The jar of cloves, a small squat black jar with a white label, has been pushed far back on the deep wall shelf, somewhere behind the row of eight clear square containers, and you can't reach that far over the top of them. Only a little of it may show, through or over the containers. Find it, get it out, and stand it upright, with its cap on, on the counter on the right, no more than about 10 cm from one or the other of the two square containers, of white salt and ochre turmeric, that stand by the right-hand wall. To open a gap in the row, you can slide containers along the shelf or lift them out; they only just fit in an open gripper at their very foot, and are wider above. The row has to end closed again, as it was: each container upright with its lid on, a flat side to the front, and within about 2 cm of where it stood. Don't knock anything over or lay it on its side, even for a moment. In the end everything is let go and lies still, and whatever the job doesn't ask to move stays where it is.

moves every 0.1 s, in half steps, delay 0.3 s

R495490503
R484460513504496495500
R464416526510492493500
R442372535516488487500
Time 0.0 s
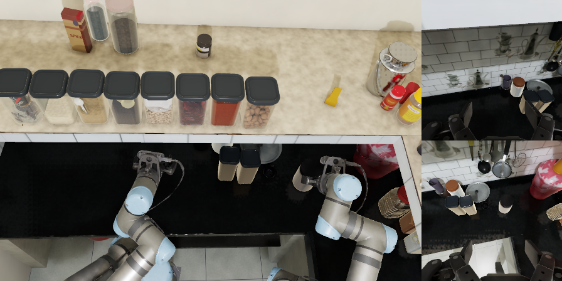C558 R619810398508587548599499484087 L470808422513553584599499486087

R419336540522486486500
R396310539527482488500
R376292534532480492500
R359284520535480497500
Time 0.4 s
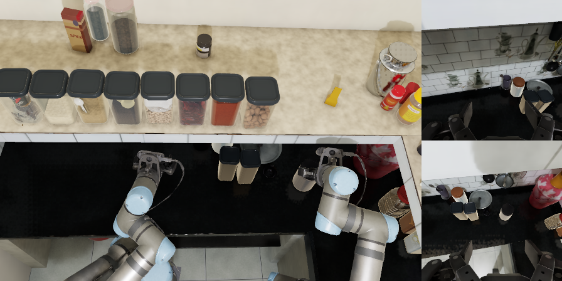C558 R612794403510583554599495489087 L470808422513553584599499486087

R351284504537482501500
R349290485537482505500
R355306470535482511500
R371330457530484514500
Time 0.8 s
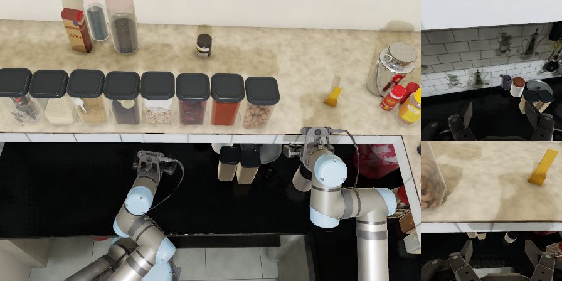C558 R589756408506570571600491500087 L470808422513553584599499486087

R393362455525486514500
R419396459518490513500
R451436472512494510500
R479472486505498504500
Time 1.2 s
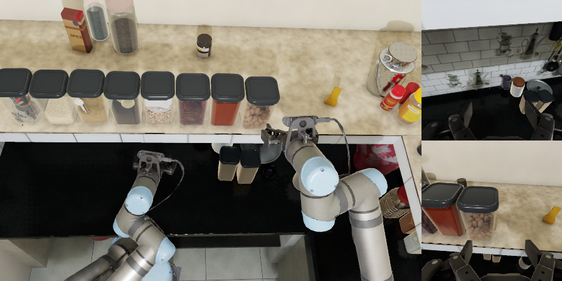C558 R561718401493552585599497510087 L470808422513553584599499486087

R495494496
hold
hold
hold
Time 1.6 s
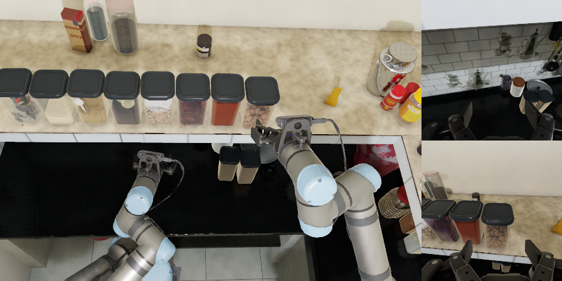C558 R555711398489547587599500513087 L470808422513553584599499486087

hold
R483518516
R442570553498506501500
R387636587496512500500
R353682591496516500500
R358682566497514499500
R401636534500510500500
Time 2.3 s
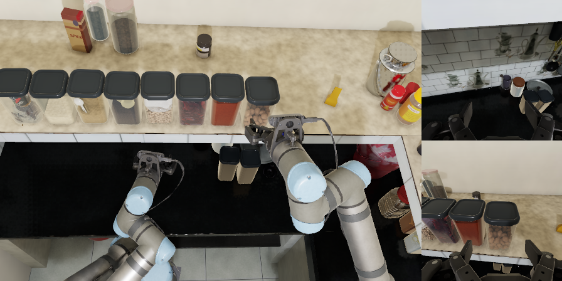C558 R546722406491548587600501509087 L470808422513553584599499486087

R454566511
R488518502
hold
hold
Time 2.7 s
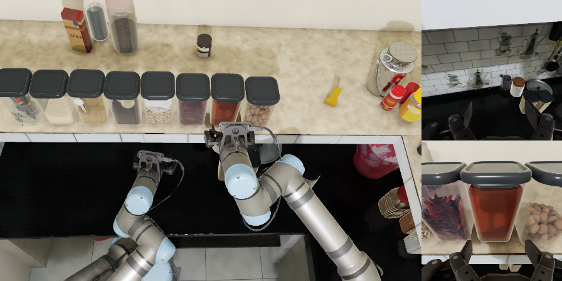C558 R526747415498549587600500503087 L470808422513553584599499486087

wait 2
R500510504503500501500
R500520509
R500530513504500500500
R501528515
R501528515504500500500
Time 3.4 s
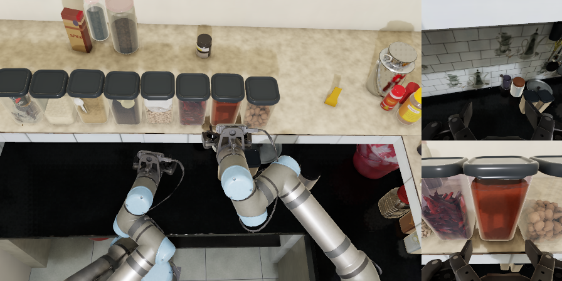C558 R526749415497548588600501503087 L470808422513553584599499486087

R502522512
R502524512504502500500
R501522515
R502522521
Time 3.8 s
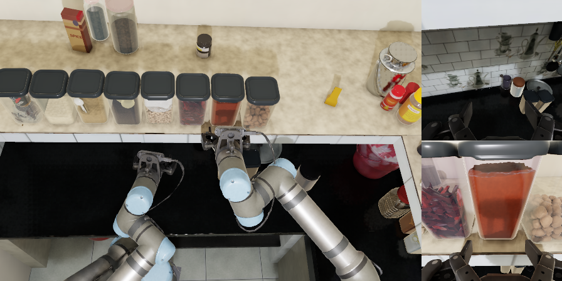C558 R525755418497546589600500503087 L470808422513553584599499486087

R501520527502500499500
R500514530
R501508531
R500502530
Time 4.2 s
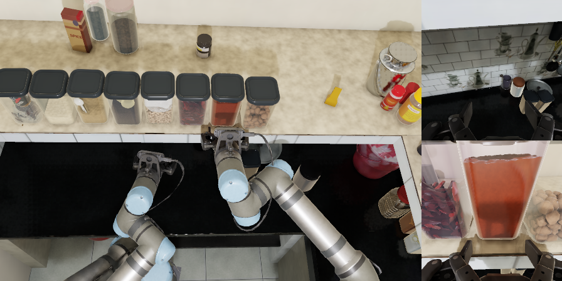C558 R525758421498545589600501502087 L470808422513553584599499486087

R501500527
R499500523
R500500522
R500500518
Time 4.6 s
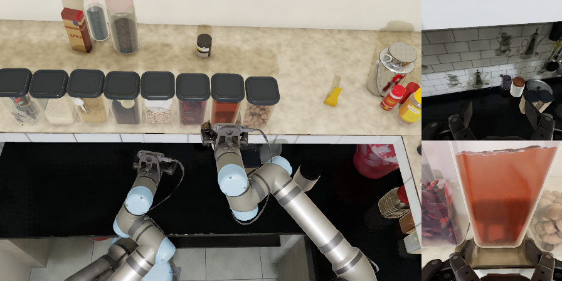C558 R525759426498544590600500502087 L470808422513553584599499486087

R502500517
R501498511500500500460
R501498506500500500460
R500498500500500500460
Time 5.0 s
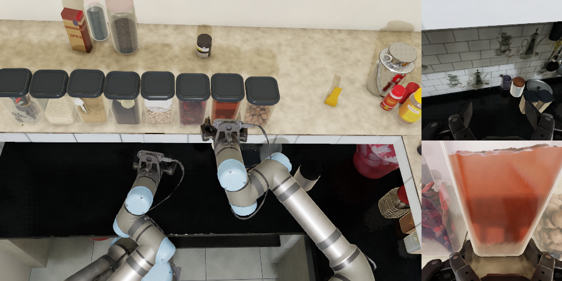C558 R525759430498544590600500502087 L470808422513553584599499486087

hold
R505496493501500497490
R509492486502500495490
R514492479500500491490
R515492476500500491490
R516494475501498488490
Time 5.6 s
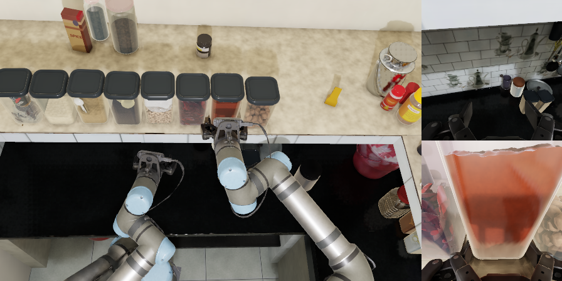C558 R526759429499544590600499502086 L470808422513553584599499486087

R519492476502498487490
R522492482501498486490
R525490487501500484490
R526494493501500488490
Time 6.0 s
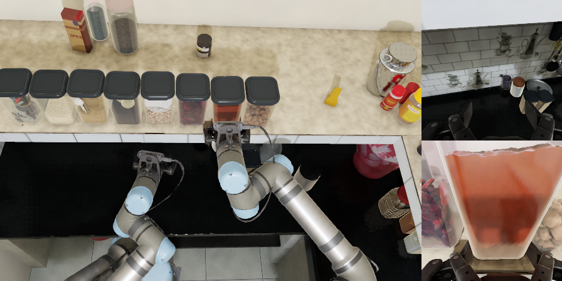C558 R528758426501544590600491503086 L470808422513553584599499486087

R528496497
R531496499
R534496500
R536496499
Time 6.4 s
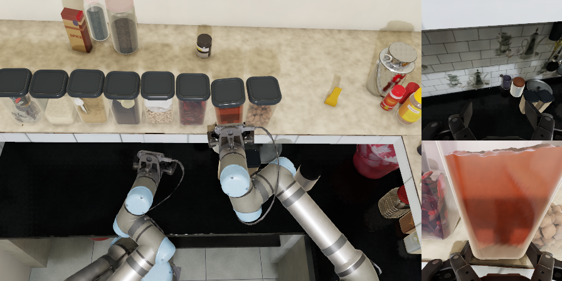C558 R533757424504544590599484503086 L470808422513553584599499486087

R536496499
R534498500
R534498500
R534498500
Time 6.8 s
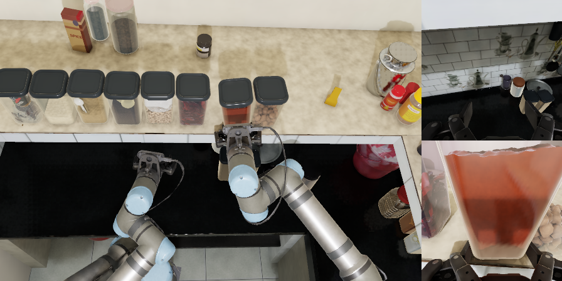C558 R539757424504544590599484503086 L470808422513553584599499486087

R531496499
R531496499
R531496499
R534498500
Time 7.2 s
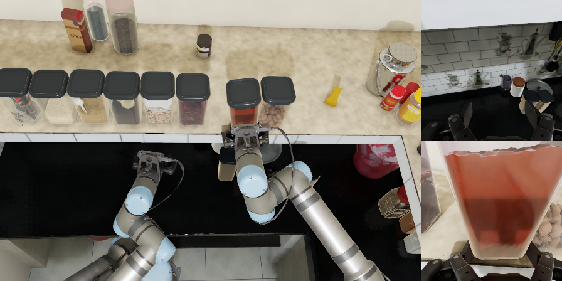C558 R545757424504544590599484503086 L470808422513553584599499486087

R534498500
R534498500
R536496499
R534496500
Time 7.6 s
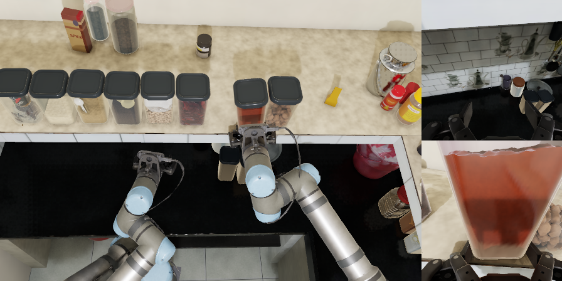C558 R550757425504544590599484503086 L470808422513553584599499486087

R532496501
R531498499
R533498498
R534498500
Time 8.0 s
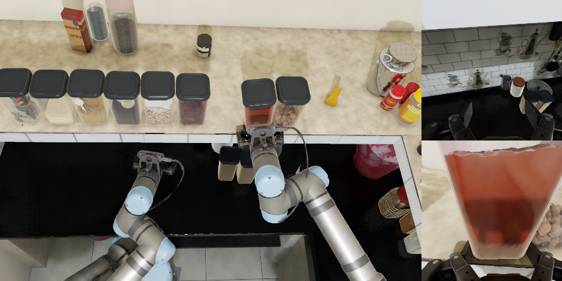C558 R556757425504544590599484503086 L470808422513553584599499486087

R534496500
R534498500
R534498500
R534498500
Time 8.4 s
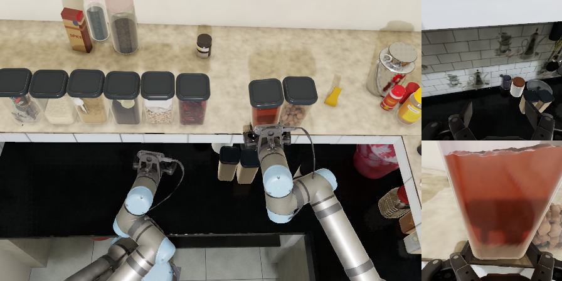C558 R562757425504544590599484503086 L470808422513553584599499486087

R531496499
R531496499
R531498499
R534498500
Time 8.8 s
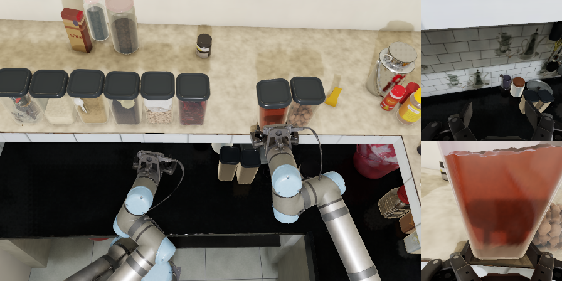C558 R568757425504544590599484503086 L470808422513553584599499486087

R534498500
R534498500
R534498500
R534496500
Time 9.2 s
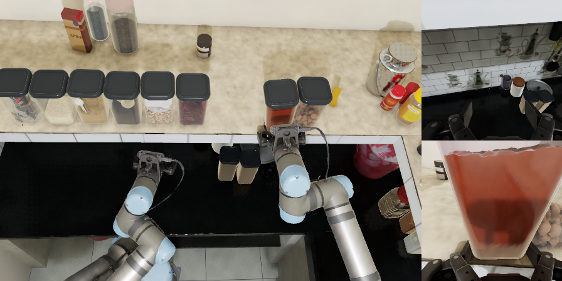C558 R574757425504544590599484503086 L470808422513553584599499486087

R531496499
R531498499
R531500499
R534500500
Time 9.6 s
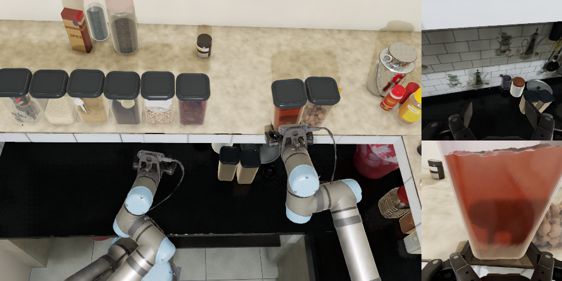C558 R580757426504543590599484503086 L470808422513553584599499486087

R531498499
R529498498
R527498499
R524500499
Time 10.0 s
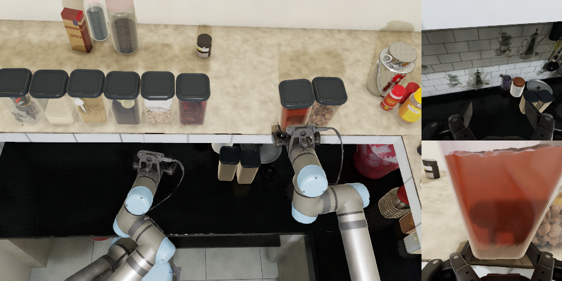C558 R585757426504544590599484503086 L470808422513553584599499486087

R524500499
R504502503499500507490
R488506507499500516490
R475508513500500518490
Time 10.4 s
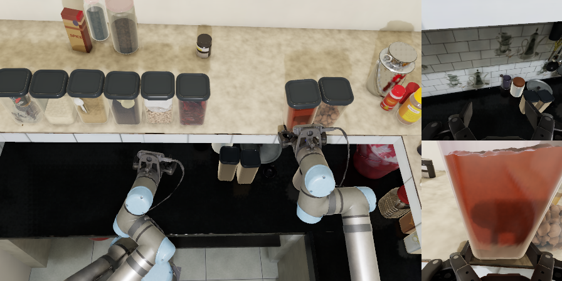C558 R590757426504544590599484503086 L470808422513553584599499486087

R478506518501500515490
R483506523499500512490
R484502522499500512490
R487502518500500509490
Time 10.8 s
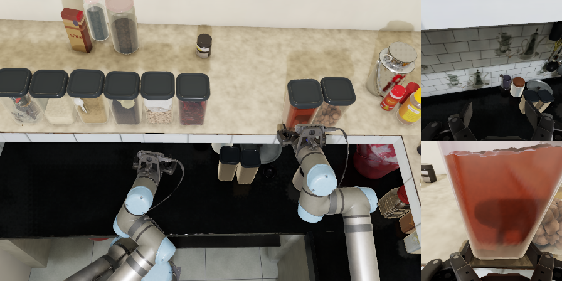C558 R587759428501544590600493503086 L470808422513553584599499486087

R488502515501500506490
R493500508500500504514
R496500505
R500500500
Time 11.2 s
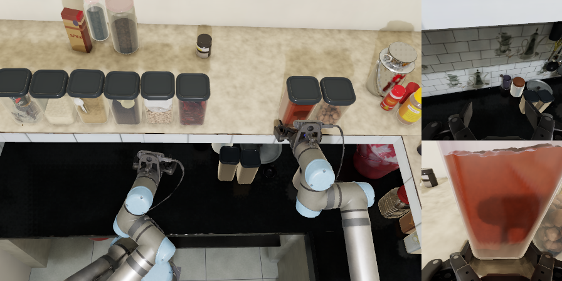C558 R585759431498544590600499502086 L470808422513553584599499486087

R499500498
R499500489
R500500482
R502500474497500499500
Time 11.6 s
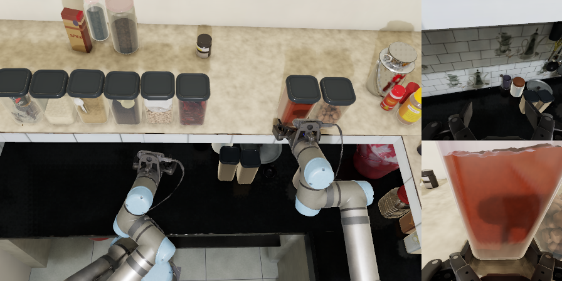C558 R584759432498544590600501502087 L470808422513553584599499486087

R503500471
R504498469495498498500
R506496468496496500500
R511496469493496499500
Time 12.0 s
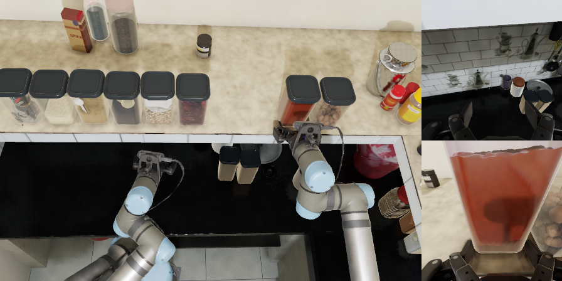C558 R584759428498545589600500503087 L470808422513553584599499486087

R514492470496496500500
R516492474495494498500
R516490474496494500500
R516490475496494500500
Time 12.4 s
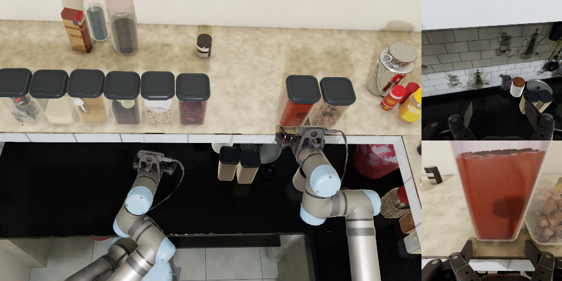C558 R586758422496549587600500505087 L470808422513553584599499486087

R516490475496494500500
R516490478496494500500
R514492479496494500500
R513492482497494499500
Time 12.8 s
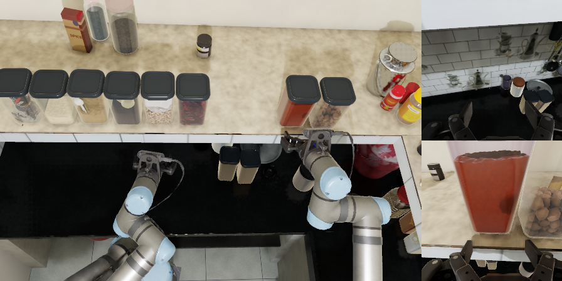C558 R589757418492551586600500509087 L470808422513553584599499486087

R511492483497496499500
R510492485497496499500
R509494486
R510496488497496499500
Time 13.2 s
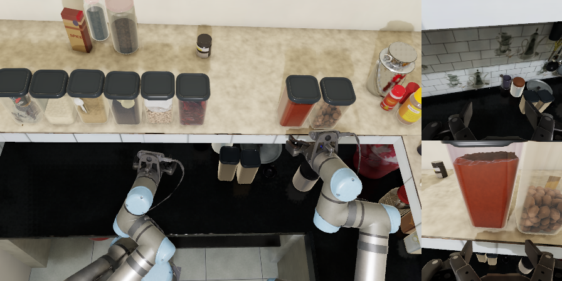C558 R591755414489553584599500512087 L470808422513553584599499486087

R510490485497496499500
R515486481495494498500
R512478485
R508474489
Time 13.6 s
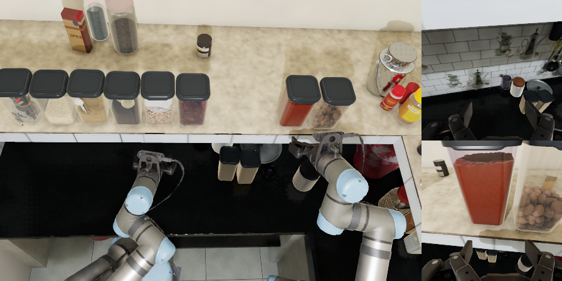C558 R593754412488555583599500514087 L470808422513553584599499486087

R501480497
R502492499
hold
hold
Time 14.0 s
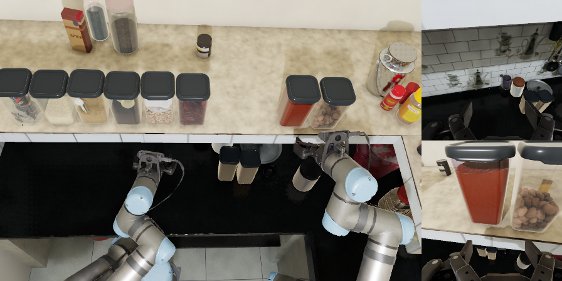C558 R595750410487556582599500516087 L470808422513553584599499486087

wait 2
L526496493498512501500
L588488469493540504500
L659474429487578509500
L700460381485606510500
L692450345487614509500
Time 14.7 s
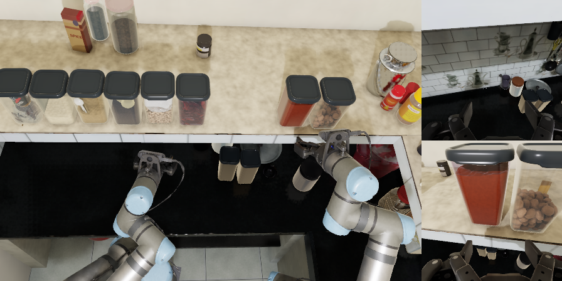C558 R595750410487556582599500516087 L475807421519554582597500478087

L651452341490602507500
L590462380496570505500
L535482443498532501500
L508494485500508500500
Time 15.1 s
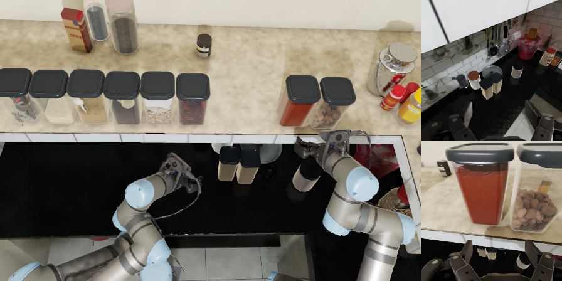C558 R595750410487556582599500516087 L510800396561563548562500421087

hold
hold
hold
hold
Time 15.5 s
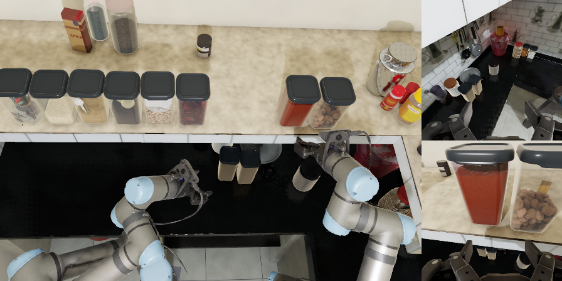C558 R595750410487556582599500516087 L514797389567563539550500413087

L505486504500498500500
L520450517500494500500
L543400529500488500500
L566356540502484499500
L582332540503482496500
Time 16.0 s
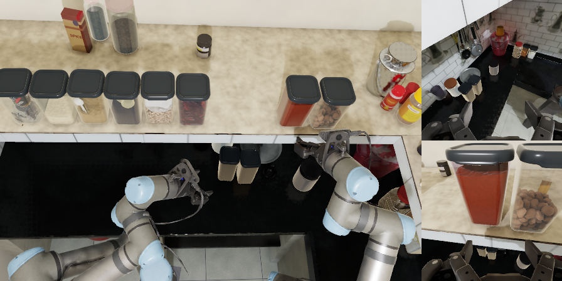C558 R595750410487556582599500516087 L515794390567563540551500414087

L594328536506482494500
L594342525505484493500
L583370515505488493500
L556416507503492494500
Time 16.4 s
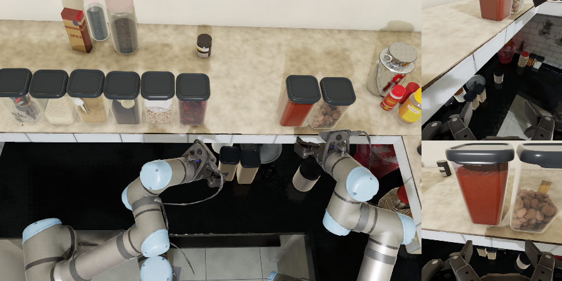C558 R595750410487556582599500516087 L529765397563561548560500420087

L526464502
L506494499
hold
hold
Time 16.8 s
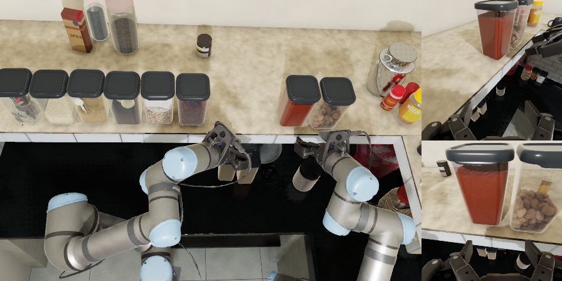C558 R595750410487556582599500516087 L540747399562557553565500424087

hold
L502498508498494501500
L503492535496482502500
L507482573495462503500
L505478613496442505500
L501474644496426505500
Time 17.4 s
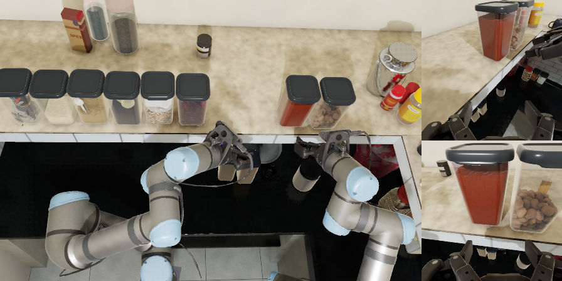C558 R595750410487556582599500516087 L540747400560558555568499427087

L491476672498416505500
L480480694502410504500
L464488707508406503500
L449496712514408501500
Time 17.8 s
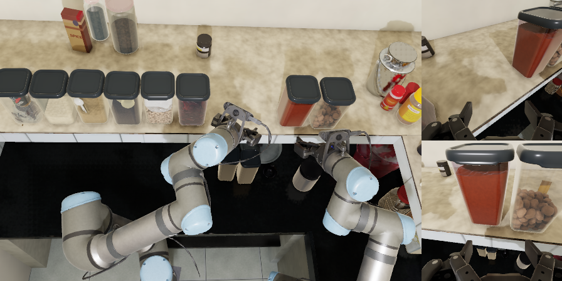C558 R595750410487556582599500516087 L540742425530561573592500462087

L436506708518412504500
L425516696521422505500
L421522675521432505500
L424526647519446506500
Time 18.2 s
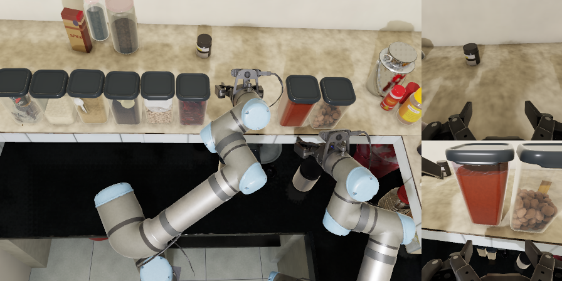C558 R595750410487556582599500516087 L533741458488556582599502513087

L438522610514460506500
L459518569509476504500
L482508530505490502500
L497502508
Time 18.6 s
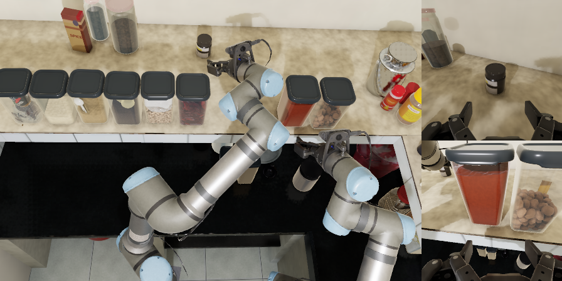C558 R595750410487556582599500516087 L519744489453545576585501552087

L500500500
hold
hold
hold
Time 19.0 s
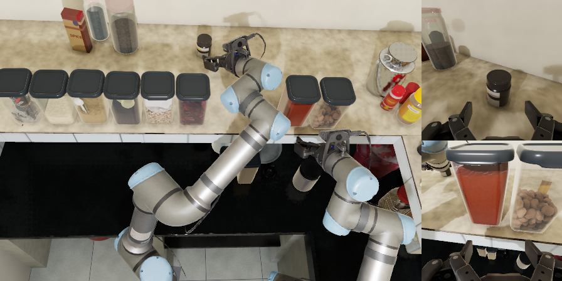C558 R595750410487556582599500516087 L515746495447542574581500558087

hold
L496504509499498498484
L490508519499498498484
L487514527500498500486
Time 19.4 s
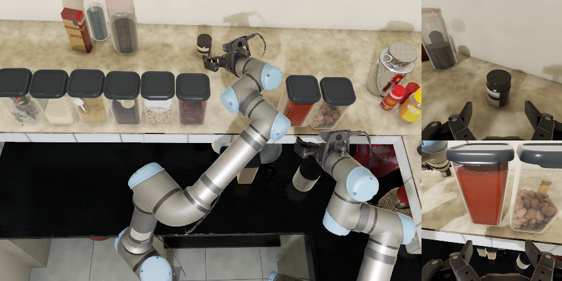C558 R595750410487556582599500516087 L515746495447542574581500558087

L488518529
L488520529
L490518528498498501500
L489516526
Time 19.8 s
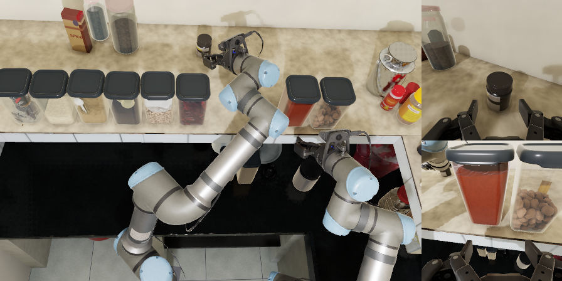C558 R595750410487556582599500516087 L513747498447542573581499559071

L487514527
L489510517
L491510516
L491508516
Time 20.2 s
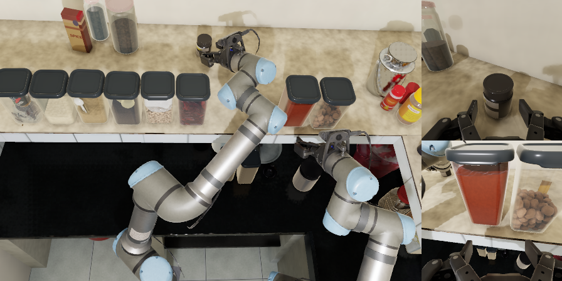C558 R595750410487556582599500516087 L511749503446542573580500560072

L491506518
L493508517
L492504515
L491504514
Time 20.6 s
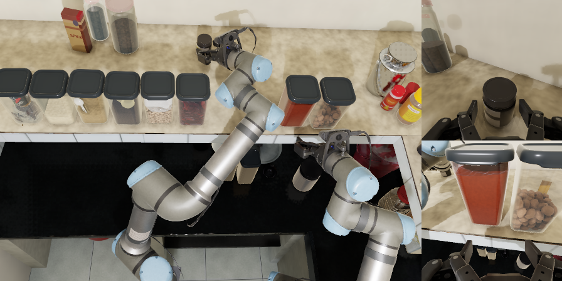C558 R595750410487556582599500516087 L508750506446542573580500560072

L496504509500500500460
L499504507500500500460
L500504504500500500460
L502504504500500500460
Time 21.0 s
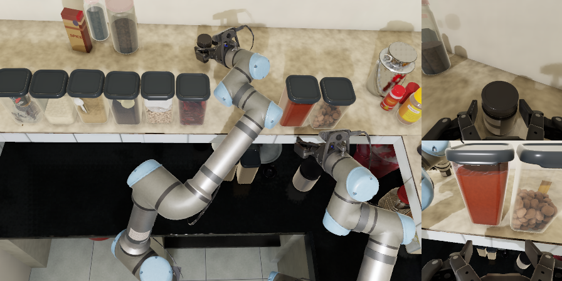C558 R595750410487556582599500516087 L507750508446542573580500560071

L503496501500500500460
L503488501498500501460
L504480498
L505480497
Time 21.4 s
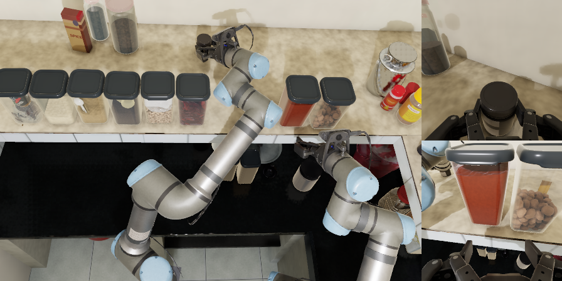C558 R595750410487556582599500516087 L507750508446542573580500560057

L508480494
L510480493
L509488495
L506496499
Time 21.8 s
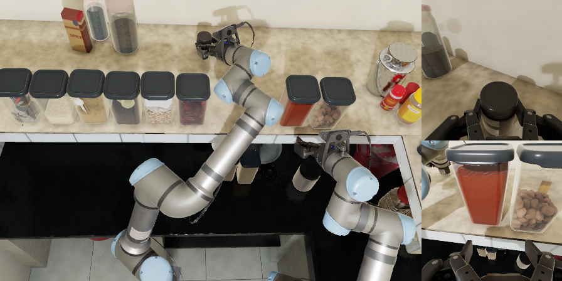C558 R595750410487556582599500516087 L507746507446542573580500560057

L503504501
hold
L501504502
hold
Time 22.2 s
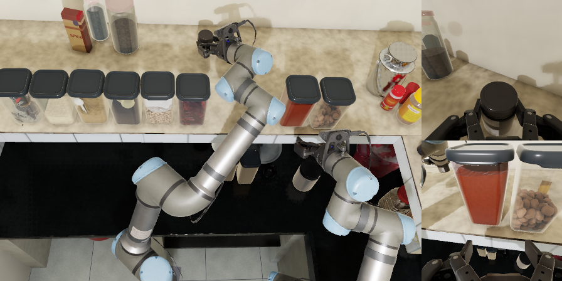C558 R595750410487556582599500516087 L508744506446542573580500560057

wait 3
L510496493500502500490
L530488471500510500490
L560478439499520498490
L583470404499532498490
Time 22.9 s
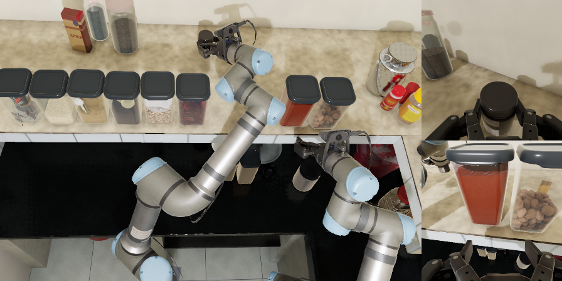C558 R595750410487556582599500516087 L508744507446542573580500560057

L598468373499540498490
L600472350497548499490
L596480334497554499490
L583494327499556498490
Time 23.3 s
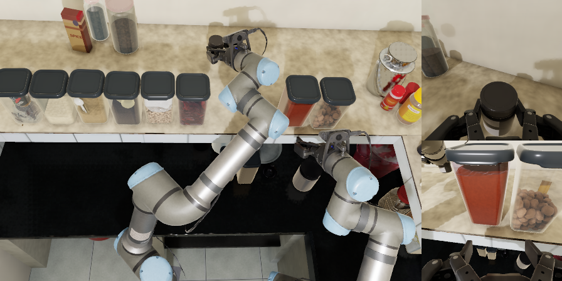C558 R595750410487556582599500516087 L520740494457543579588500548057

L567508327500558500490
L551520335502556499490
L536530350503554501490
L524538370502546499490
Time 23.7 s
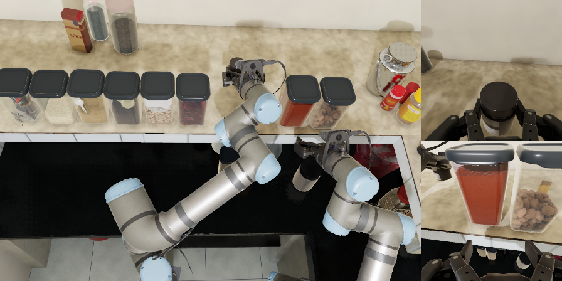C558 R595750410487556582599500516087 L538738461490544589599500511057

L515538395500540500490
L511534422500530500490
L506524452503520501490
L502512478502508499490
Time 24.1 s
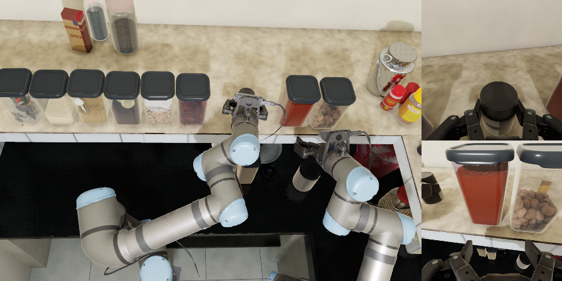C558 R595750410487556582599500516087 L543744436518543588598500480057

L500502496
hold
hold
hold
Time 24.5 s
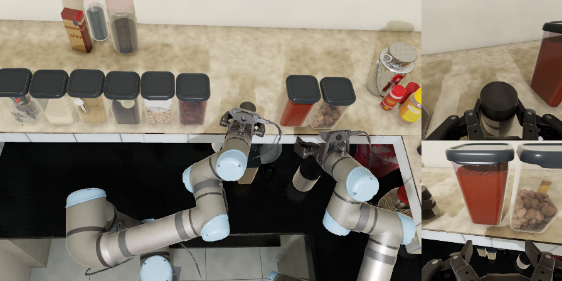C558 R595750410487556582599500516087 L544747430526542587596500472057

hold
L500510500
L500516500
L500518500
L500512500
L498512501
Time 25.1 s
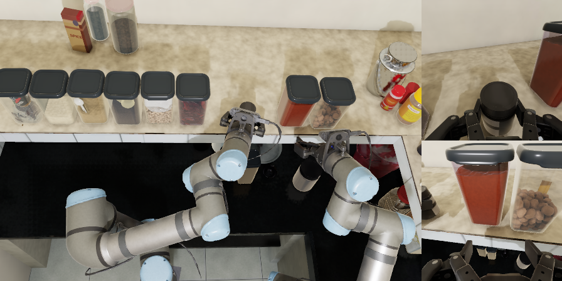C558 R595750410487556582599500516087 L544748430526542587596500472057

L498510501500500500530
L498506501500500500530
L499500498500500500530
L499500498500500500523
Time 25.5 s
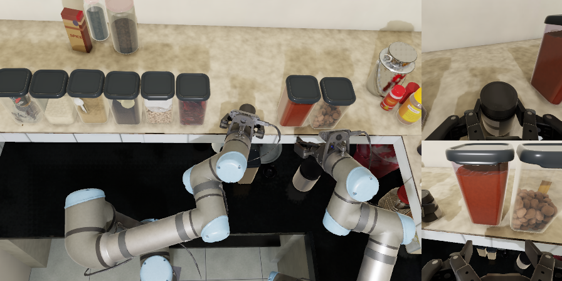C558 R595750410487556582599500516087 L544750430526542587596500472057

L498498492500500500510
L497496490
L496496488
L496490488
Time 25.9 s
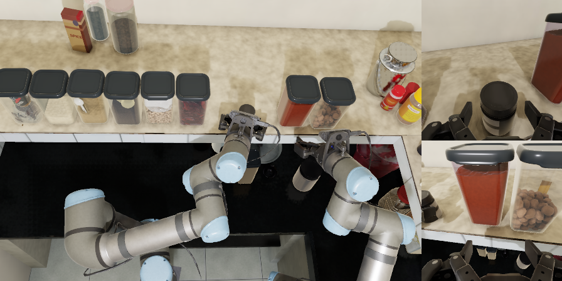C558 R595750410487556582599500516087 L544750430525542587596500472087

L496484484
L496478484
L495476487
L496484493
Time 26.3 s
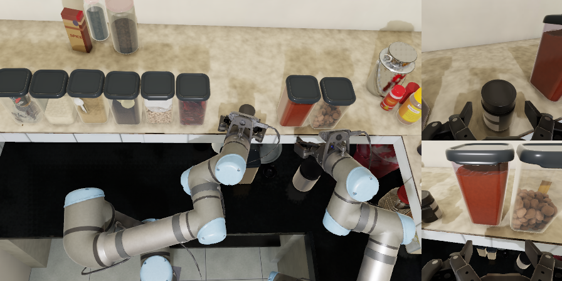C558 R595750410487556582599500516087 L544749428525542587596500472087

L498492496
hold
hold
L494502494497502504500
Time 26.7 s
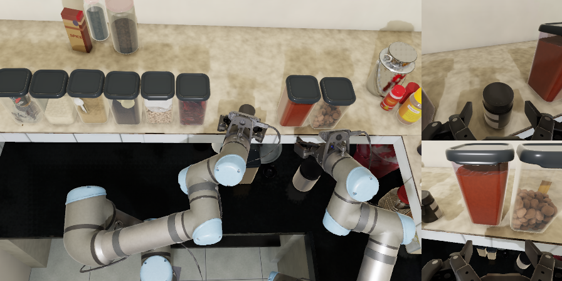C558 R595750410487556582599500516087 L543746425526542587596500472087

L478510480489510508500
L452522460478520514500
L423532436467528520500
L400540413460532523500
L383544394457536525500
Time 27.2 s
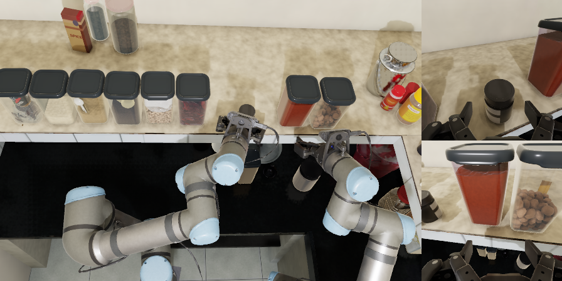C558 R595750410487556582599500516087 L539748422528549583594502467087

L373544384458536522500
L377538386462532518500
L397530403468524512500
L431520434479516507500
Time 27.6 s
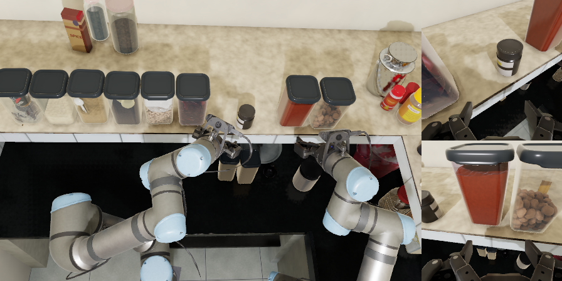C558 R595750410487556582599500516087 L519755404535573559584504446087

L469510471490508503500
L492502493
hold
hold
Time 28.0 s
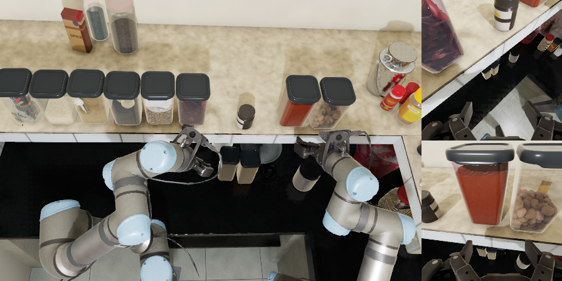C558 R595750410487556582599500516087 L505760391536583543577500436087

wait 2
R495500503
R480500509498498501500
R457498518496498500500
R434496526493498499500
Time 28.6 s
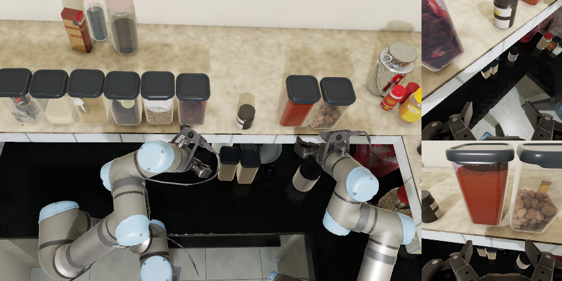C558 R595750410487556582599500516087 L505760391537582543577500436087

R411494529493500499500
R391492528
R372490523
R361488515
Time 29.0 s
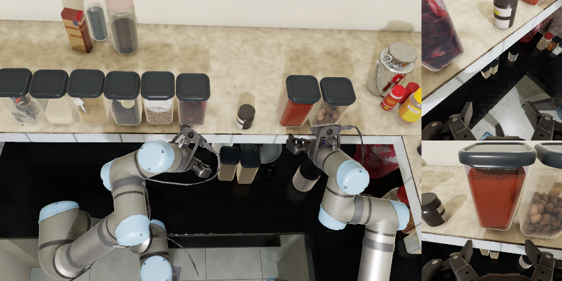C558 R584750414486559580599500517087 L505760391536583543577500436087

R358488505502500499500
R368490495
R392492489504500500500
R432494491
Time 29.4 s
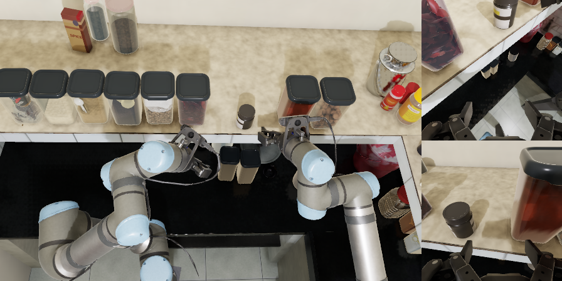C558 R560747417486559579599500517087 L505760391536583543577500436087

R469496496
R491498500
hold
hold
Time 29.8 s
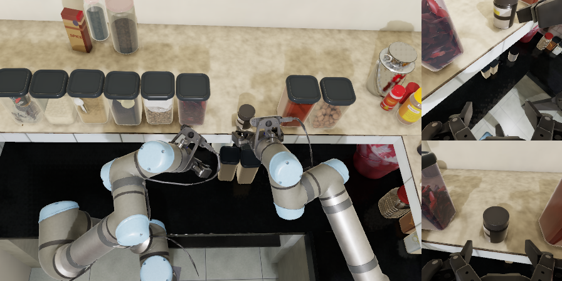C558 R546746415486558581599500517087 L505760391536583543577500436087

hold
R498508510500500500488
R497514520500500500488
R496518527500500500489
R497516524
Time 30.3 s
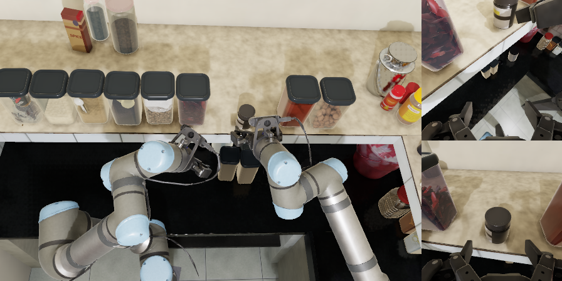C558 R545746416486558580599500517087 L505760391536583543577500436087

R497516524
R498514526
R495514530
R495510530
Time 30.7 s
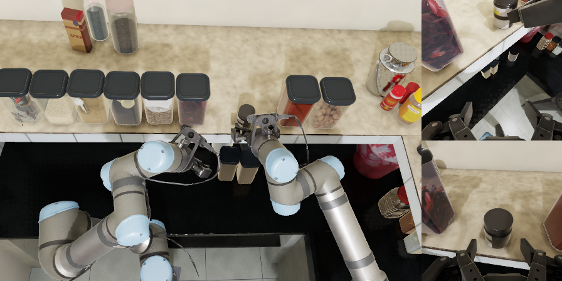C558 R545749420486558581599500517075 L505760391536583543577500436087

R496506518
R498502517
R498502517
R497502520
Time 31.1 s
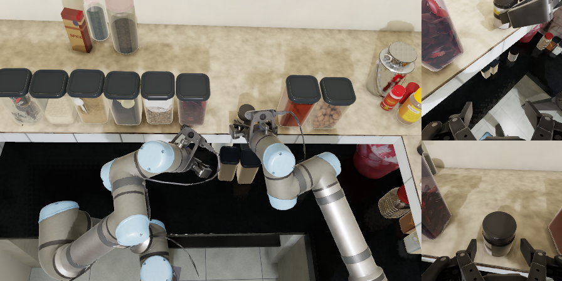C558 R544751425487558580599500517075 L505760391536583543577500436087

R498500517
R498500517
R499500514
R498500510500500500460
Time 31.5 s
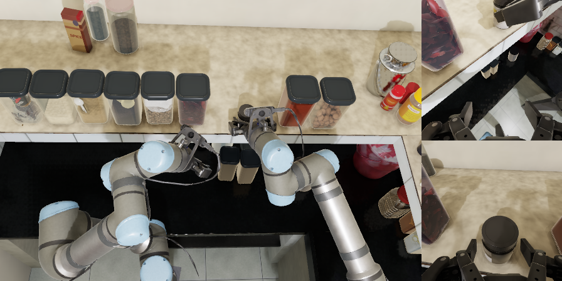C558 R543752428487558580599500517075 L505760391536583543577500436087

R500498504500500500460
R499498503500500500460
R501500502500500500460
R501492502500500500460
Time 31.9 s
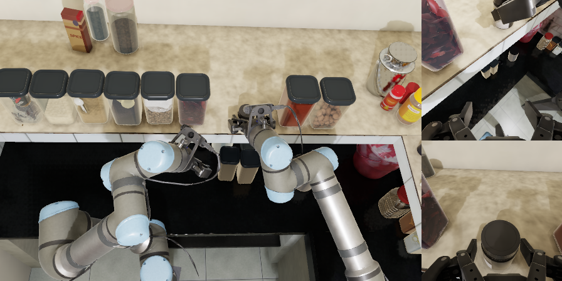C558 R543751430487558580599500516059 L505760391536583543577500436087

R500486500501500502460
R501478497500500500460
R502476495
R503472492
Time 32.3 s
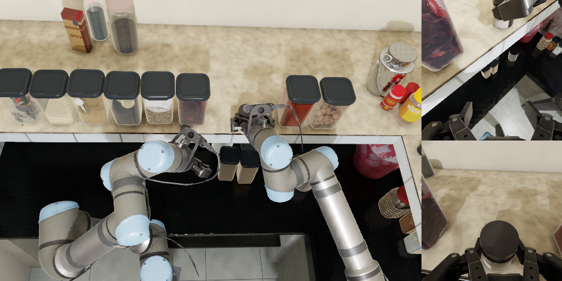C558 R543750430486558580599500516056 L505760391536583543577500436087

R501474488
R500484491
R500494496
hold
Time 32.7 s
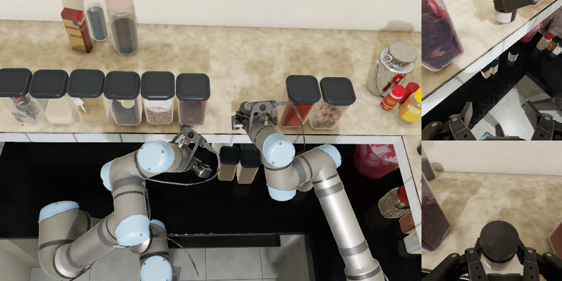C558 R543746428487558580599500516056 L505760391536583543577500436087

hold
R502500483503500501490
R507502440504500500490
R517504382511502499490
R533510336513504500490
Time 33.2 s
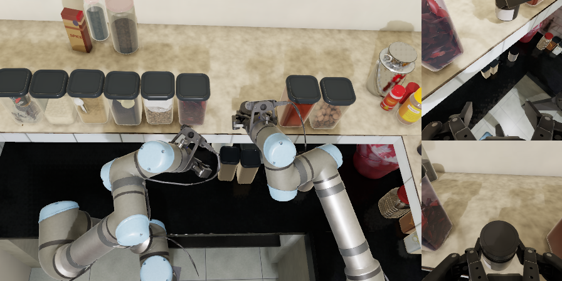C558 R543745428487558580599500516056 L505760391536583543577500436087

R551522315517506502490
R566534316518506504490
R572542336518504504490
R565542371515502503490
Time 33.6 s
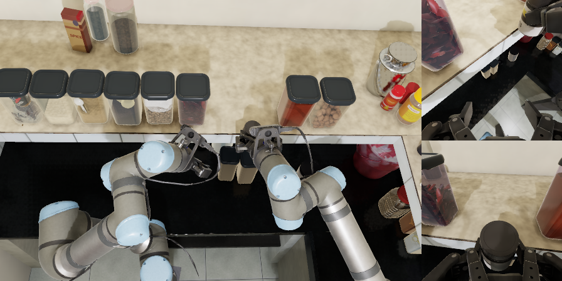C558 R549747401488552585599499514056 L505760391536583543577500436087

R546530419509502504490
R521514466
R505502493
hold
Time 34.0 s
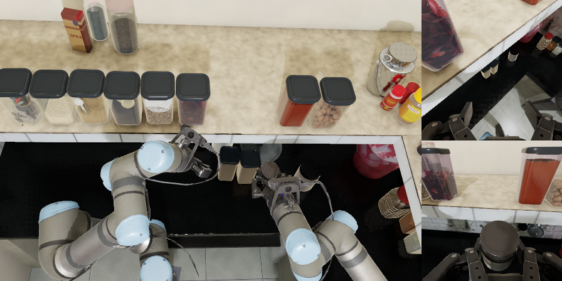C558 R560755376489543590599500512056 L505760391536583543577500436087

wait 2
R502518517500506500490
R511566564496522502490
R535640626490546503490
R575712673487568505490
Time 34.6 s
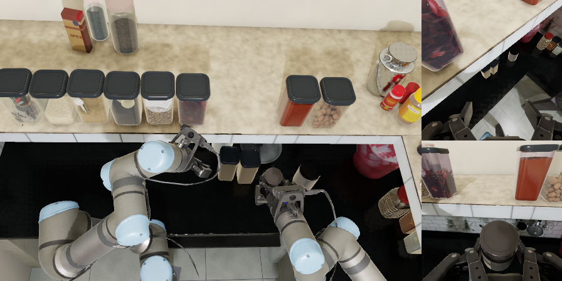C558 R561756376490543590599501511057 L505760391536583543577500436087

R563654618490550503490
R600682612492558502490
R648724605494572501490
R634702587494564501490
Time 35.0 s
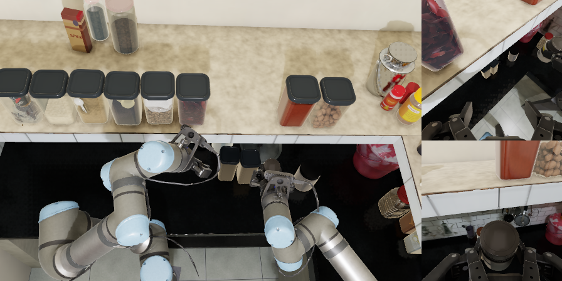C558 R571786401519549585597502477057 L505760391536583543577500436087

R653694546497564499490
R684708509499570498490
R663686504499560498490
R646648468503552496490
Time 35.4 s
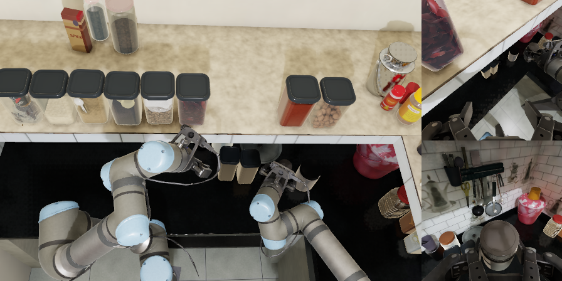C558 R591816414545551573584502446057 L505760391536583543577500436087

R641634446503552494490
R663654423501560493490
R598588441502538495490
R543538470501516497490
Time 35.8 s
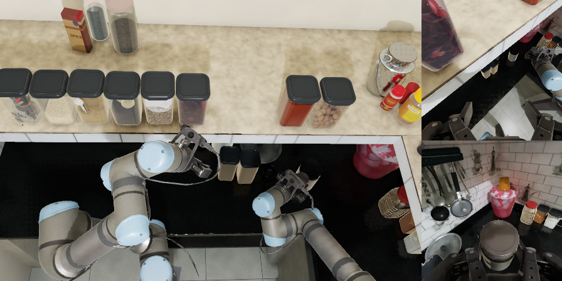C558 R620848413570550551559501419057 L505760391536583543577500436087

R510508493
hold
hold
hold
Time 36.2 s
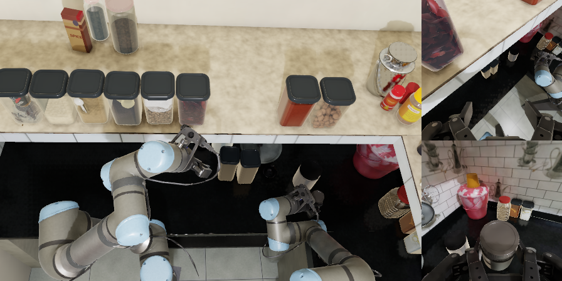C558 R637864404581547535539500408057 L505760391536583543577500436087

hold
R505504504
R519514519497502504490
R541532539495506507490
R568550559494508510490
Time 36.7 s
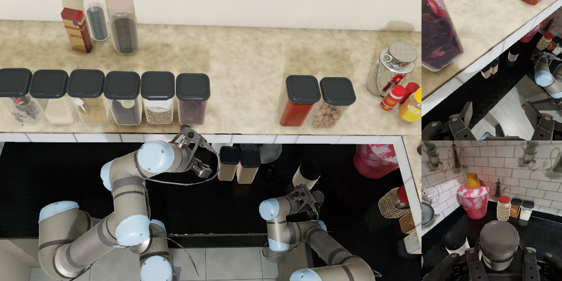C558 R637864404581547535539500408056 L505760391536583543577500436087

R593568573492510511490
R622586581493510513490
R649602582492512515490
R679618573494512514490
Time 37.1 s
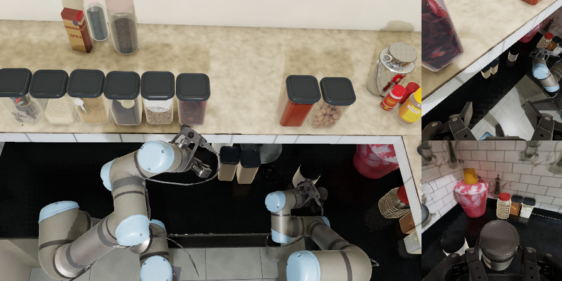C558 R648872413580552530535499406056 L505760391536583543577500436087

R705632559496512514490
R727644536499510512490
R741652506500508509490
R745656475501506506490
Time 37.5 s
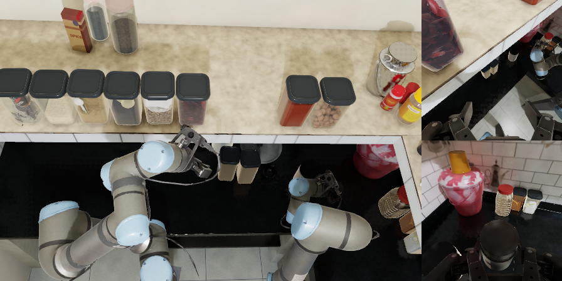C558 R679892427577560522528499404056 L505760391536583543577500436087

R738658442502506504490
R723656412503506501490
R701650387503504496490
R672638375502504495490
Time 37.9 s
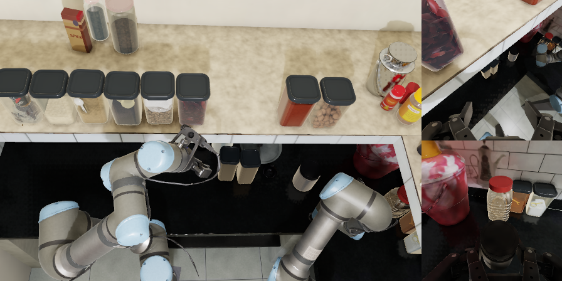C558 R723920425575563519524501403056 L505760391536583543577500436087

R640624372501502493490
R607606378499502494490
R578586391498502492490
R552562418499502494490
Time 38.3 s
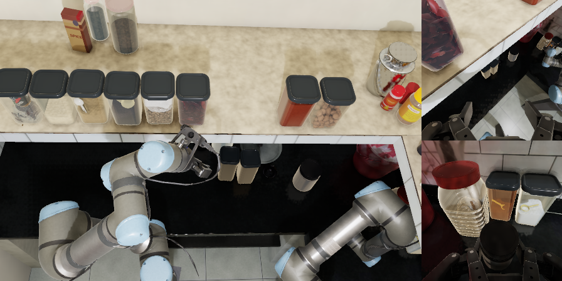C558 R757945403577561518521502402056 L505760391536583543577500436087

R529540448
R511518478
R503506494
hold
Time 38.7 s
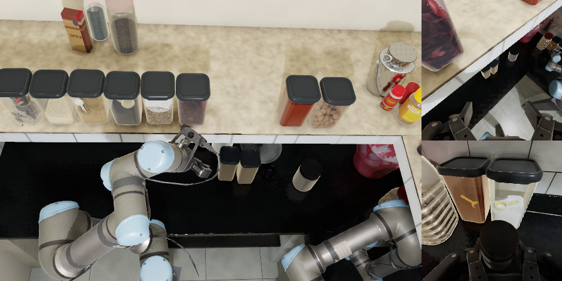C558 R768958387580558517520500402056 L505760391536583543577500436087

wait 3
R509506500
R521512500
R529516503
R529516503
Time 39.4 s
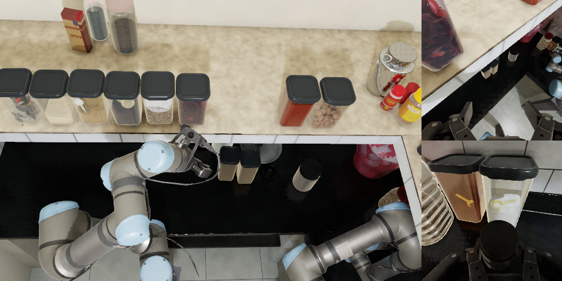C558 R769958386580558517520500402056 L505760391536583543577500436087

R526516502
R528518501
R521520500
R514522501
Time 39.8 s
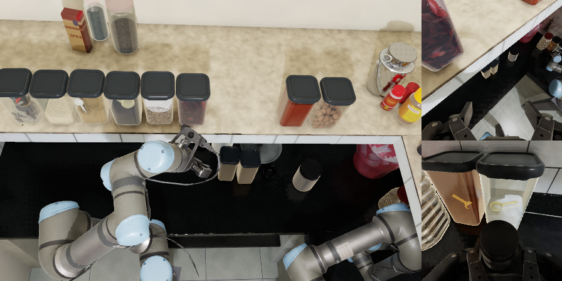C558 R774961387580558517520500402056 L505760391536583543577500436087

R504520500
R503518501
R499510498500500500531
R500504500500500500531
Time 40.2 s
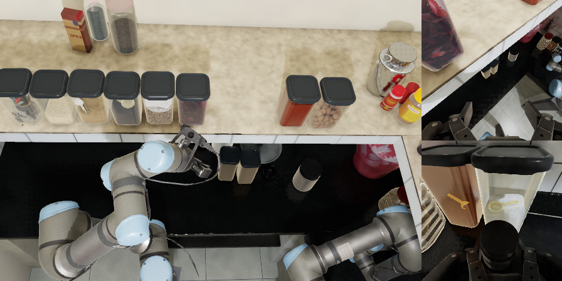C558 R777964387580558517520500402056 L505760391536583543577500436087

R499500498500500500531
R497500499500500500524
R490498498500500500512
R485496497
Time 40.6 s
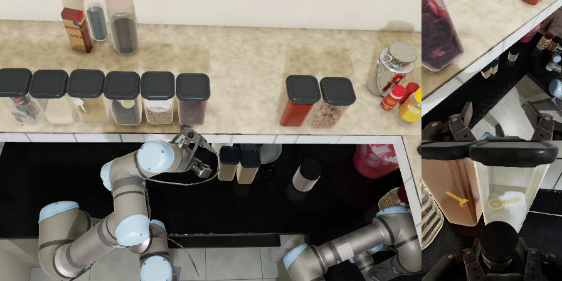C558 R777966387580558517520500402076 L505760391536583543577500436087

R478492496
R476488497
R475484495
R475482495
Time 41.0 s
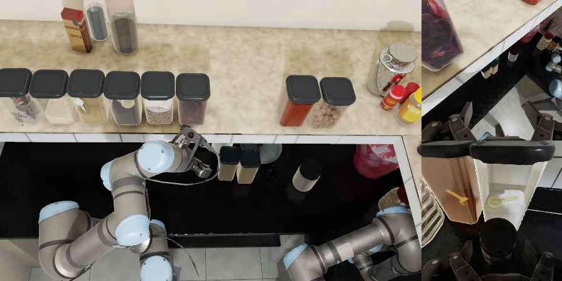C558 R775966386580558517520500402087 L505760391536583543577500436087

R478478496
R480476497
R483472498
R486468499
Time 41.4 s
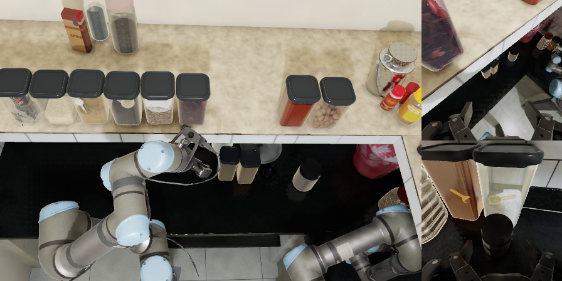C558 R771963385580558517520500402087 L505760391536583543577500436087

R486468499
R486468499
R486468499
R488472499
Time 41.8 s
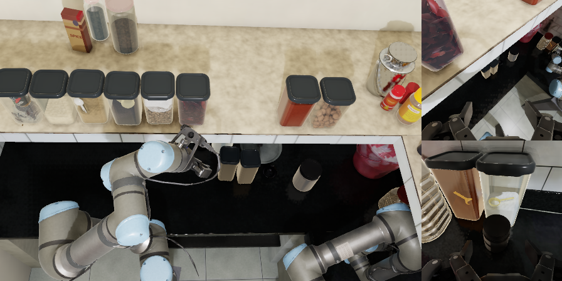C558 R768959385580558517520500402087 L505760391536583543577500436087

R493482499
R498494501
R500498500
R501498502
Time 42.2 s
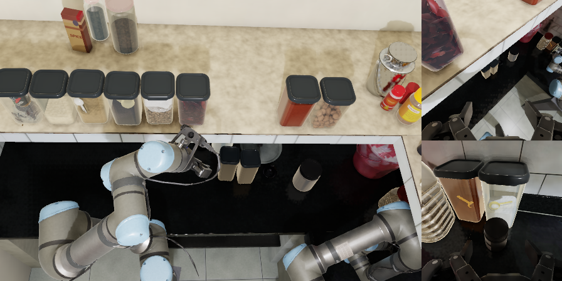C558 R765954384580558517520500402087 L505760391536583543577500436087

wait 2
L506496503500498500500
L521488514501492502500
L544474529502482504500
L571462544506474506500
L597452555508468507500
L621448563512464505500
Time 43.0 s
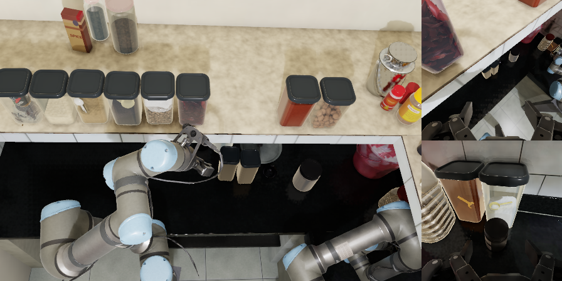C558 R765954384580558517520500402087 L507758392535583544579500438087

L645450564515460503500
L665454564521458500500
L683460559525458500500
L695470553529462496500
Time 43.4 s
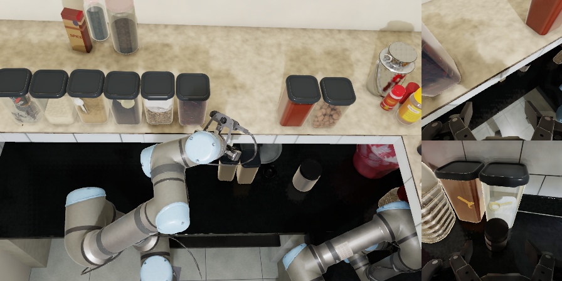C558 R765953384580558517520500402087 L529749404519580557591507459087

L703482542530466493500
L704494530533470489500
L698506520533474489500
L684516509531480490500
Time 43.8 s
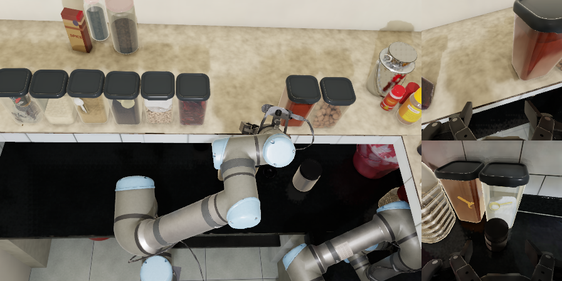C558 R765953384580558517520500402087 L564742414505568573598510484087

L662522503528486490500
L634522497524490490500
L601520494518494491500
L562514494511496494500
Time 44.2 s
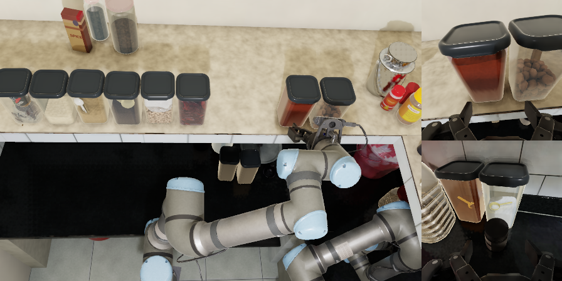C558 R765953384580558517520500402087 L598744416498553585600505500087

L528508497
L507502501
hold
hold
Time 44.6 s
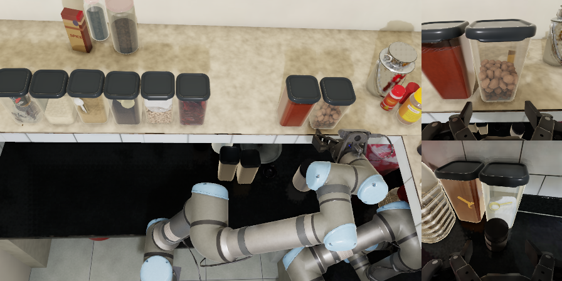C558 R765953384580558517520500402087 L612747415497545589600500503087

hold
L498510505
L499520512
L497528515
L497526515
L496526514
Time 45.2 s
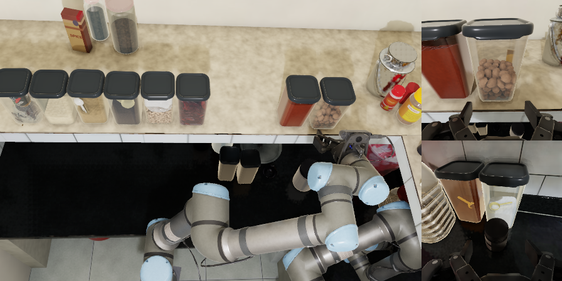C558 R765953384580558517520500402087 L613749416497545589600500503087

L496522514502500499500
L495520516
L495520516
L495518521
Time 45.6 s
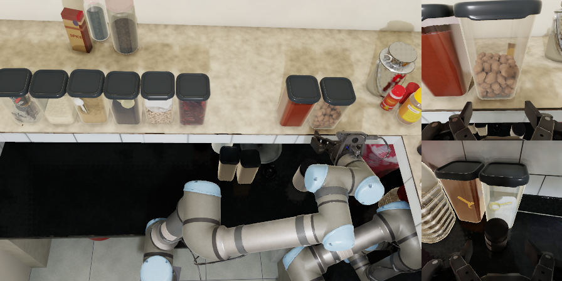C558 R765953384580558517520500402087 L613755419497545589600500503087

L497514524
L497508529
L495502530
L494498528
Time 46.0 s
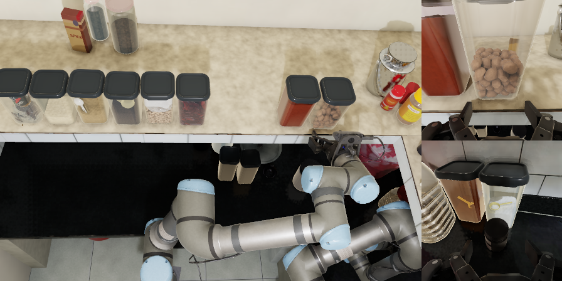C558 R765953384580558517520500402087 L612758422497545589600500503087

L496498527
L496498522
L498500522
L498500517
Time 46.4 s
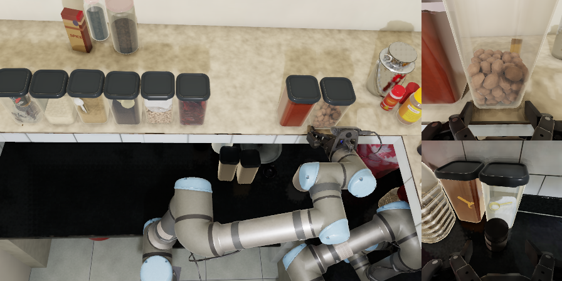C558 R765953384580558517520500402087 L612759427497545589600500503087

L499500516
L500502509503500501460
L500502504503500501460
L500502500500500500460
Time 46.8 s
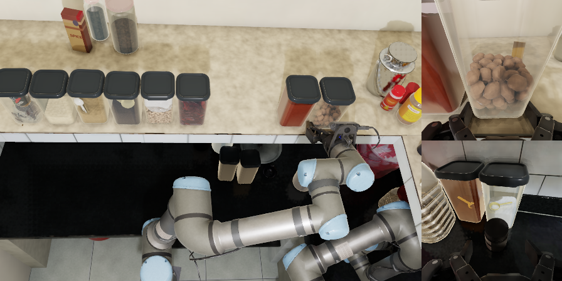C558 R765953384580558517520500402087 L611758431497545589600500503087

hold
L492498493498500505490
L484494491499500512490
L476492485499500516490
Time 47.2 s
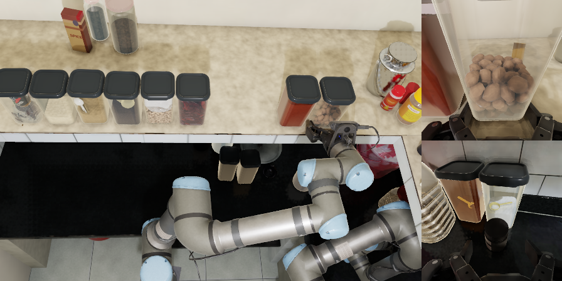C558 R765953384580558517520500402087 L612758431497544590600500503087

L477492487499500516490
L474492489499500516490
L472490494499500516490
L473492496499500512490
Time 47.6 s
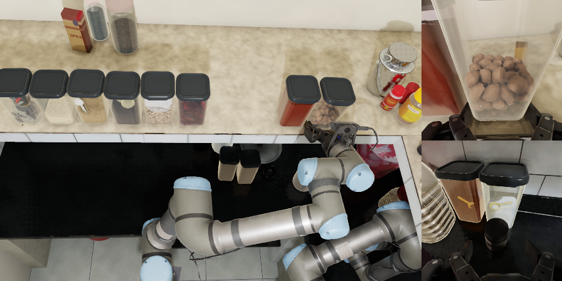C558 R765953384580558517520500402087 L608758429493544590600508503087

L474494498
L471498497
L465496498
L465496498
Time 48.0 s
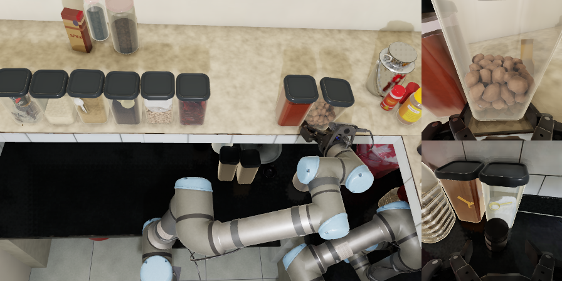C558 R765953384580558517520500402087 L604757429490543590599517503087

L465496498
L465496498
L463496499
L464496501
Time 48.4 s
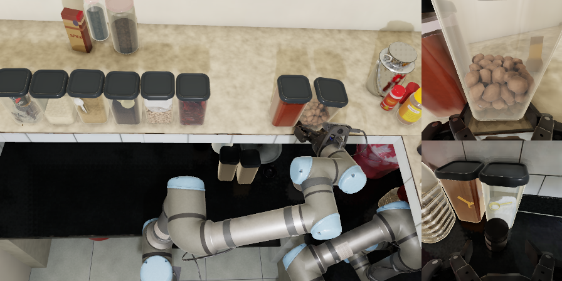C558 R765953384580558517520500402087 L598757428490543590599517503087

L469496501
L470496500
L468498499
L463498499
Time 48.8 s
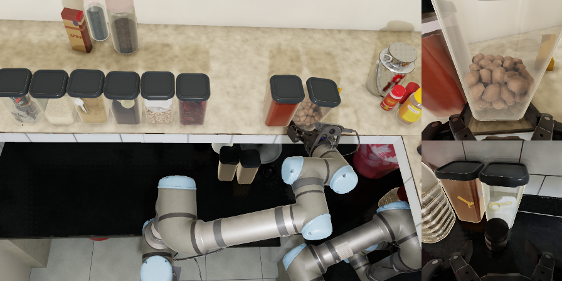C558 R765953384580558517520500402087 L592757428490543589599517503087

L463496499
L465496498
L465496498
L463498499
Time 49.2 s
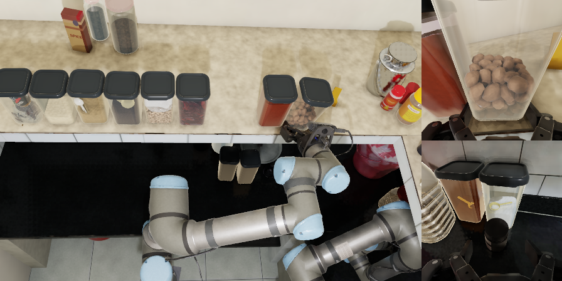C558 R765953384580558517520500402087 L587757428490543590599517503087

L468496499
L469496501
L468496499
L463498499
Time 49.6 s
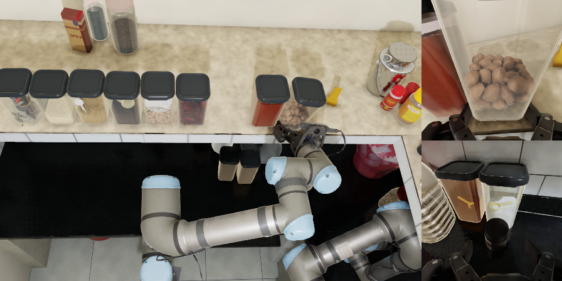C558 R765953384580558517520500402087 L580757428490543590599516503087

L463498499
L466498500
L466496500
L465496498
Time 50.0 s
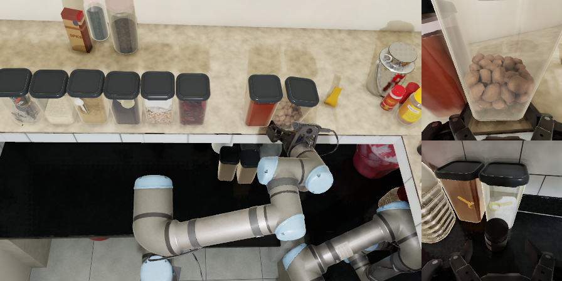C558 R765953384580558517520500402087 L575757427490543589599517503087

L468496499
L468498499
L468498499
L463498499
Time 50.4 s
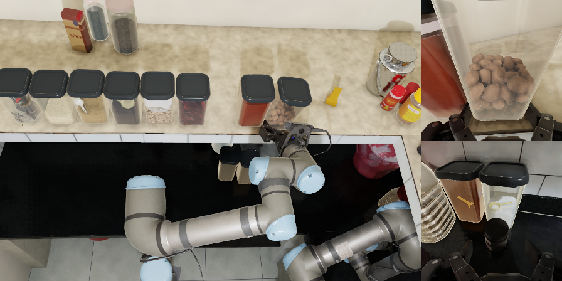C558 R765953384580558517520500402087 L569756427490543589599516503087

L463496499
L464496501
L466498500
L464498501
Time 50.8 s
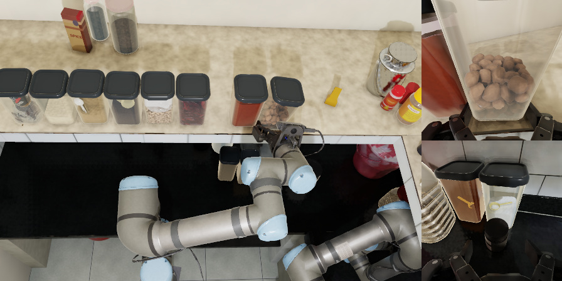C558 R765953384580558517520500402087 L564757427490543589599516503087

L468498499
L468496499
L468498499
L465498498
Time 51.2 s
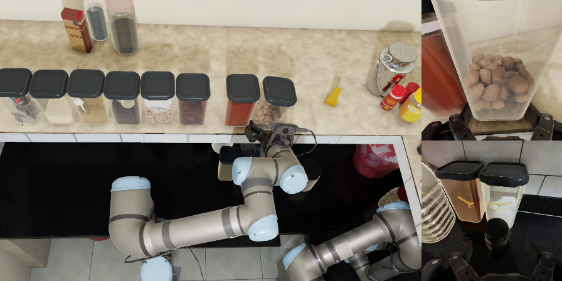C558 R765953384580558517520500402087 L558756427490544589599516503087

L466498500
L469496501
L470498500
L475498500
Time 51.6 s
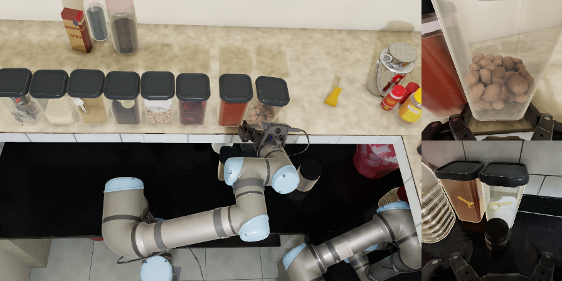C558 R765953384580558517520500402087 L552756427490544589599516503087

L477498499
L496502502502500490490
L511506503502500483490
L522508507500500479490
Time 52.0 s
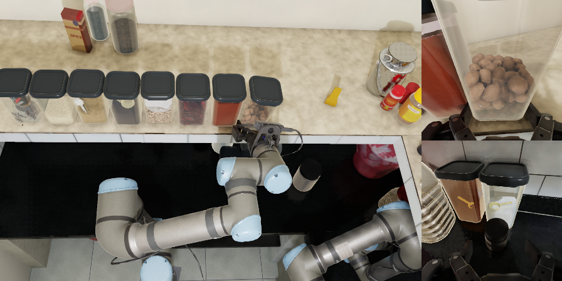C558 R765953384580558517520500402087 L548756427490544589599516503087

L518506509500500482490
L516506509499500485490
L514506509500500487490
L507504505501500493514
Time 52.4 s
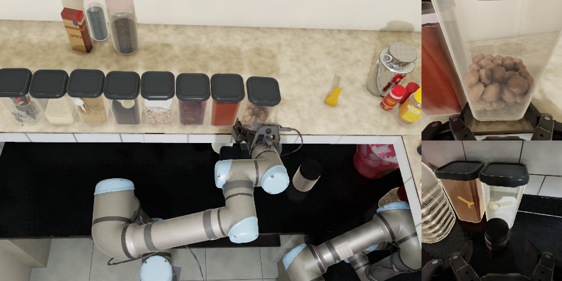C558 R765953384580558517520500402087 L550758428495544590600506503087

hold
hold
L499500498
L500500491
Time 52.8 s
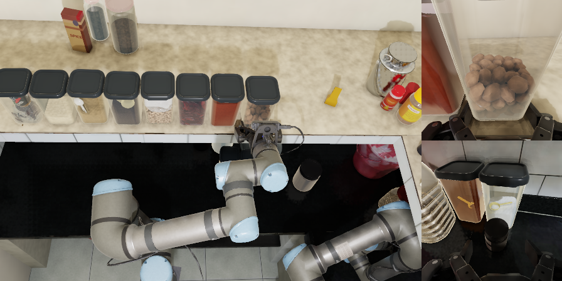C558 R765953384580558517520500402087 L552758429497544590600500503087

L501498484
L500496475497500499500
L499496473
L498496471
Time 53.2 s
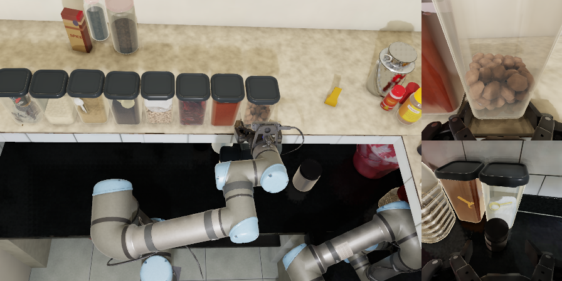C558 R765953384580558517520500402087 L552759427497544590600500503087

L501496472
L499488473497500499500
L500486475
L501490484
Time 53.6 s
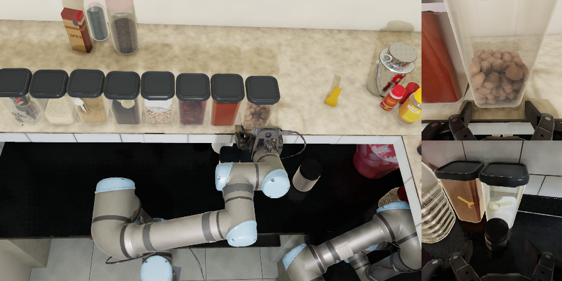C558 R765953384580558517520500402087 L552759423497545589600500503087

L502488483497500499500
L501484481496500500500
L503478476493500499500
L501482481
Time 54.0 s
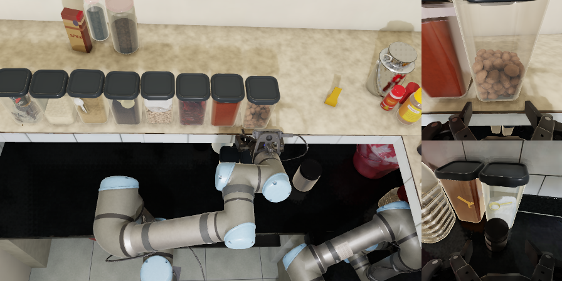C558 R765953384580558517520500402087 L552757419497546589600500503087

L502480483
L501478486497502499500
L502472490
L500472496
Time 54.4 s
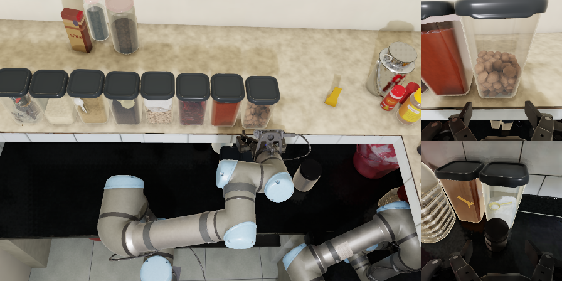C558 R765953384580558517520500402087 L552753415497549587600500503087

L501482497
L502492499
hold
hold
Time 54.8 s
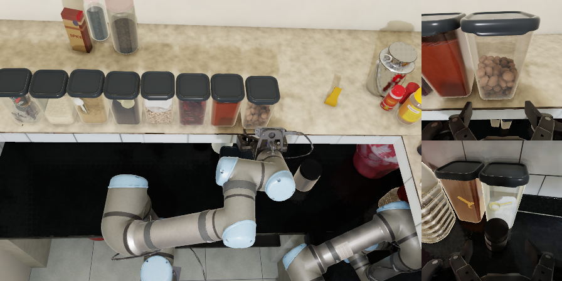C558 R765953384580558517520500402087 L552749414498550587600500503087

hold
hold
hold
hold
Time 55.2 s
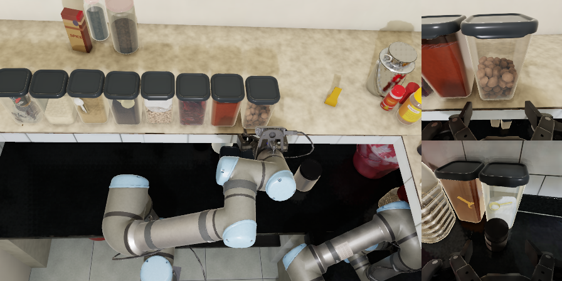C558 R765953384580558517520500402087 L553748414498550587600500502087

hold
hold
hold
hold
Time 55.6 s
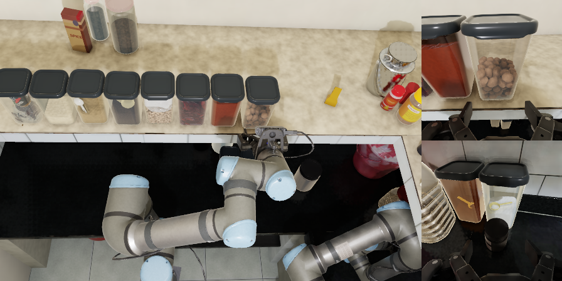C558 R765953384580558517520500402087 L553748414498550587600500503087

hold
hold
hold
hold
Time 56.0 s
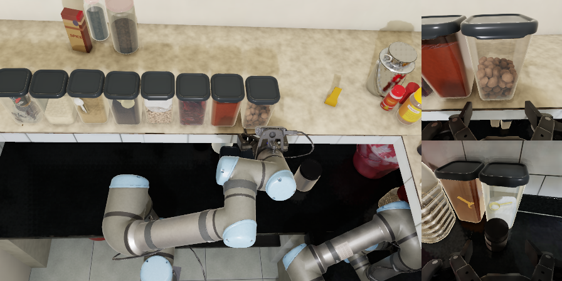C558 R765953384580558517520500402087 L553748414498550587600500503087

done
